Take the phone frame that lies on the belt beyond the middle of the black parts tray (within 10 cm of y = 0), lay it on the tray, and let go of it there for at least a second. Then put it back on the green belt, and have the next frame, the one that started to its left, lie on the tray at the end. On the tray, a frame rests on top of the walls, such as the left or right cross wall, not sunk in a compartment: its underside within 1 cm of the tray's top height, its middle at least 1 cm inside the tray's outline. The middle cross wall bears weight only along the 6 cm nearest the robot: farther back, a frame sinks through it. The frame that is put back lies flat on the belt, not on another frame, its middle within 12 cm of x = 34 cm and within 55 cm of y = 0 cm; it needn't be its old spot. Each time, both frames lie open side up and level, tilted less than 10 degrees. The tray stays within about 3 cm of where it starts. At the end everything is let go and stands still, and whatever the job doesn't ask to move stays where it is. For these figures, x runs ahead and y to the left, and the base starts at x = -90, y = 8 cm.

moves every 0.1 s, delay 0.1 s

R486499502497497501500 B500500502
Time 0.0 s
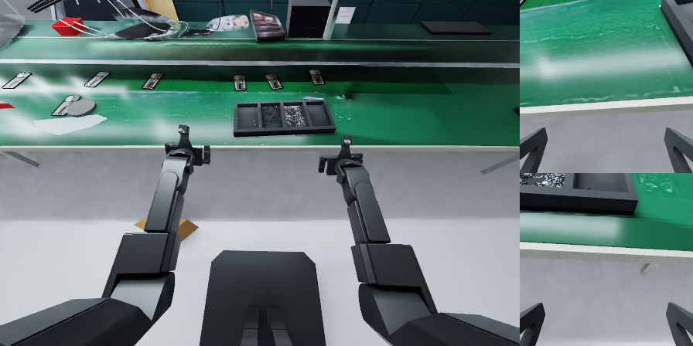C560 R575634344509557582599488498099e579606228 L437627352491553585599515501099e431605234

R471496506494495501500 L502501500
R460493510493493502500 L502501500
R453487515494492503500
R457486515495493503500
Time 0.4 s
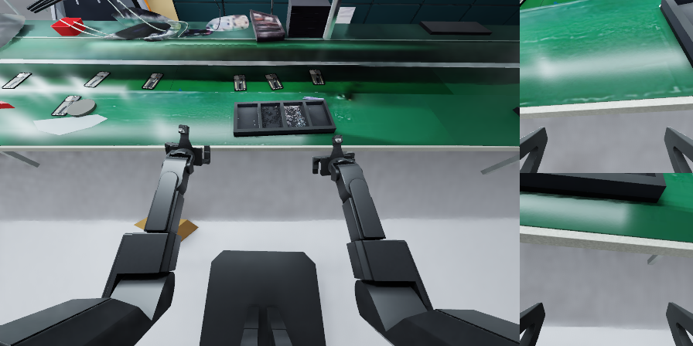C560 R567636344503566575599489505099e577606231 L437627352491553585599515501099e431605234

R460489513495493502500
R459491512494493502500
R458491512494493502500
R458492511493493502500
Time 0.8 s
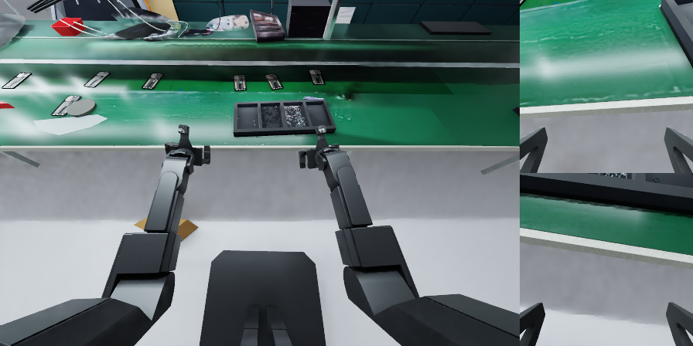C560 R553633348496573568599492515099e573606239 L437627352491553585599515501099e431605234

R462494510494494502500
R467494510495495502500
R472495507495495502500
R482496506498497502500
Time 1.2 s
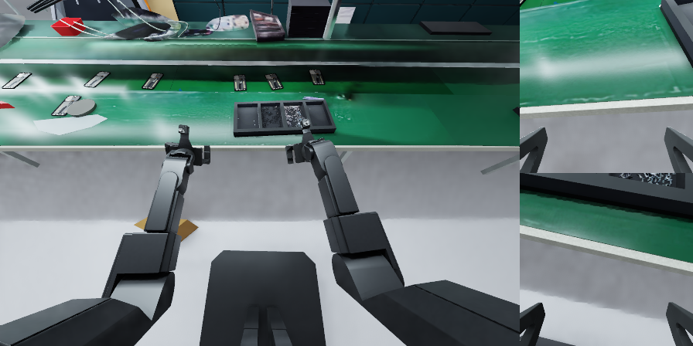C560 R541632350490579561597495522099e568605246 L437627352491553585599515501099e431605234

R485495506499498502500e502495513
R484496504497497501500e503495513
R485495506498496500500
R491495507
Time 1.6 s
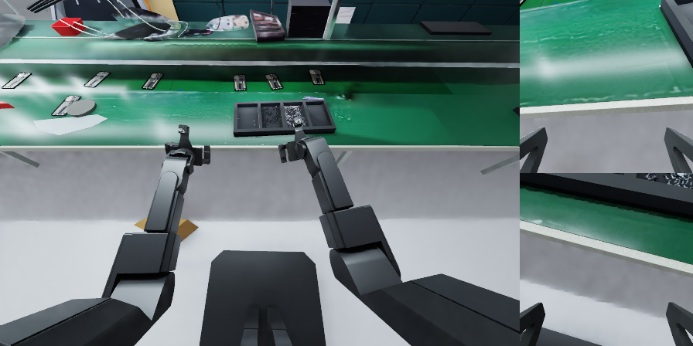C560 R534632351486580558597498526099e567604250 L437627352491553585599515501099e431605234

R491497505498498501500
R490497504498498501500
R487494506499498501500
R485494505e501495512
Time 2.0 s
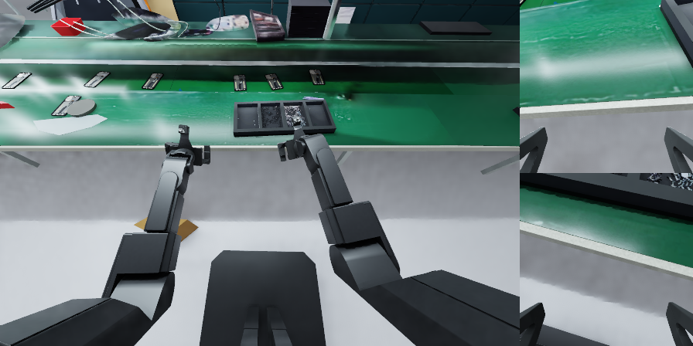C560 R534632352486582556596498527099e567604252 L437627352491553585599515501099e431605234

R488495504e502496510
R493495503
R502497503
R502497504
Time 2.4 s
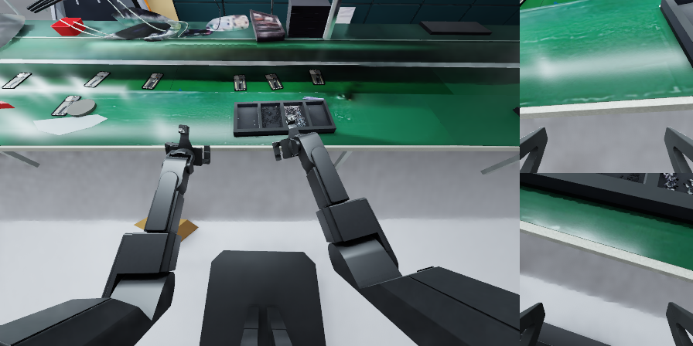C560 R529631352484582555596499529099e566603254 L437627352491553585599515501099e431605234

R502497504
R501497503
R501497503
R500498502
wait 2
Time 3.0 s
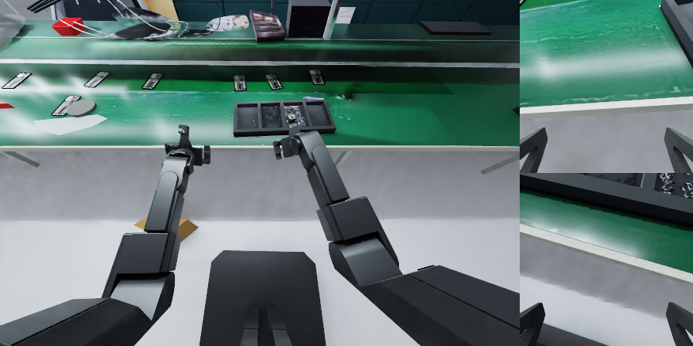C560 R530631353484582555596499529099e567603255 L437627352491553585599515501099e431605234

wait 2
B505500500
B510500500
B515500500
B519500500
B521500500
B521500500
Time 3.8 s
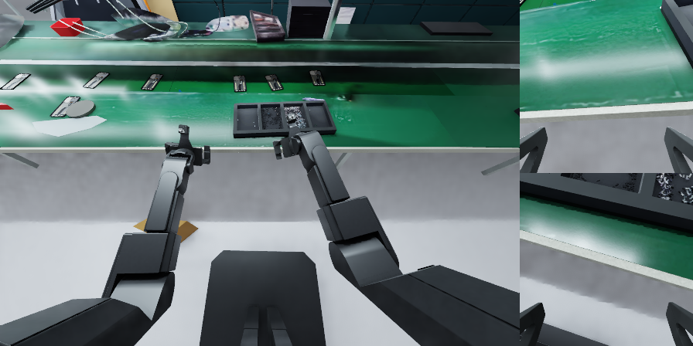C560 R533632354484582555595499530099e571604256 L441628352490553585599515502099e436606234

B521500500
B521500500
B521500500
B521500500
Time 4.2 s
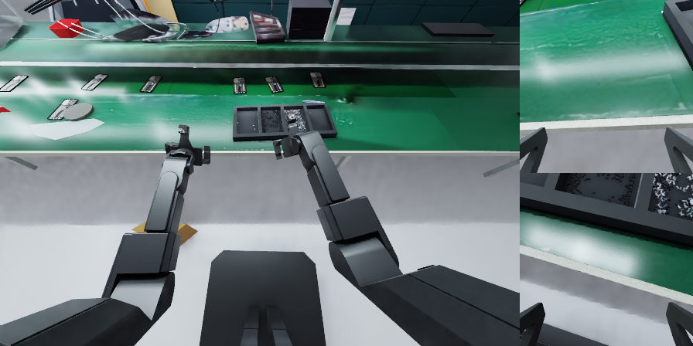C560 R528630357484582555596499529099e565602258 L436627355491553585599515501099e430605237

B521500500
B521500500
B521500500
B521500500
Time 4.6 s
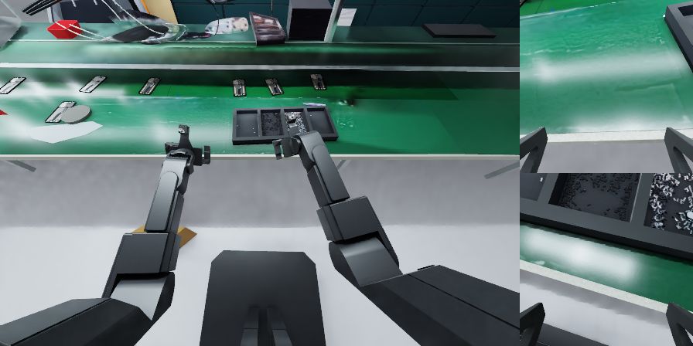C561 R524634352484582555596499530099e562606254 L432631350491553585599515502099e427609232

B521500500
B521500500
B521500500
B521500500
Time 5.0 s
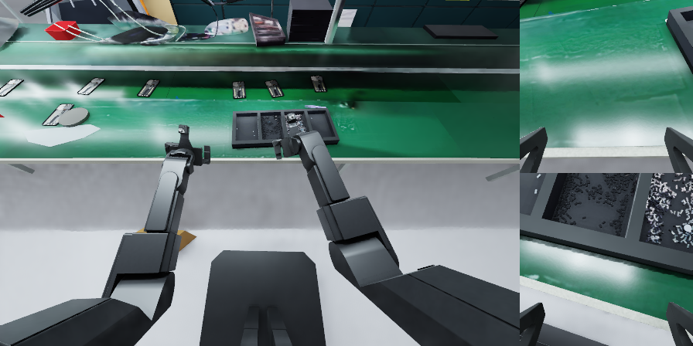C560 R529631353484582555596499529099e567603254 L437628352491553585599515501099e431606234

B521500500
B521500500
B521500500
B521500500
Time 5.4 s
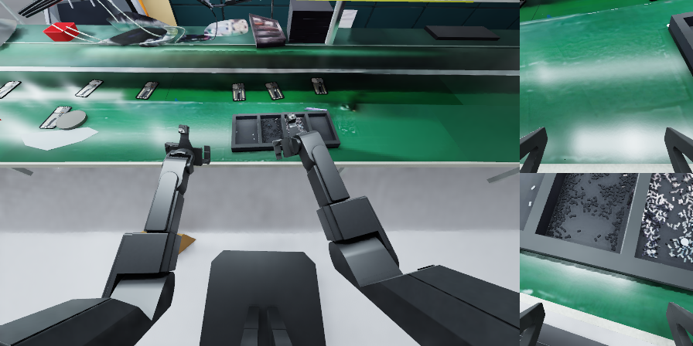C561 R528629354484582555596499529099e566601256 L436626352491553585599515501099e431604234

B521500500
B521500500
B521500500
B521500500
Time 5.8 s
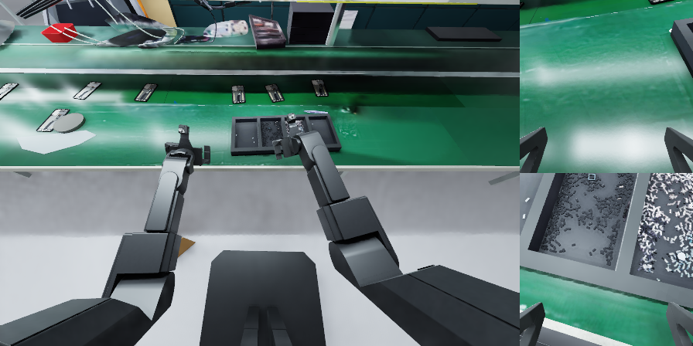C561 R530631355484582555596499529099e568603256 L438627353491553585599515501099e433605235

B521500500
B521500500
B521500500
B521500500
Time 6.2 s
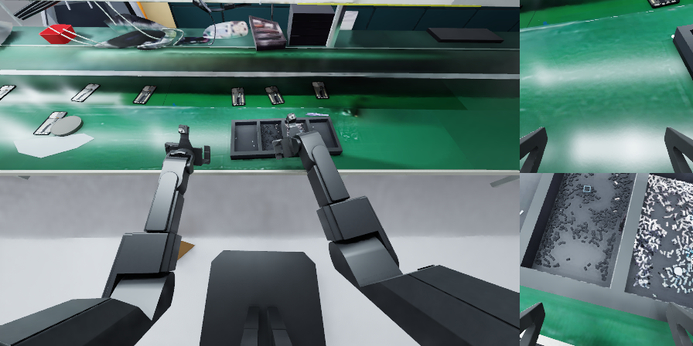C560 R529633355485582555596499528099e566605256 L437630354492553585599515500099e430608236

B521501500
B521501500
B521500500
B521500500
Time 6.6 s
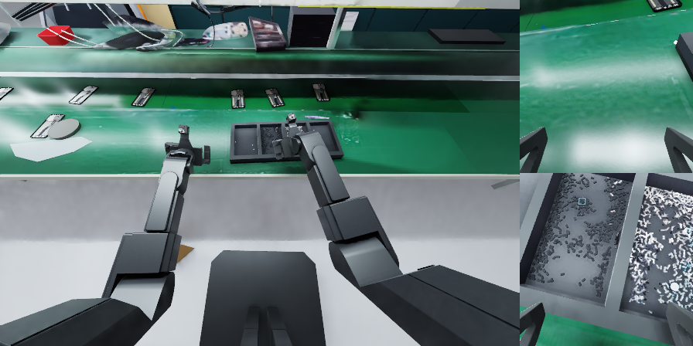C560 R533630352485582556596499527099e568602253 L441627352493553585599515499099e432605235

B521501500
B521501500
B521501500
B521501500
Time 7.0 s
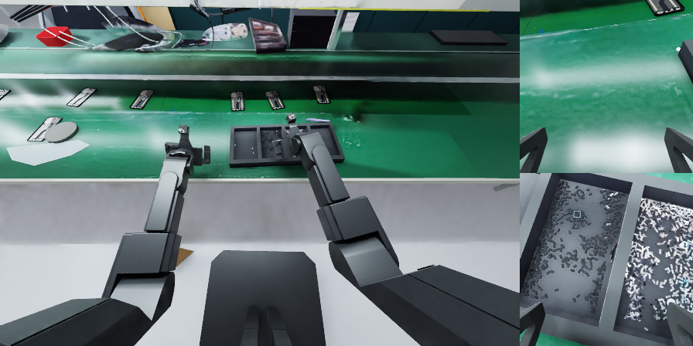C560 R528629356485582555596499529099e565601257 L436626355492553585599515500099e429604237

B521501500
B521501500
B521501500
B521501500
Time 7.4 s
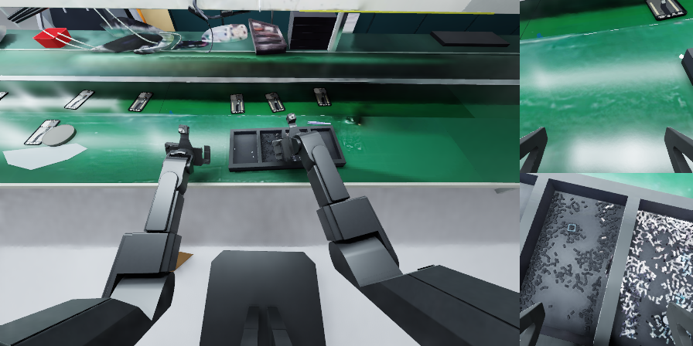C560 R528631361484582555596499529099e566603262 L436628359491553585599515501099e430606241

B521501500
B521501500
B521501500
B521501500
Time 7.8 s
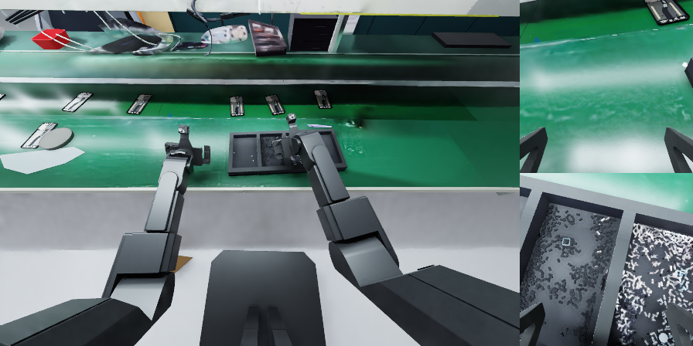C561 R527631353484582555595499530099e565602255 L435627351490553585599515502099e430605233

B521501500
B521501500
B521501500
B521501500
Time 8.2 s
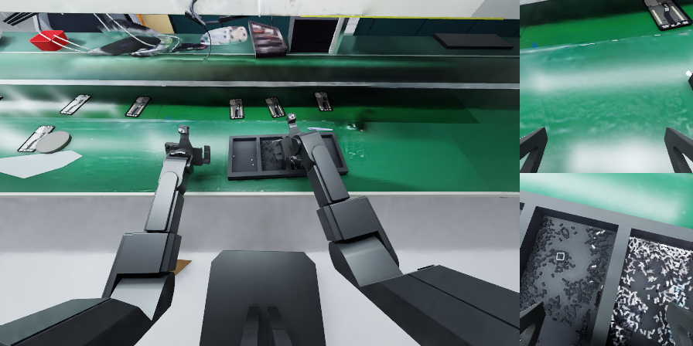C561 R528635355484582555596499530099e566607256 L436632352491553585599515502099e431610235

B521501500
B521501500
B521501500
B521501500
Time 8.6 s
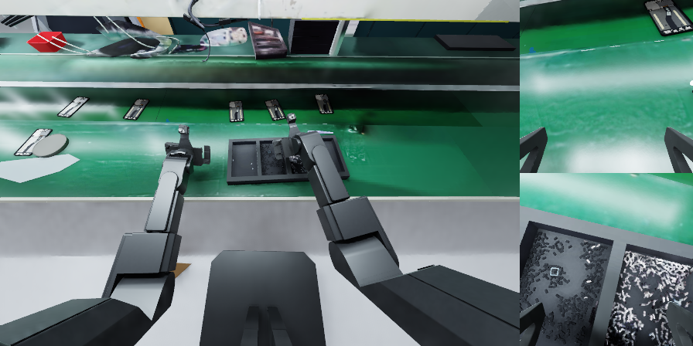C561 R527633355485582555596499529099e564604256 L435629354492553585599515500099e429607236

B521501500
B521501500
B521501500
B521501500
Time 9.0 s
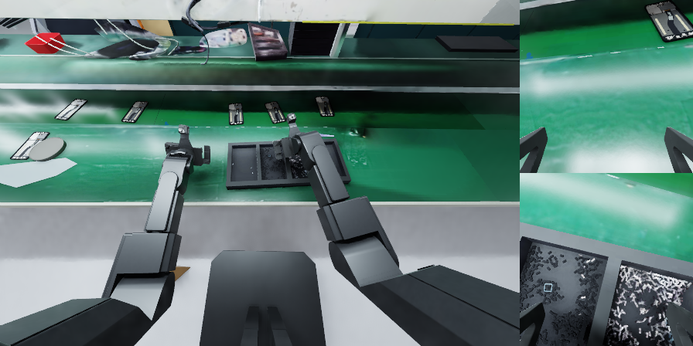C560 R528632354485582555596499528099e564604255 L436628353492553585599515500099e429606235

B521501500
B521501500
B521501500
B521501500
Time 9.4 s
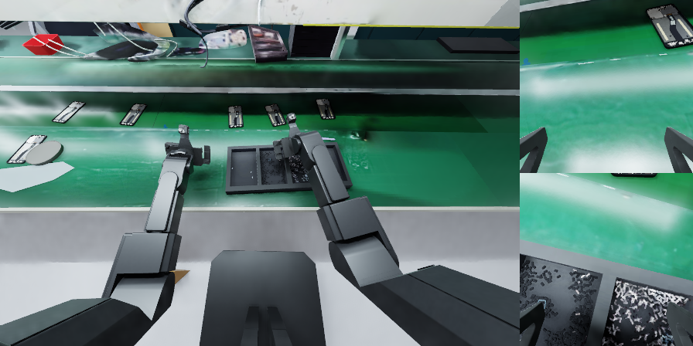C560 R527630355484582555596499529099e565602257 L435627353491553585599515501099e430605235

B521501500
B521501500
B521501500
B521501500
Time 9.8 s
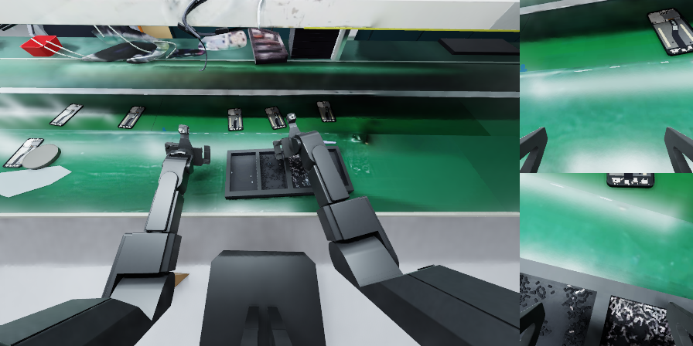C560 R527630357484582555595499530099e565602259 L435627354490553585599515502099e430605237

B521501500
B521501500
B521501500
B521501500
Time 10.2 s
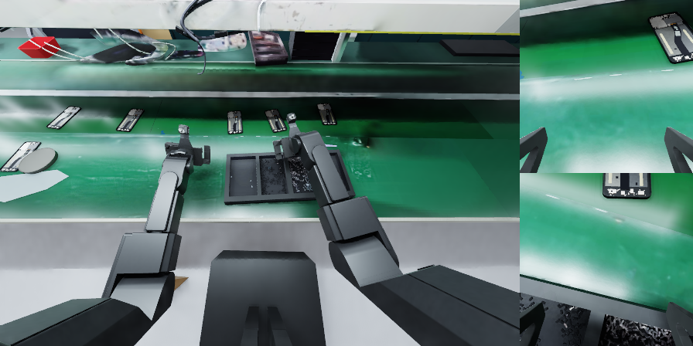C561 R528630356484582555596499530099e566602257 L435627354491553585599515502099e430605236

B521501500
B521501500
B521501500
B521501500
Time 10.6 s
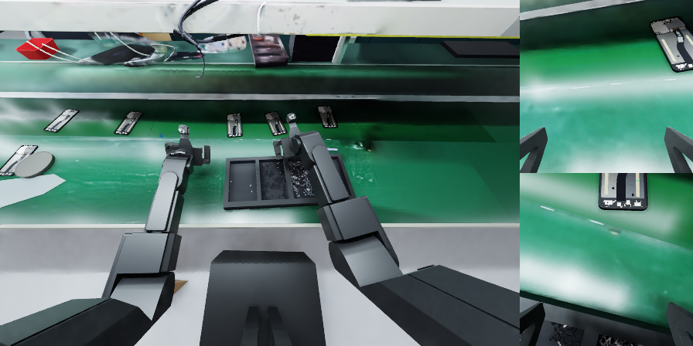C560 R528631356484582555596499529099e565603257 L436628355491553585599515501099e430606237

B521501500
B521501500
B520501500
B520501500
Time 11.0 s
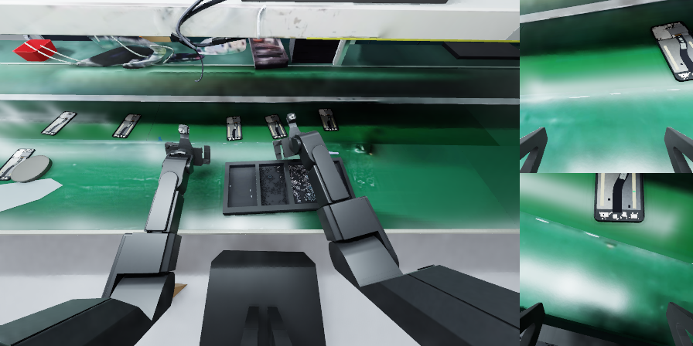C560 R527630359484582555596499529099e565602261 L435626358491553585599515501099e429604240

B521501500
B521501500
B521501500
B521501500
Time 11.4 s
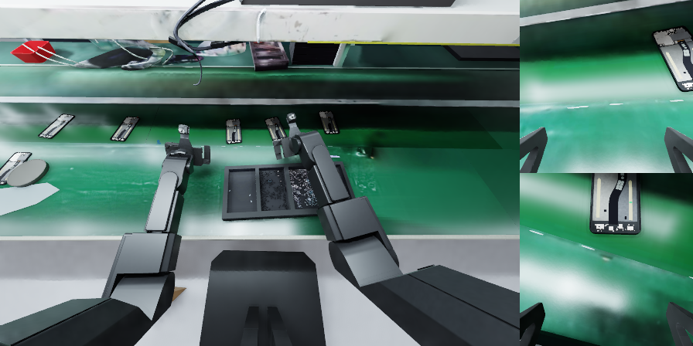C560 R528630354484582555596499530099e566602256 L436627352491553585599515502099e431605234

B521501500
B521501500
B521501500
B521501500
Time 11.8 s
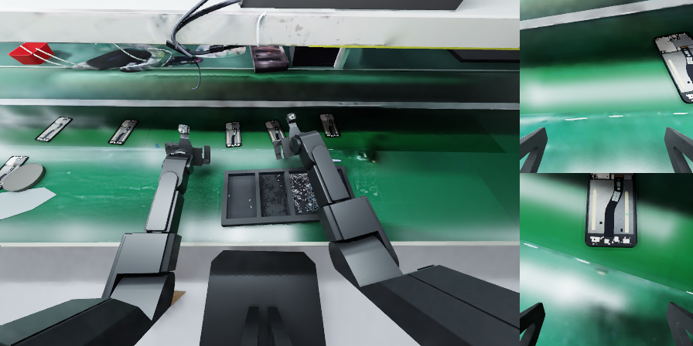C560 R528633352484582555596499529099e565605253 L436629351491553585599515501099e430607233

B521501500
B521501500
B521501500
B521501500
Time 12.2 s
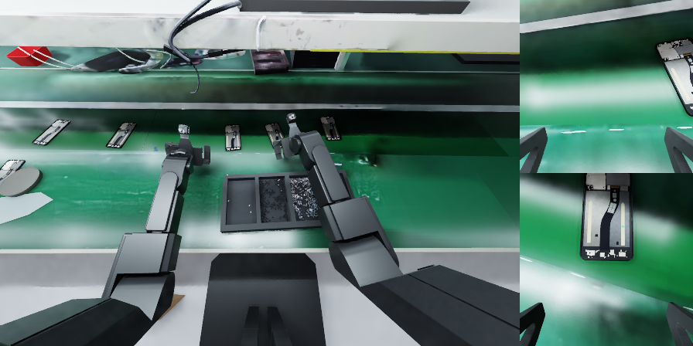C560 R529630356484582555596499529099e566602257 L436627354491553585599515501099e431605236

B521501500
B521501500
B521501500
B521501500
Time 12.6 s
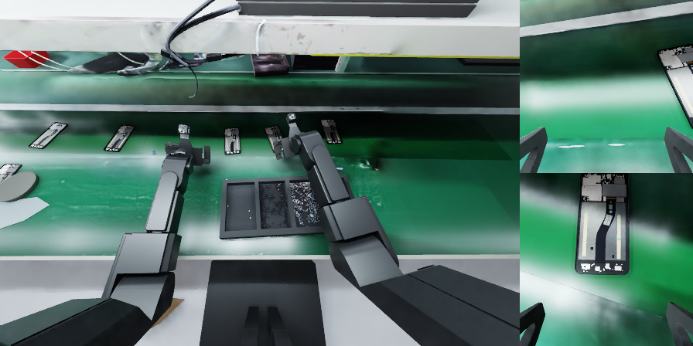C560 R529629356484582555595499530099e567601258 L437626353490553585599515502099e432604236

B521501500
B521501500
B521501500
B521501500
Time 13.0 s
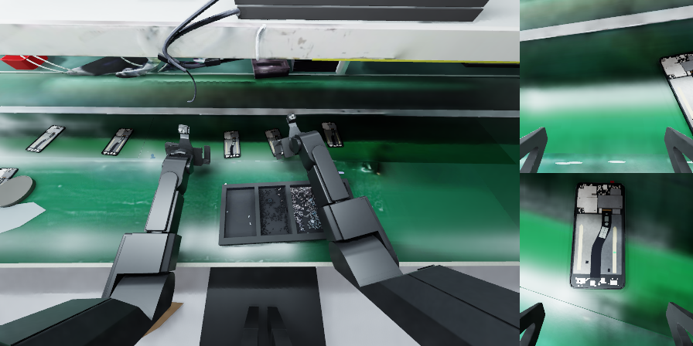C560 R528631355484582555595499530099e566603257 L436627353491553585599515502099e431605235

B521501500
B521501500
B521501500
B521501500
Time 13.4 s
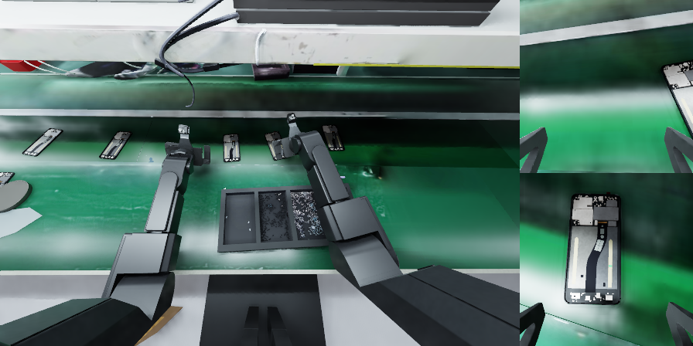C561 R528631356484582555596499529099e565603257 L435628354491553585599515501099e430606236

B521501500
B521501500
B516501500
B511501500
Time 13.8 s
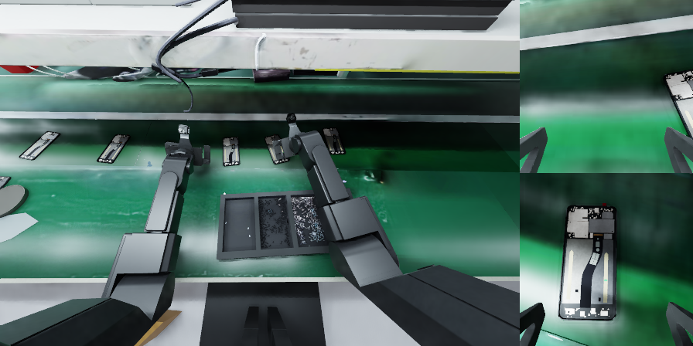C560 R530630356484582555596499529099e567602257 L438627355491553585599515501099e432605236

B506501500
hold
hold
hold
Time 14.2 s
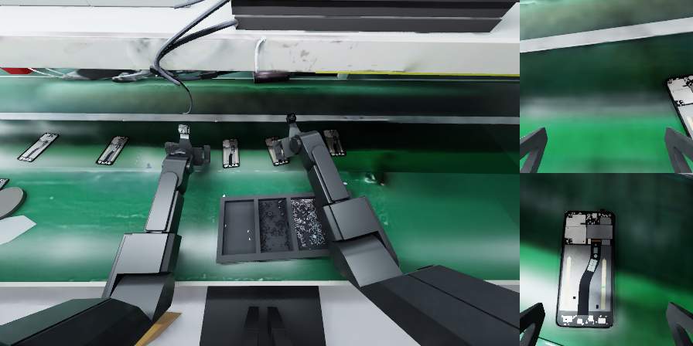C560 R527630355485582555596499528099e563602257 L435627354492553585599515500099e428605236

hold
R493510508499500501500
R486518515
R486518513
R482515510498501500500
R484514508
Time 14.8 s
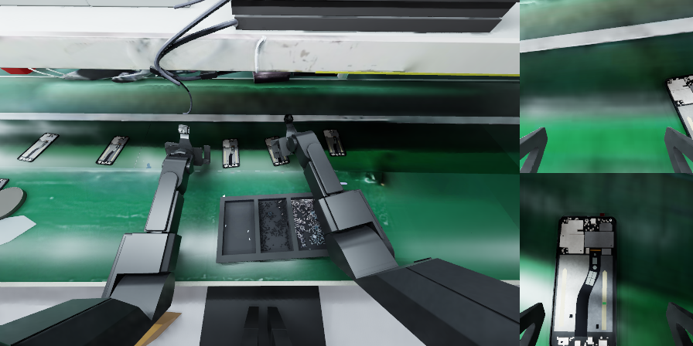C560 R525635360485582555596500527099e561600261 L435627354492553585599515500099e428605236

R485512508e496493515
R488509507e500493514
R490507506
R497507505
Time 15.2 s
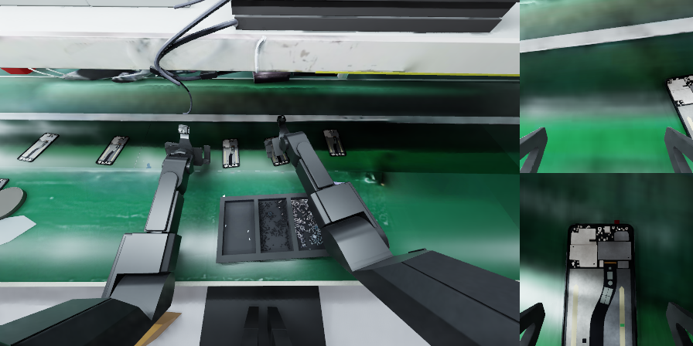C560 R520639363485582555596500527099e559598265 L435627354492553585599515500099e428605236

R494507503
R493505504
R491504504500500501500
R489503504
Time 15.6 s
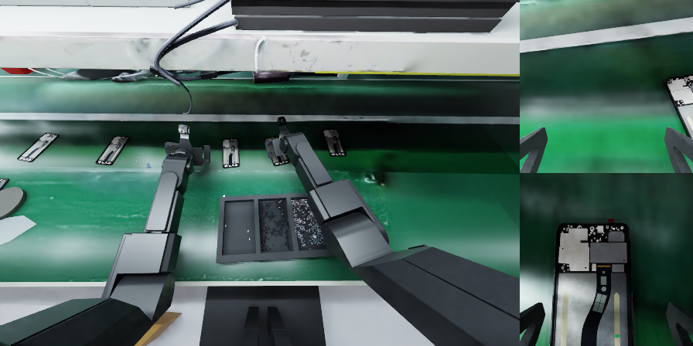C560 R521642365486583555597499526099e559597267 L435627354492553585599515500099e428605236

R490501502e500495508
R493499501e502496507
R497498501
R502499501
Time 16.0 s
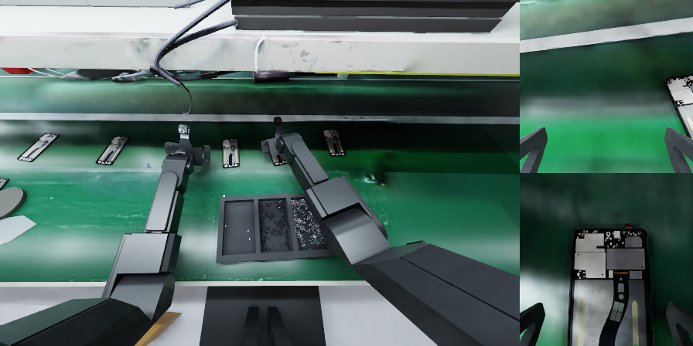C560 R517643365484583554596501527099e558596269 L435627354492553585599515500099e428605236

R503499501
hold
hold
hold
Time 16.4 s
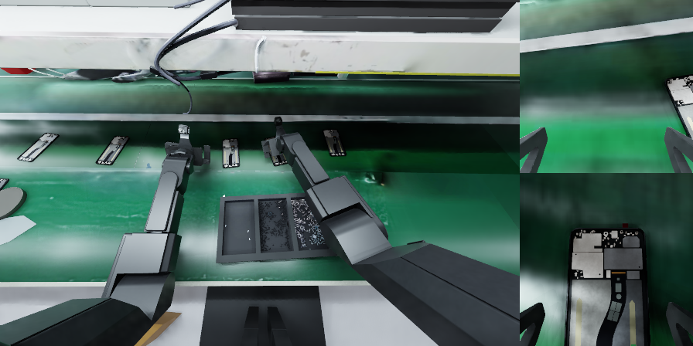C560 R517643365485583554596501526099e559596269 L435627354492553585599515500099e428605236

hold
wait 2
R500502500
R501505499500501499500
R501506498
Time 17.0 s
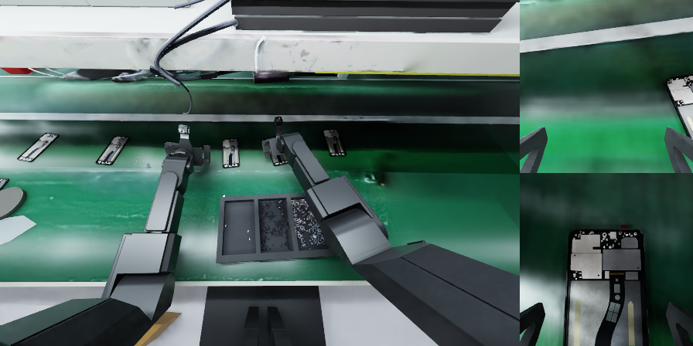C560 R517643365485582555597501526099e559596269 L435627354492553585599515500099e428605236

R500509498
R499511498
R499512497
R498510498e503497504
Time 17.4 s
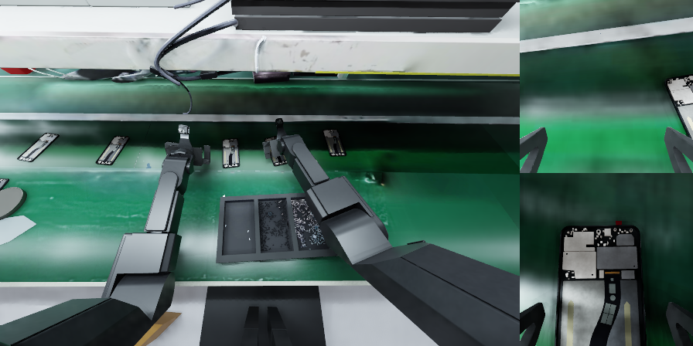C560 R518645365486582555597500525099e559596269 L435627354492553585599515500099e428605236

R496509498e503496505
R498511498
R500500500500500500500
R500500500
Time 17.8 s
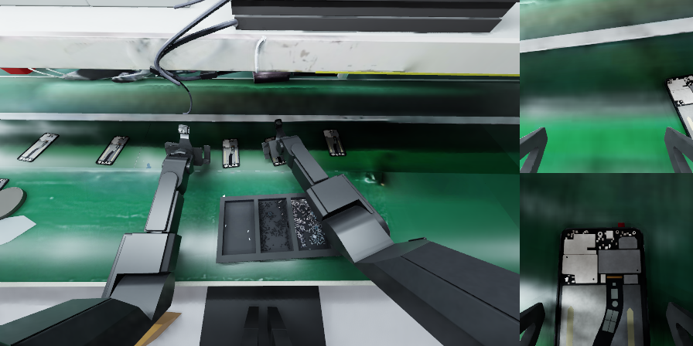C560 R518646366486581557597499525099e560595271 L435627354492553585599515500099e428605236

hold
hold
R499501500
R499503500
R499503499500500500460
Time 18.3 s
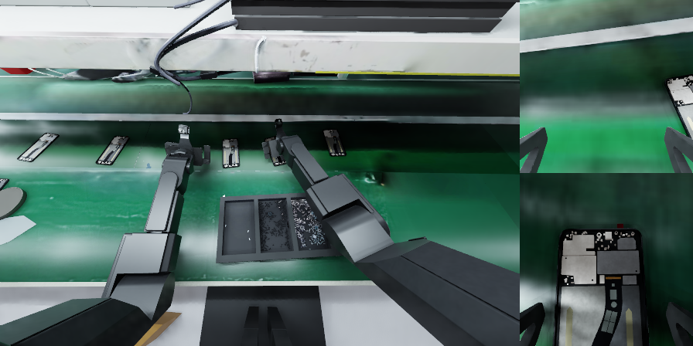C560 R518646367486581557597499525099e560595271 L435627354492553585599515500099e428605236

R499503499500500500460
R499503498500499500460
R499503498500500500460
R500503498500500500460
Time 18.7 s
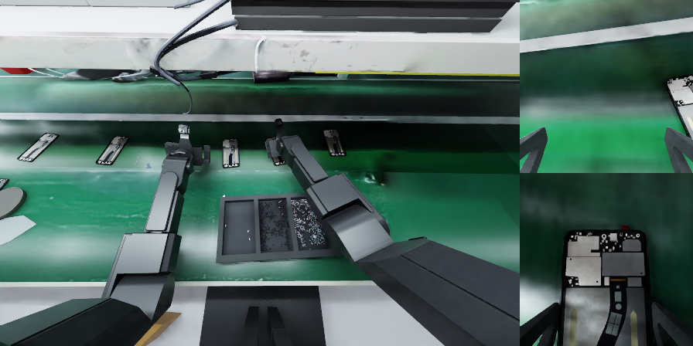C560 R518646367486581557597499525073e560595271 L435627354492553585599515500099e428605236

R499503497499500500460
R499503497
R499503497
R499502498
R499502498
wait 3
R502484497500496500490
R504467494500493500490
R511461487503490501490
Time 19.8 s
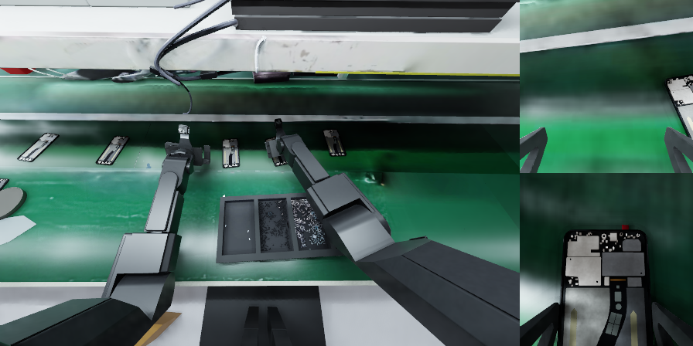C560 R518644366485583554596499528073e561595270 L435627354492553585599515500099e428605236

R515467480505488501490
R519477471503488500490
R520485469502488501490
R518485471504488501490
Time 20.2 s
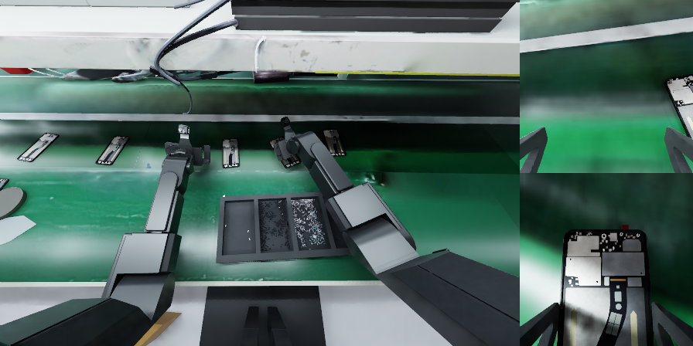C560 R524636356476583550590500543073e573597263 L435627354492553585599515500099e428605236

R520489470503488500490
R513491479502492501490
R514492480503493500490
R513491475503490501490
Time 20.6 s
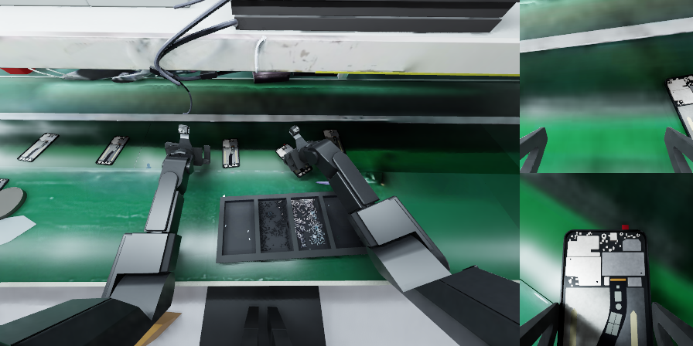C560 R531635346469583547583499555073e585597255 L435627354492553585599515500099e428605236

R518492467502488500490
R518495479501493499490
R514492480502492500490
R510490474502489502490
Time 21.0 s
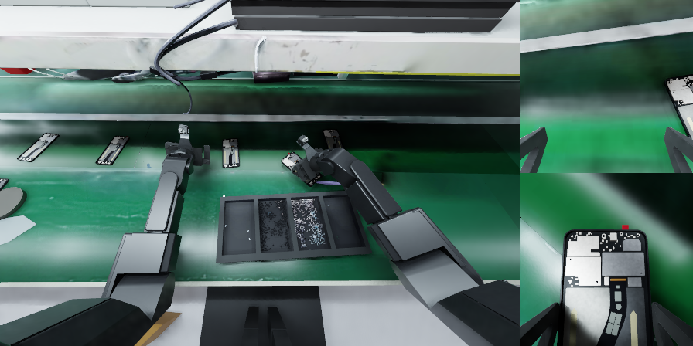C560 R537636336463583542575500566073e595594248 L435627354492553585599515500099e428605236

R519493467502488500490
R518496478502493499490
R514493480502493500490
R510491475502489502490
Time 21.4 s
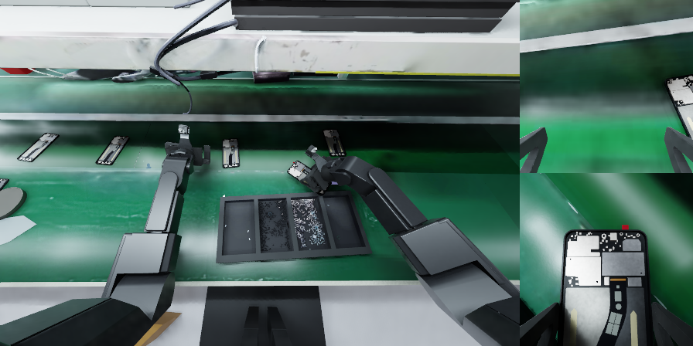C560 R542636326458583537566500575073e604590242 L435627354492553585599515500099e428605236

R519493467502487500490
R518496478501493499490
R513494478501493500490
R509491474502489502490
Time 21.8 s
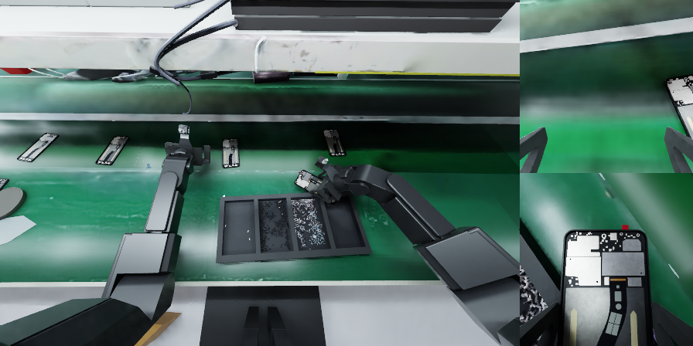C560 R548635316453583531555500583073e613585236 L435627354492553585599515500099e428605236

R519494466501487500490
R517496478501493498490
R512494479501493500490
R508492473502488502490
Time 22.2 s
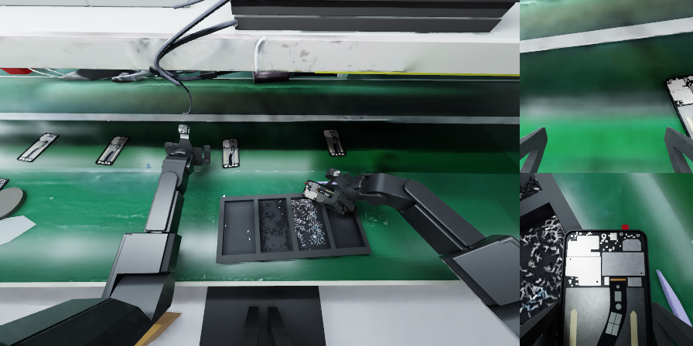C560 R554635305449583524544500590073e620578232 L435627354492553585599515500099e428605236

R519495469501488499490
R518497479501493497490
R509496484502494499490
R504495485502494501490
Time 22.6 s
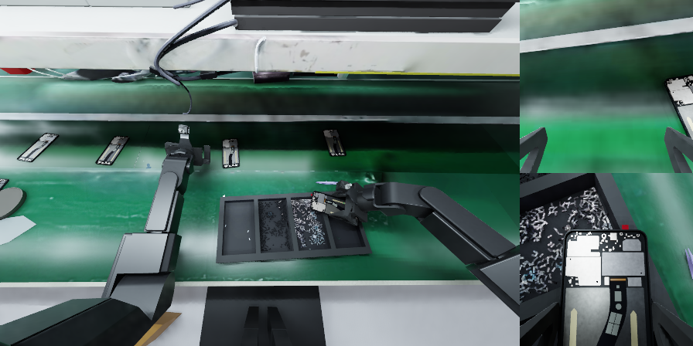C560 R559635296447583518532501595073e625572228 L435627354492553585599515500099e428605236

R508497484501495500490
R510497487502496499490
R506496490502497500490
R502495491501497500490
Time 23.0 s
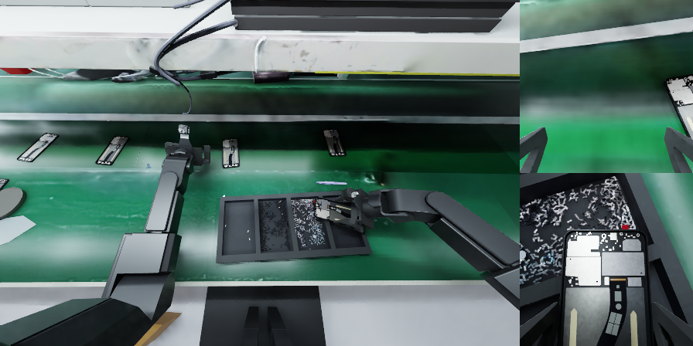C560 R562636290445582515528501596073e628570225 L435627354492553585599515500099e428605236

R502495493502497500490
R503495493502497500490
R503496492501497499490
R503496493501497499490
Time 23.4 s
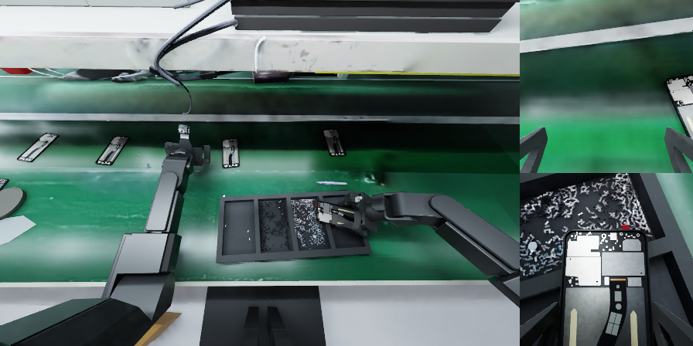C560 R563636288445582513525501597073e629568224 L435627354492553585599515500099e428605236

R501495496502497500490
R500495497
R498495499
R498495499
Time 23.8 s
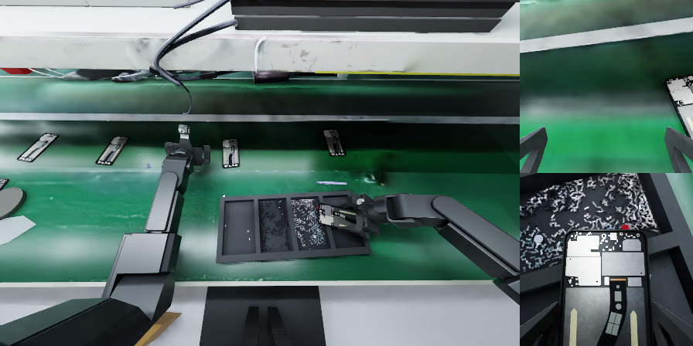C560 R564636286445582512524501597073e629567223 L435627354492553585599515500099e428605236

R498495499
R498495499
R499496500
R500498500
hold
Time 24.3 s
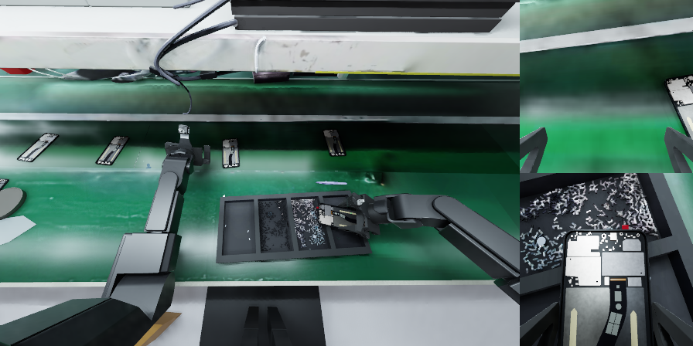C560 R564635286445582513523500597073e629567223 L435627354492553585599515500099e428605236

hold
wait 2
R500502501
R500505500
R500508500
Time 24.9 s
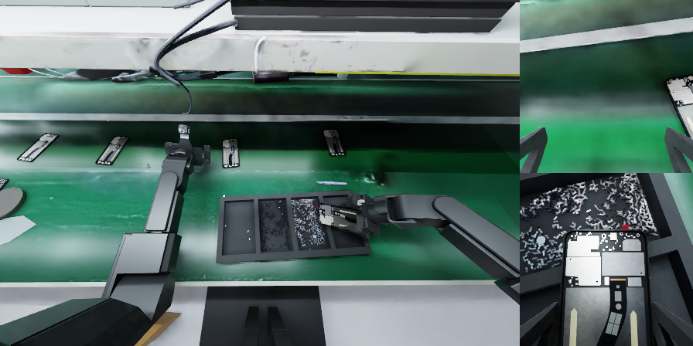C560 R564635286445582513522499598073e629567223 L435627354492553585599515500099e428605236

R500510500
R499511499
R498512499
R497511500
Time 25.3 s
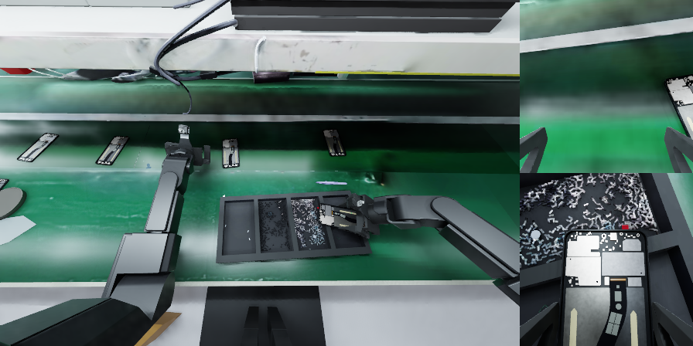C560 R565637287445582514522498598073e629567223 L435627354492553585599515500099e428605236

R498512499
R500500500500500500490
hold
hold
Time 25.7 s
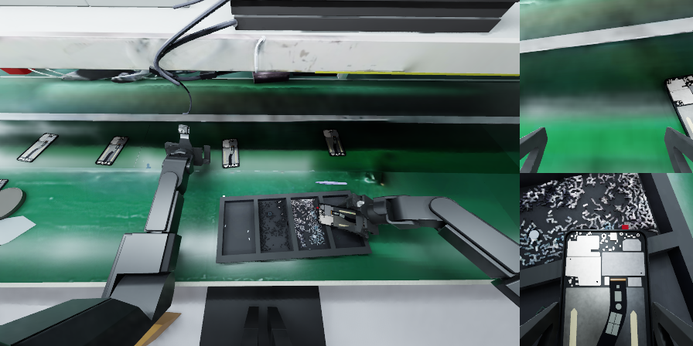C560 R564637287444582514521497598073e629568223 L435627354492553585599515500099e428605236

R500503499
R500503499499500500527
R500502500500500500527
R500501500500500500525
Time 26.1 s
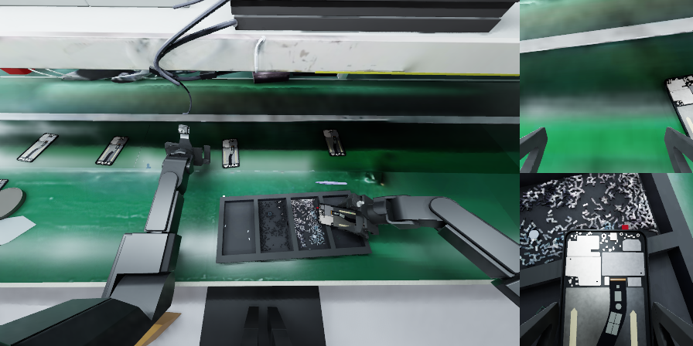C560 R564637287444582514521497598084e629568223 L435627354492553585599515500099e428605236

R500501500500500500506
hold
hold
hold
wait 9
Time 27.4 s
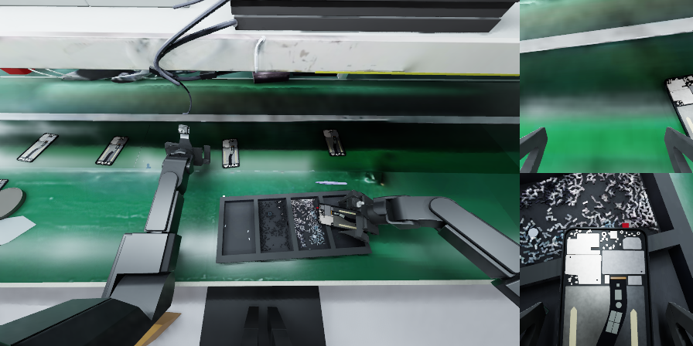C560 R565638287445582514521497598098e629568223 L435627354492553585599515500099e428605236

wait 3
R500500500
R500501500
R500501500500500500460
R499501500500500500460
R499500500500500501460
R499500500500500501460
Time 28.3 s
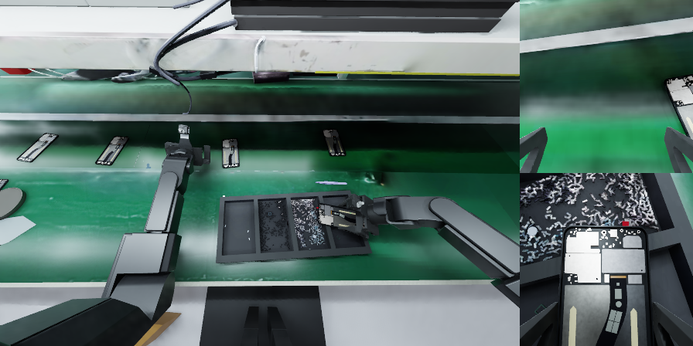C560 R565638287445582514521497598073e629568223 L435627354492553585599515500099e428605236

R499500500500500500460
R499500501500500500460
R492490512500504501490
R485481523499509501490
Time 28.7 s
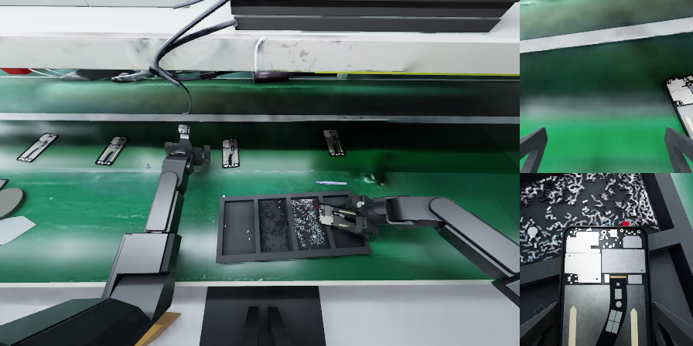C560 R565638287445582514522498598073e628568223 L435627354492553585599515500099e428605236

R479483532501511501490
R475485539504510502490
R473488537503510503490
R481491526502507502490
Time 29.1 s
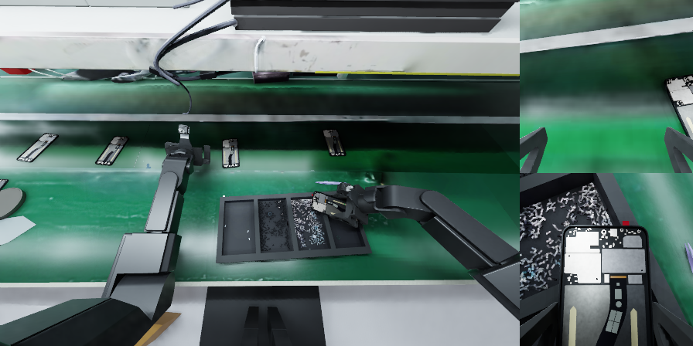C560 R559635297449583521537499593073e624574226 L435627354492553585599515500099e428605236

R482493526501507501490
R483496530500510500490
R476493538502511502490
R480493526502507503490
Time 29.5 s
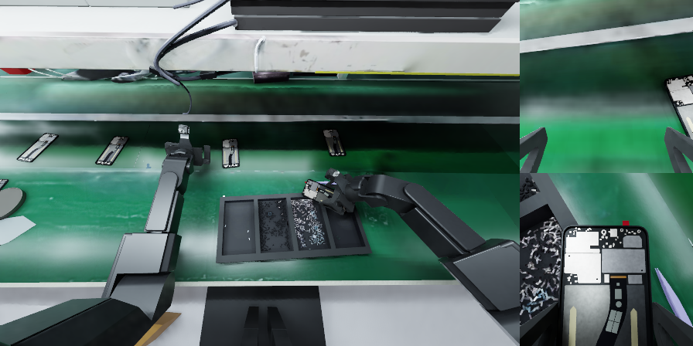C560 R553635308453583528549498587073e618581231 L435627354492553585599515500099e428605236

R483494525501508502490
R486496531500511500490
R477493538501511502490
R481492528502507502490
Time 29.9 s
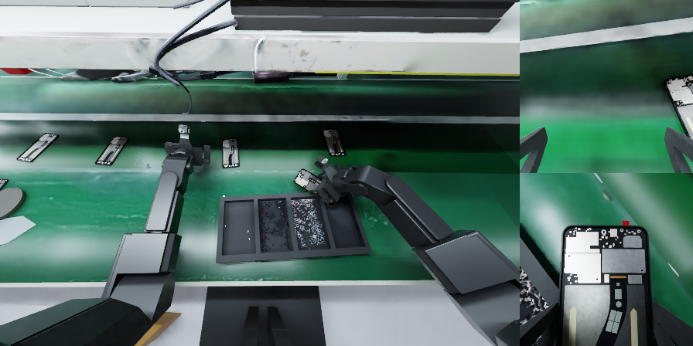C560 R547635318456583534561500579073e610587236 L435627354492553585599515500099e428605236

R485495526501507501490
R487498530501510499490
R479495538501512500490
R480492526501507502490
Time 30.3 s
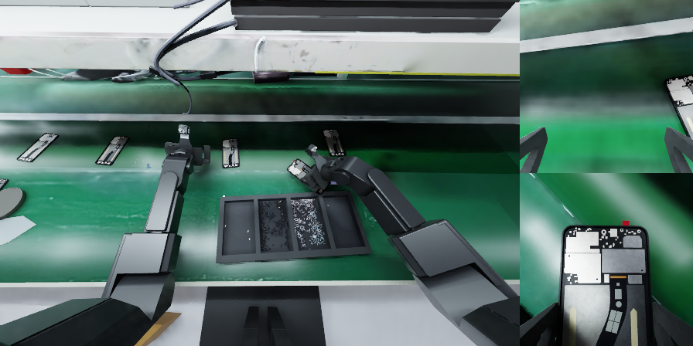C560 R541635329461583540571499570073e601592242 L435627354492553585599515500099e428605236

R483494526501507501490
R488497531501511499490
R480495537501512501490
R479492526501507502490
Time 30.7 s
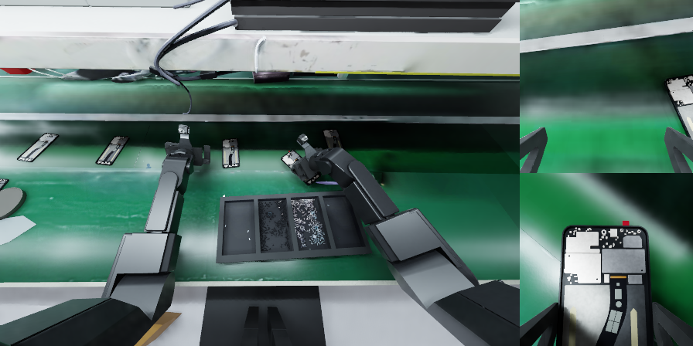C560 R535635339467583545580499560073e591596249 L435627354492553585599515500099e428605236

R484493526501507501490
R488497531500510499490
R481495537500512501490
R480492527501507502490
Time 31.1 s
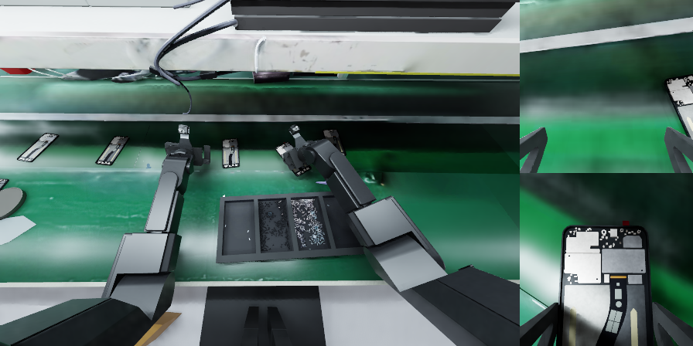C560 R529635349473583549587499549073e581597257 L435627354492553585599515500099e428605236

R483497525500507501490
R489503530500511499490
R484502534500511500490
R481497526501507501490
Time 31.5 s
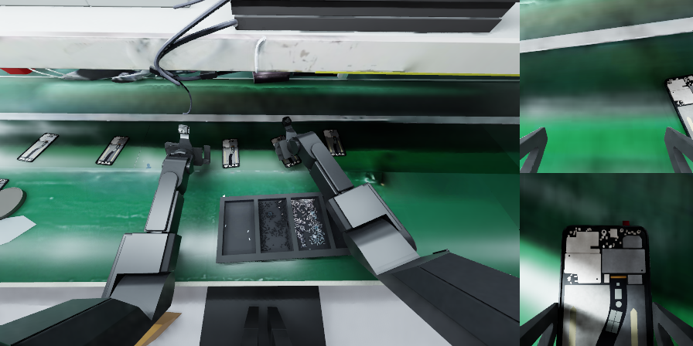C560 R523636360480583553593499537073e571597265 L435627354492553585599515500099e428605236

R490505517500505501490
R499513511500505500490
R502515509499504499490
R498509508500503500490
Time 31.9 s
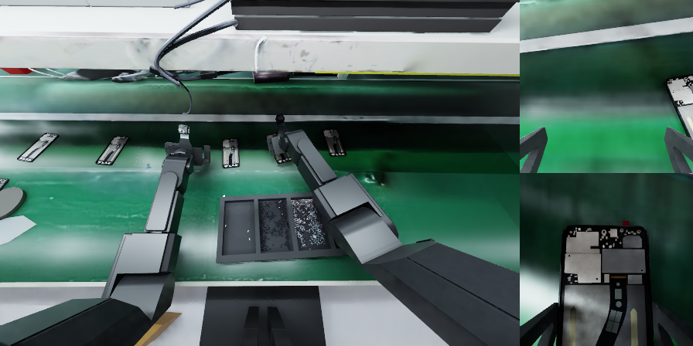C560 R519641365483582554595500530073e563595270 L435627354492553585599515500099e428605236

R496502510
R497500509501502500490
R499500509
R498500509501502501490
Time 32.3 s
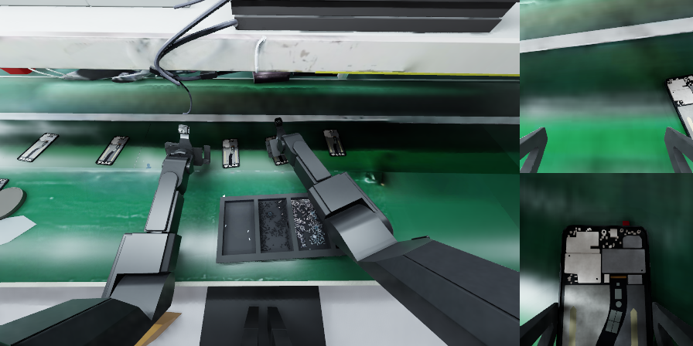C560 R518645366485583554596500528073e561594271 L435627354492553585599515500099e428605236

R498499509501502501490
R499499508500503501490
R500499506
R500499504e502496506
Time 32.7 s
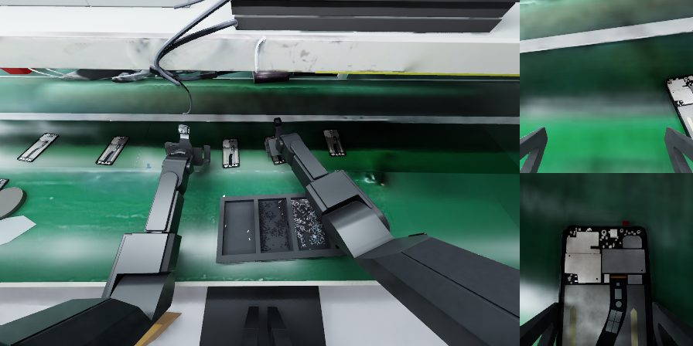C560 R517646368485582555597500526073e559593273 L435627354492553585599515500099e428605236

R502499503e504496505
R502499502
R504498502
R504498502
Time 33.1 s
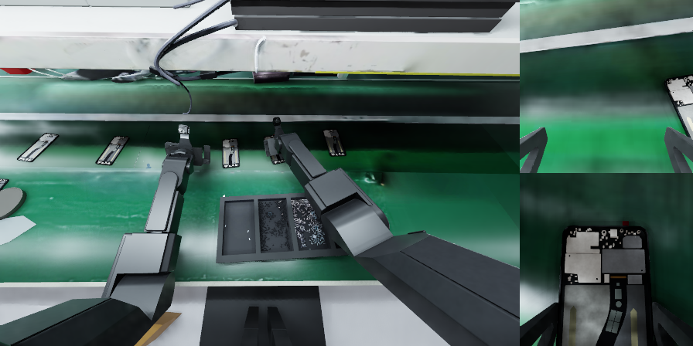C560 R516646368485582555597500525073e559593274 L435627354492553585599515500099e428605236

R504498503
R504498503
R504498502
R502498501
R500498501
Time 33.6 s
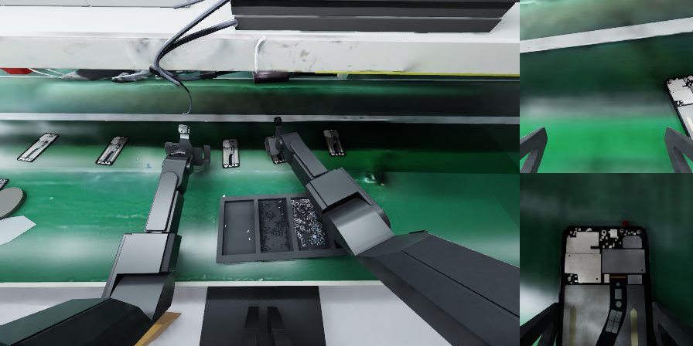C560 R517646369486582555597500525073e560593274 L435627354492553585599515500099e428605236

R499498501
R499498501
hold
R499498501
hold
R499498501501500500527
R500498500501500500527
R501484498500499500524
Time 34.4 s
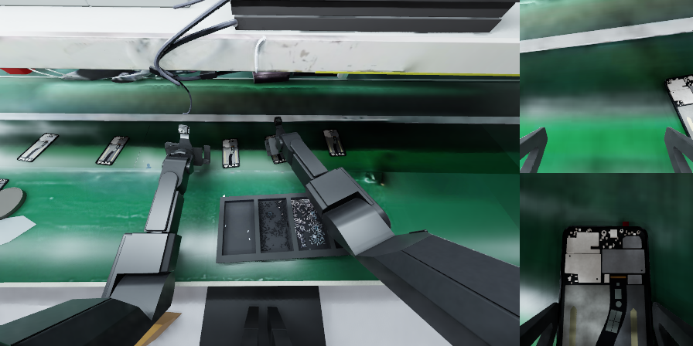C560 R517646369486582555597500525084e560593274 L435627354492553585599515500099e428605236

R502469498500499500506
R501470500
R510480492 L509503503497499499500
R522487483 L517506506494498497500
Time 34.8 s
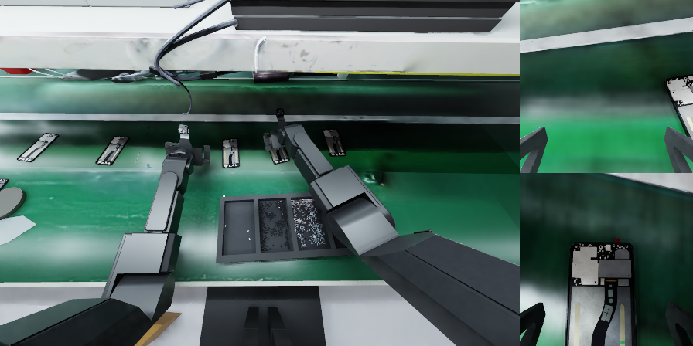C560 R519636369486582555597500525098e563593274 L434627354491553584599515501099e428605237

R530488480 L526506511494499496500
R532496476 L533506515493499495500
R530497476 L533509514491498496500
R532498476 L536509515491499495500
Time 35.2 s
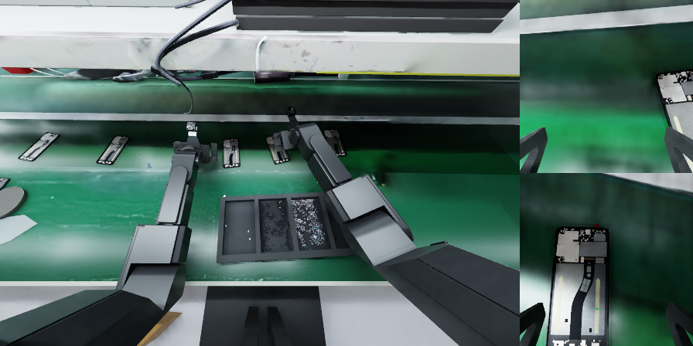C560 R529631363486582556597499526098e572595267 L441630356491563578599511503099e434605242

R530499477 L538511516491499494500
R526499480 L535511515491498495500
R520499483 L533510513491499496500
R512501488 L524505509495500497500
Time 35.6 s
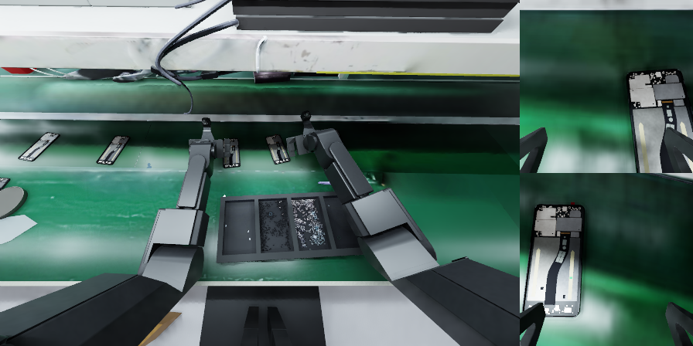C560 R540629357486582556597499526098e580596260 L453635361493573568600505506099e442605251

R505503492 L517506507496500498500
R500504493 L514508506495499498500e502495514
R500505493 L516508507495499498500e502494516
R500505493 L516505507497501498500
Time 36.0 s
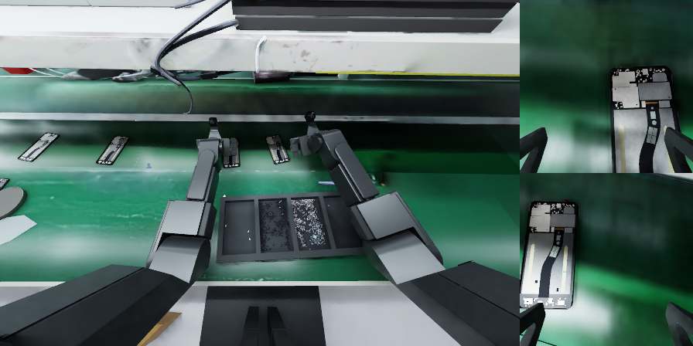C560 R542628356486581556597499526098e582597258 L458638362493578563600503508099e446604255

R500505495 L510505505497500499500
R499502498 L512505504497500498500
L514503505498500498500
L514502506498500498500
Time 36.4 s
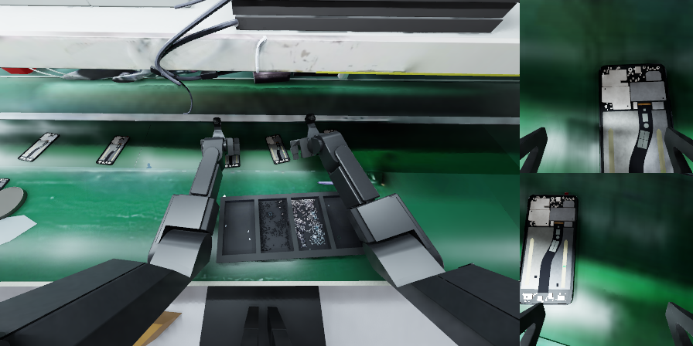C560 R542630354486582556597500525098e582597257 L460641363493580560600502508099e446602259

L513503505498500498500e499495511
L510501504e497496509
L505499503
L497498503
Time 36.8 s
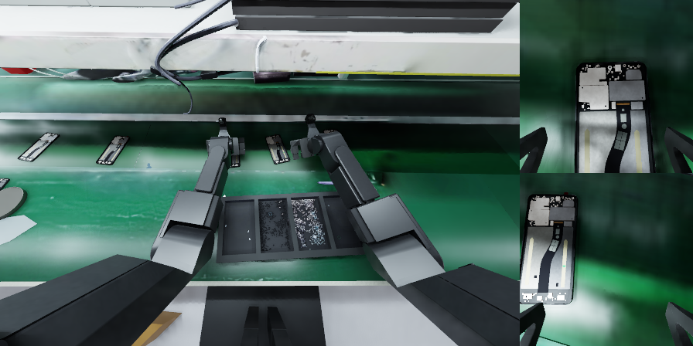C560 R542630354486582556597500525098e582597257 L465642364496582558600499508099e447601261

L496498503
L496498503
L497498502
L500499501
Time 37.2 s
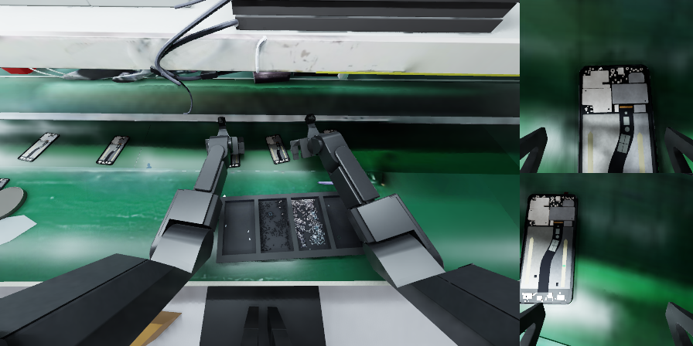C560 R542630354486582556597500525098e582597256 L464642364495581558600500509099e447601261

hold
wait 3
L503502498
L505503497500499500500
L507505495
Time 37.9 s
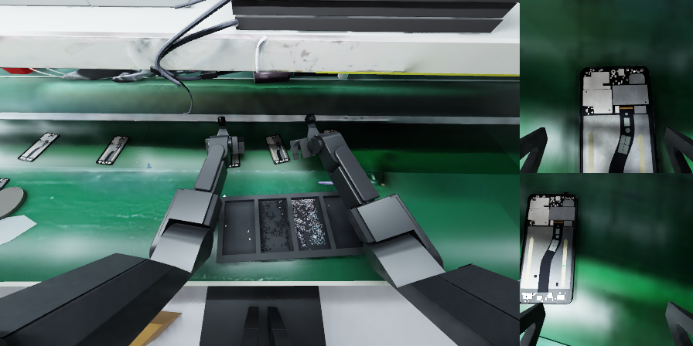C560 R542630354486582556597500525098e582597256 L464642364494581558600500509099e447601262

L511506494499499499500
L513507492
L514507493499499499500e502500499
L514506494e501500499
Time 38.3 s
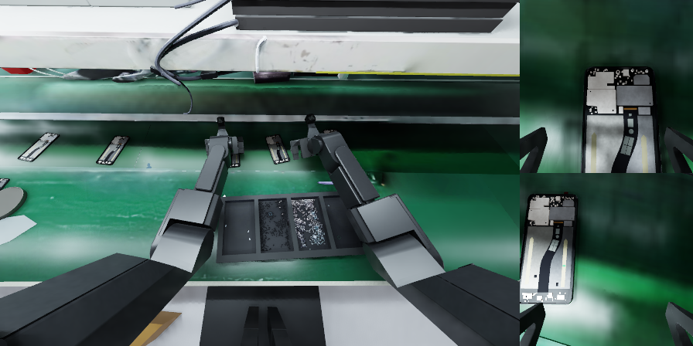C560 R542630354486582556597500525098e582597256 L464642364492581558599501512099e447601262

L510506494
L502504495
L501504496
L502503496
L502503496
L501503496
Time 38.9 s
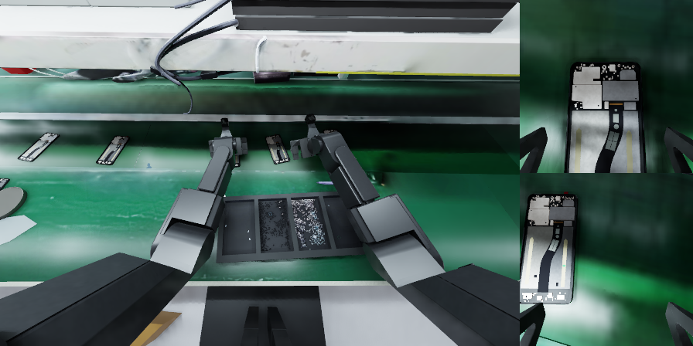C560 R542630354486582556597500525098e582597256 L467643364493581558599500511099e447601262

L501502498
hold
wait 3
L501502499
L501504498
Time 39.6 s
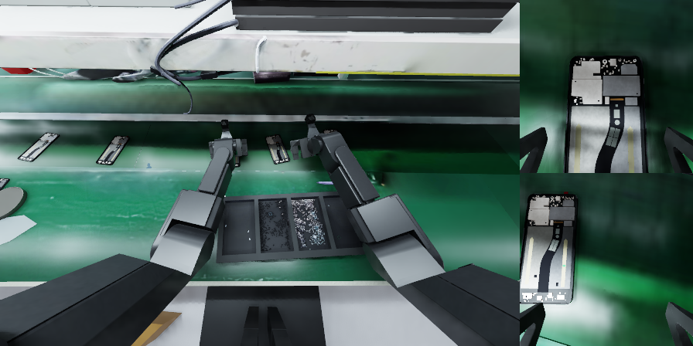C560 R542630354486582556597500525098e582597256 L467643363493582557599500511099e447601261

L501506497499500499500
L501509496
L500511497
L501513497e494498502
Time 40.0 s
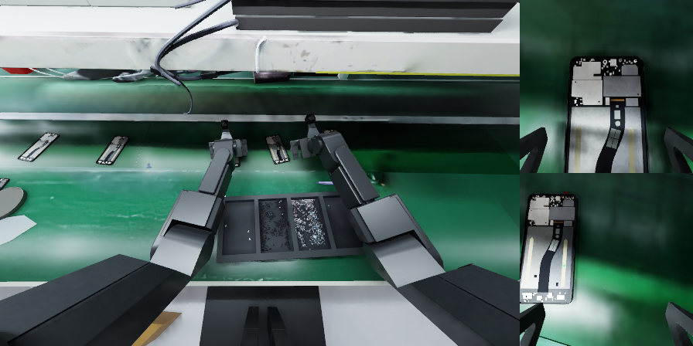C560 R542630354486582556597500525098e582597256 L467644363493581558599500511099e447601261

L501513497e493498503
L500511499
L497513499
L500500500500500500500
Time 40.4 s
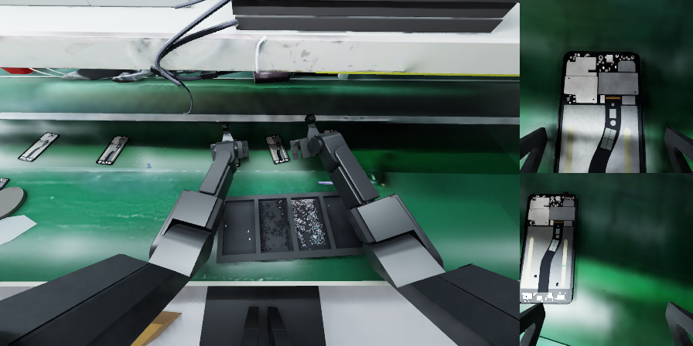C560 R542630354486582556597500525098e582597256 L468646363494580560599498512099e447601262

L500500500
hold
hold
L500501501
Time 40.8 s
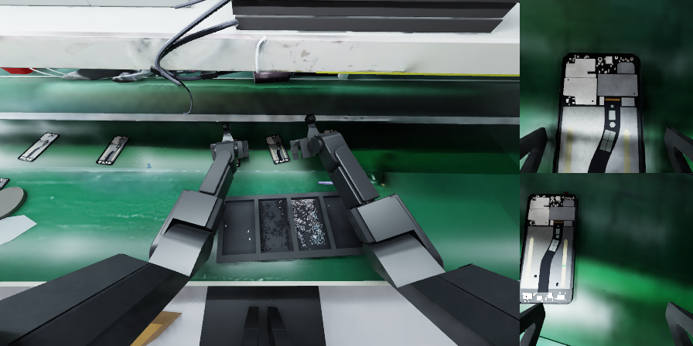C560 R542630354486582556597500525098e582597256 L468646363494580560599498512099e447601262

L500502501
L500502501500501500460
L500503500500501500460
L499503500500500501460
L499502500500500501460
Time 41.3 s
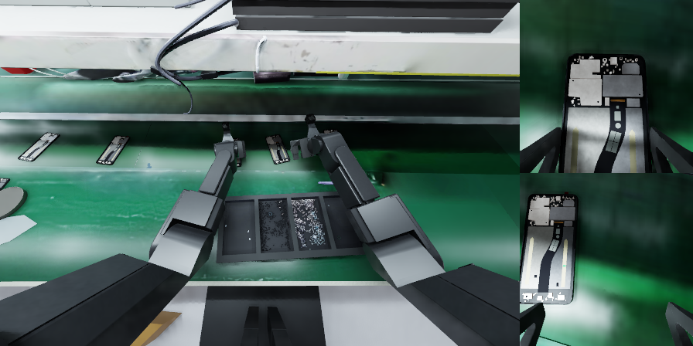C560 R542630354486582556597500525098e582597256 L468646363494580560599498512073e447601262

L500503499499501500460
L500503499499500500460
L499502500
L499502500
L499503499
L499503499
L499503499
L499503499
L499503499
L499503499
L500487497499504501490
L500472494499508501490
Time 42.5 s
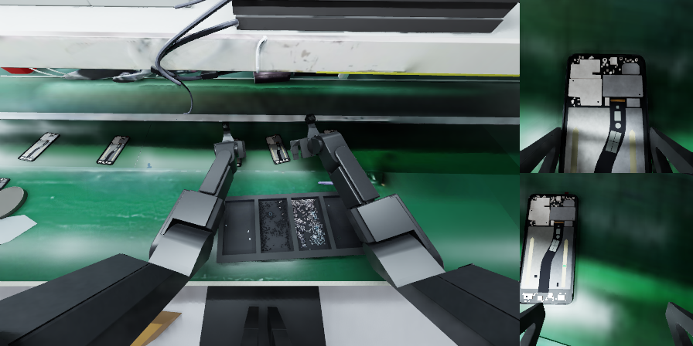C560 R542630354486582556597500525098e582597256 L469646363495580559599498511073e446601261

L502464484502513501490
L502461475505516500490
L503472466505517500490
L503480466505516501490
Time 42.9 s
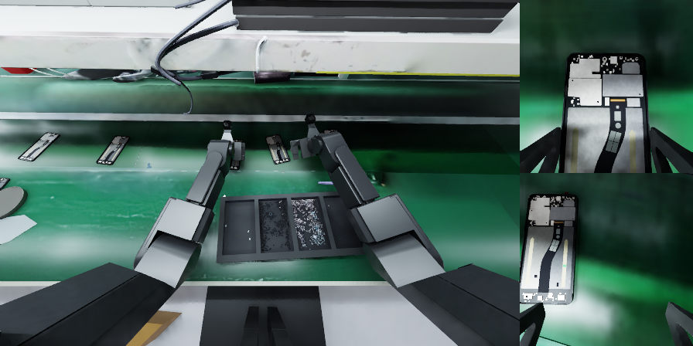C560 R542630354486582556597500525098e582597256 L471638354506583556600498492073e438602256

L503485475504511500490
L504486475504511500490
L507487470503514500490
L503490473503511500490
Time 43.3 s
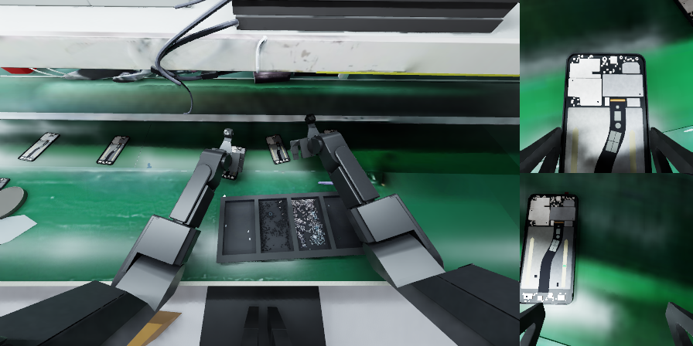C560 R542630354486582556597500525098e582597256 L473636342517582555596499473073e430603246

L503491472503511500490
L506489470503514500490
L504489473503512500490
L503491472502512500490
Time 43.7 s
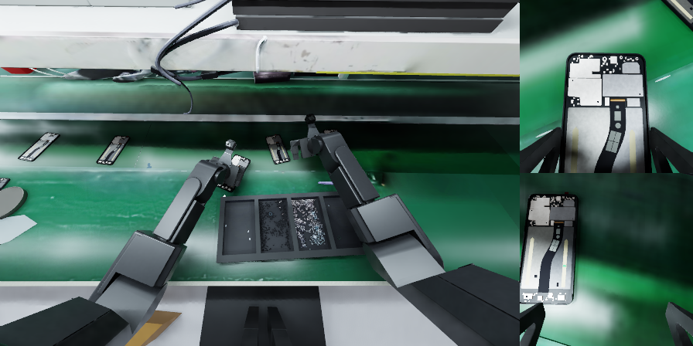C560 R542630354486582556597500525098e582597256 L474636330525582551590499457073e422603238

L507489469503514500490
L505490473503512501490
L506492471502512500490
L508489469502514499490
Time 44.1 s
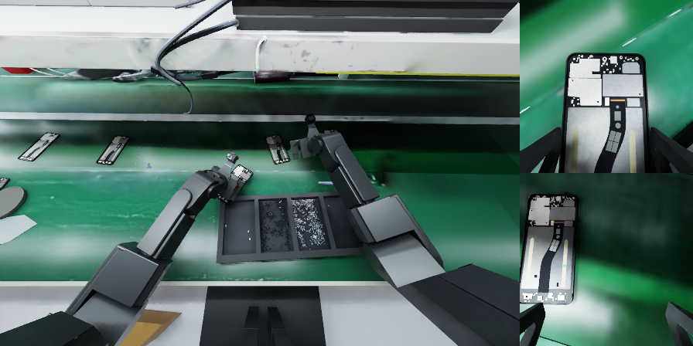C560 R542630354486582556597500525098e582597256 L476636319533582546582499442073e415600232

L505490472502512500490
L505492471502512500490
L508490468503515499490
L507491471502512500490
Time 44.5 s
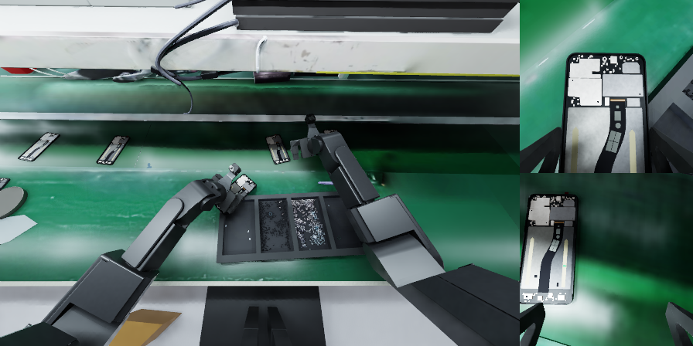C560 R542630354486582556597500525098e582597256 L478636308541582539570500428073e409597229

L505493471501511500490
L508491473502513499490
L506492471502512499490
L504493482502507499490
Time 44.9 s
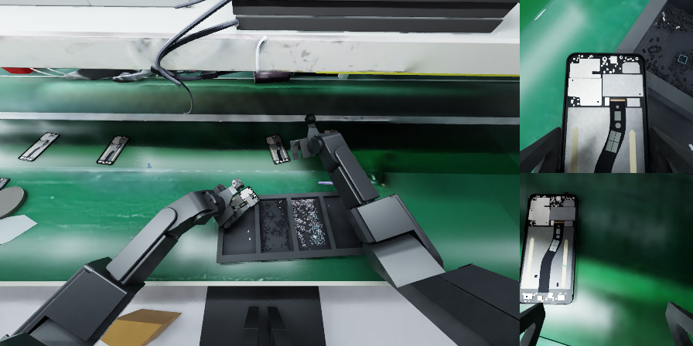C560 R542630354486582556597500525098e582597256 L480636297546583532557500418073e403594226

L505495486502505499490
L505497488502505499490
L504499485501505500490
L502499488501504501490
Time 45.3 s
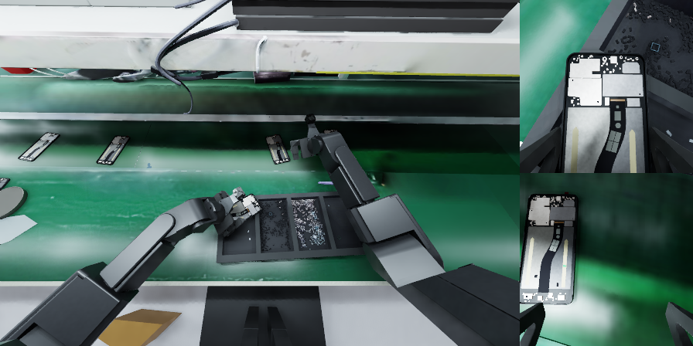C560 R542630354486582556597500525098e582597256 L481637291550582528551499414073e401593224

L502498491502504500490
L502499490502504500490
L501500489501503501490
L501501487500503501490
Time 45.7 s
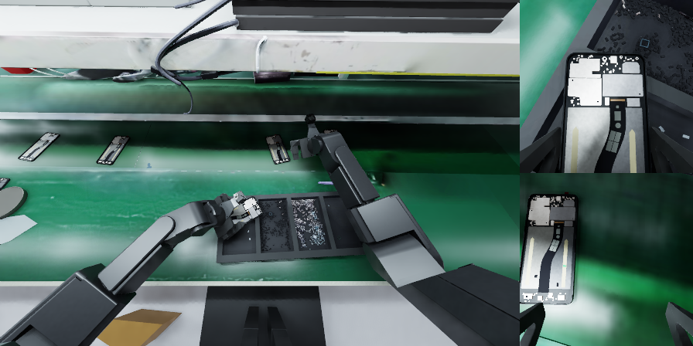C560 R542630354486582556597500525098e582597256 L482637290551581528548500413073e400592224

L501502486500504501490
L501502487500503501490
L501501490
L501501490
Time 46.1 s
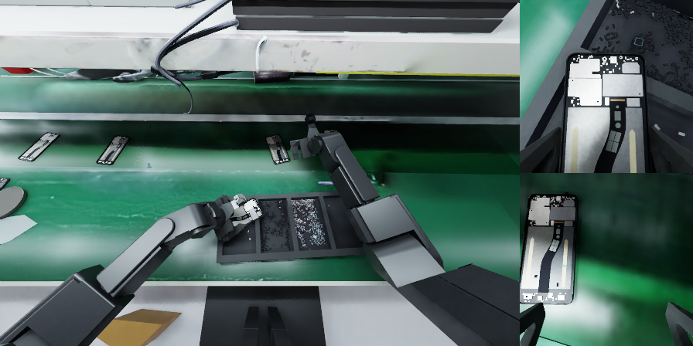C560 R542630354486582556597500525098e582597256 L482637288551581528547500412073e400592223

L501501491
L501501491
L501501491
L500501492
L500501493
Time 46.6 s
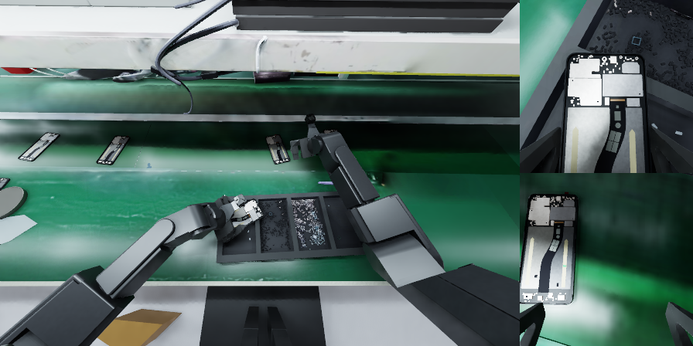C560 R542630354486582556597500525098e582597256 L482637288551581527547500411073e400592223

L500501495
L500501496
L500501496
L499501497
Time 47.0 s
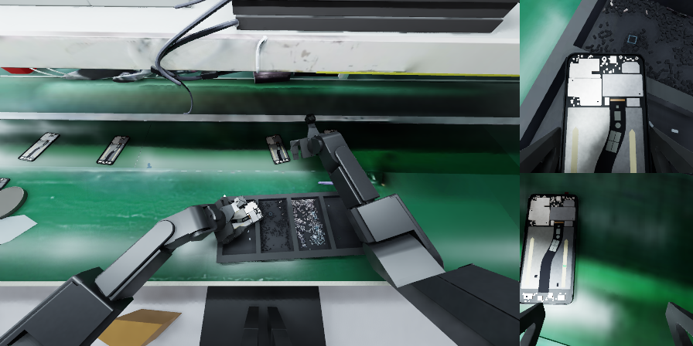C560 R542630354486582556597500525098e582597256 L483637287551581527546500411073e399591222

hold
hold
hold
hold
L499501500500500500527
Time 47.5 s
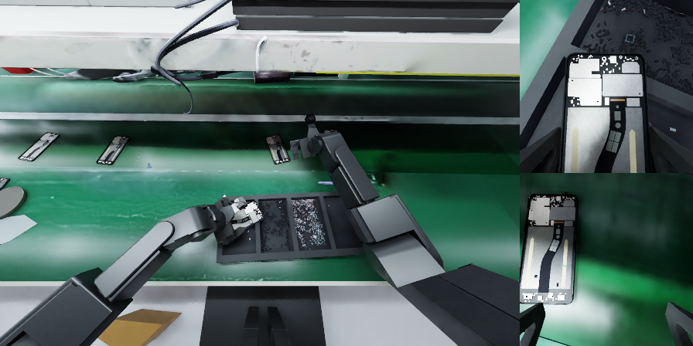C560 R542630354486582556597500525098e582597256 L483637286551581527546500411073e399591222

L499501500500500500527
L499500500500500500525
L498497509501499500506
L498496510
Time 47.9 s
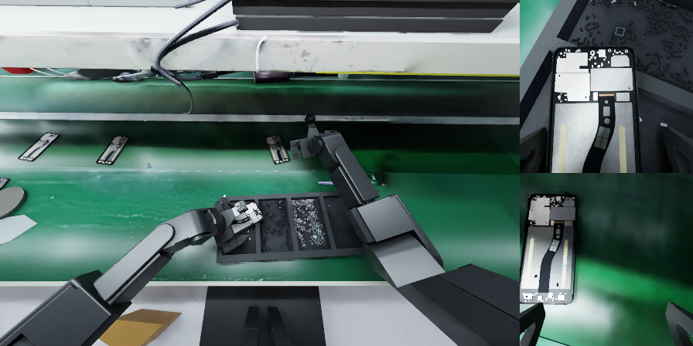C560 R542630354486582556597500525098e582597256 L483639283551582524544499410098e399591221

L499496508
L500496508
L499482506
L497469504
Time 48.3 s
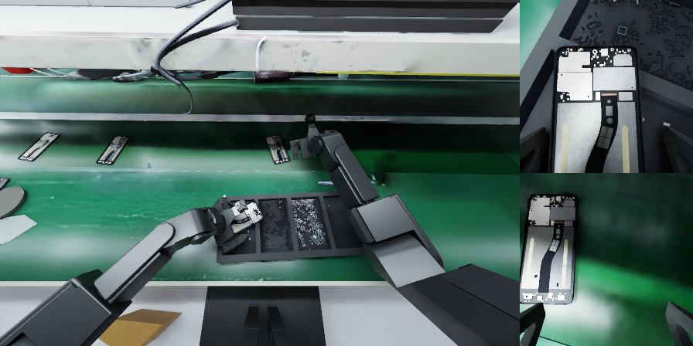C560 R542630354486582556597500525098e582597256 L482639284550583524545499411099e398591222

L490454498503500498500
L483448493504500498500
L477454488503500499500
L481462482
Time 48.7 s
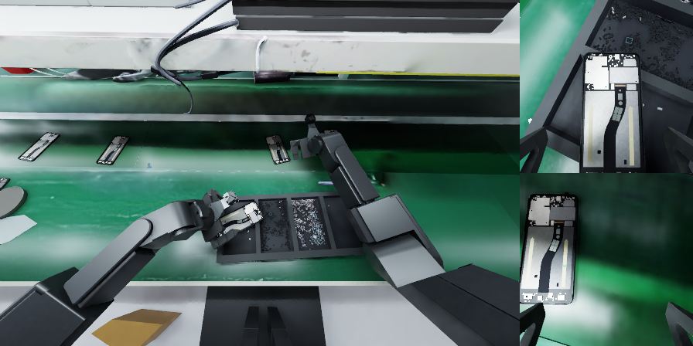C560 R542630354486582556597500525098e582597256 L476624284550583526546500411099e393586222

L491478487
L499489493
L504497494
L504497494
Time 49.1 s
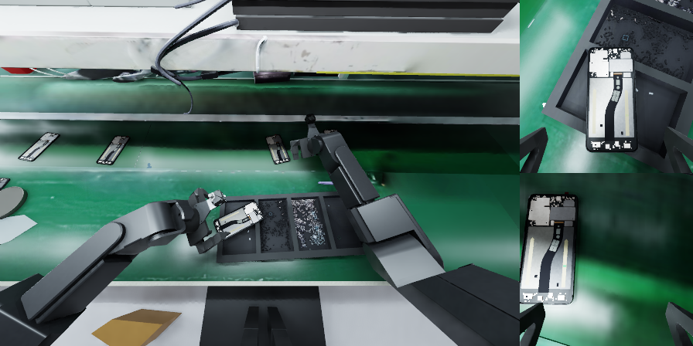C560 R542630354486582556597500525098e582597256 L471617282550582527546501411099e387580219

L504497494
L504497494
L503498496
L502498498
hold
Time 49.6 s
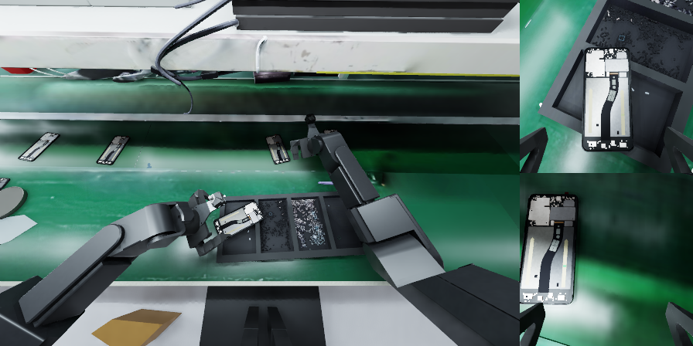C560 R542630354486582556597500525098e582597256 L472617281551582526545501411099e387580219

hold
hold
hold
hold
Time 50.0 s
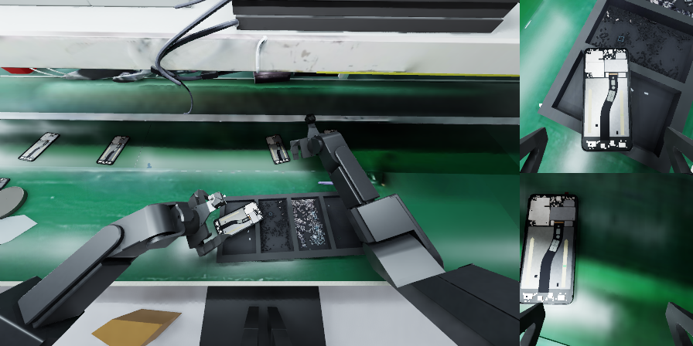C560 R542630354486582556597500525098e582597256 L472617281551582526545501411099e387580218

hold
hold
hold
hold
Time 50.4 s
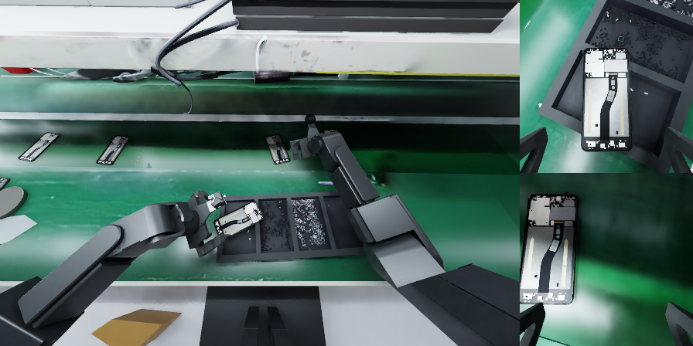C560 R542630354486582556597500525098e582597256 L472617280551582526545501411099e387580218

hold
hold
hold
hold
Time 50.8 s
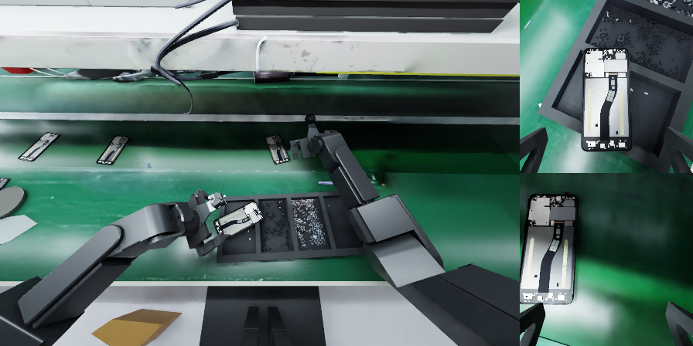C560 R542630354486582556597500525098e582597256 L472617280551582526545501411099e387580218

hold
hold
hold
hold
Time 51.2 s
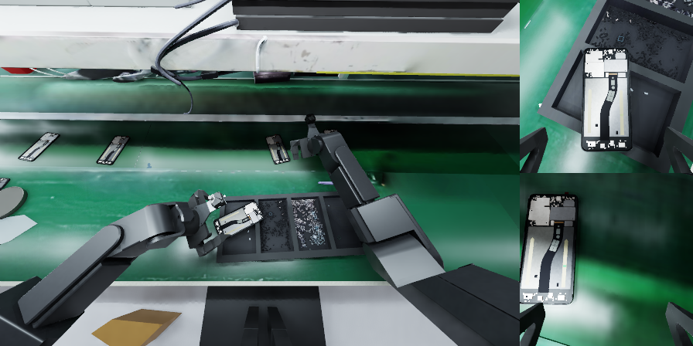C560 R542630354486582556597500525098e582597256 L472617280551582526545501411099e387580218

done
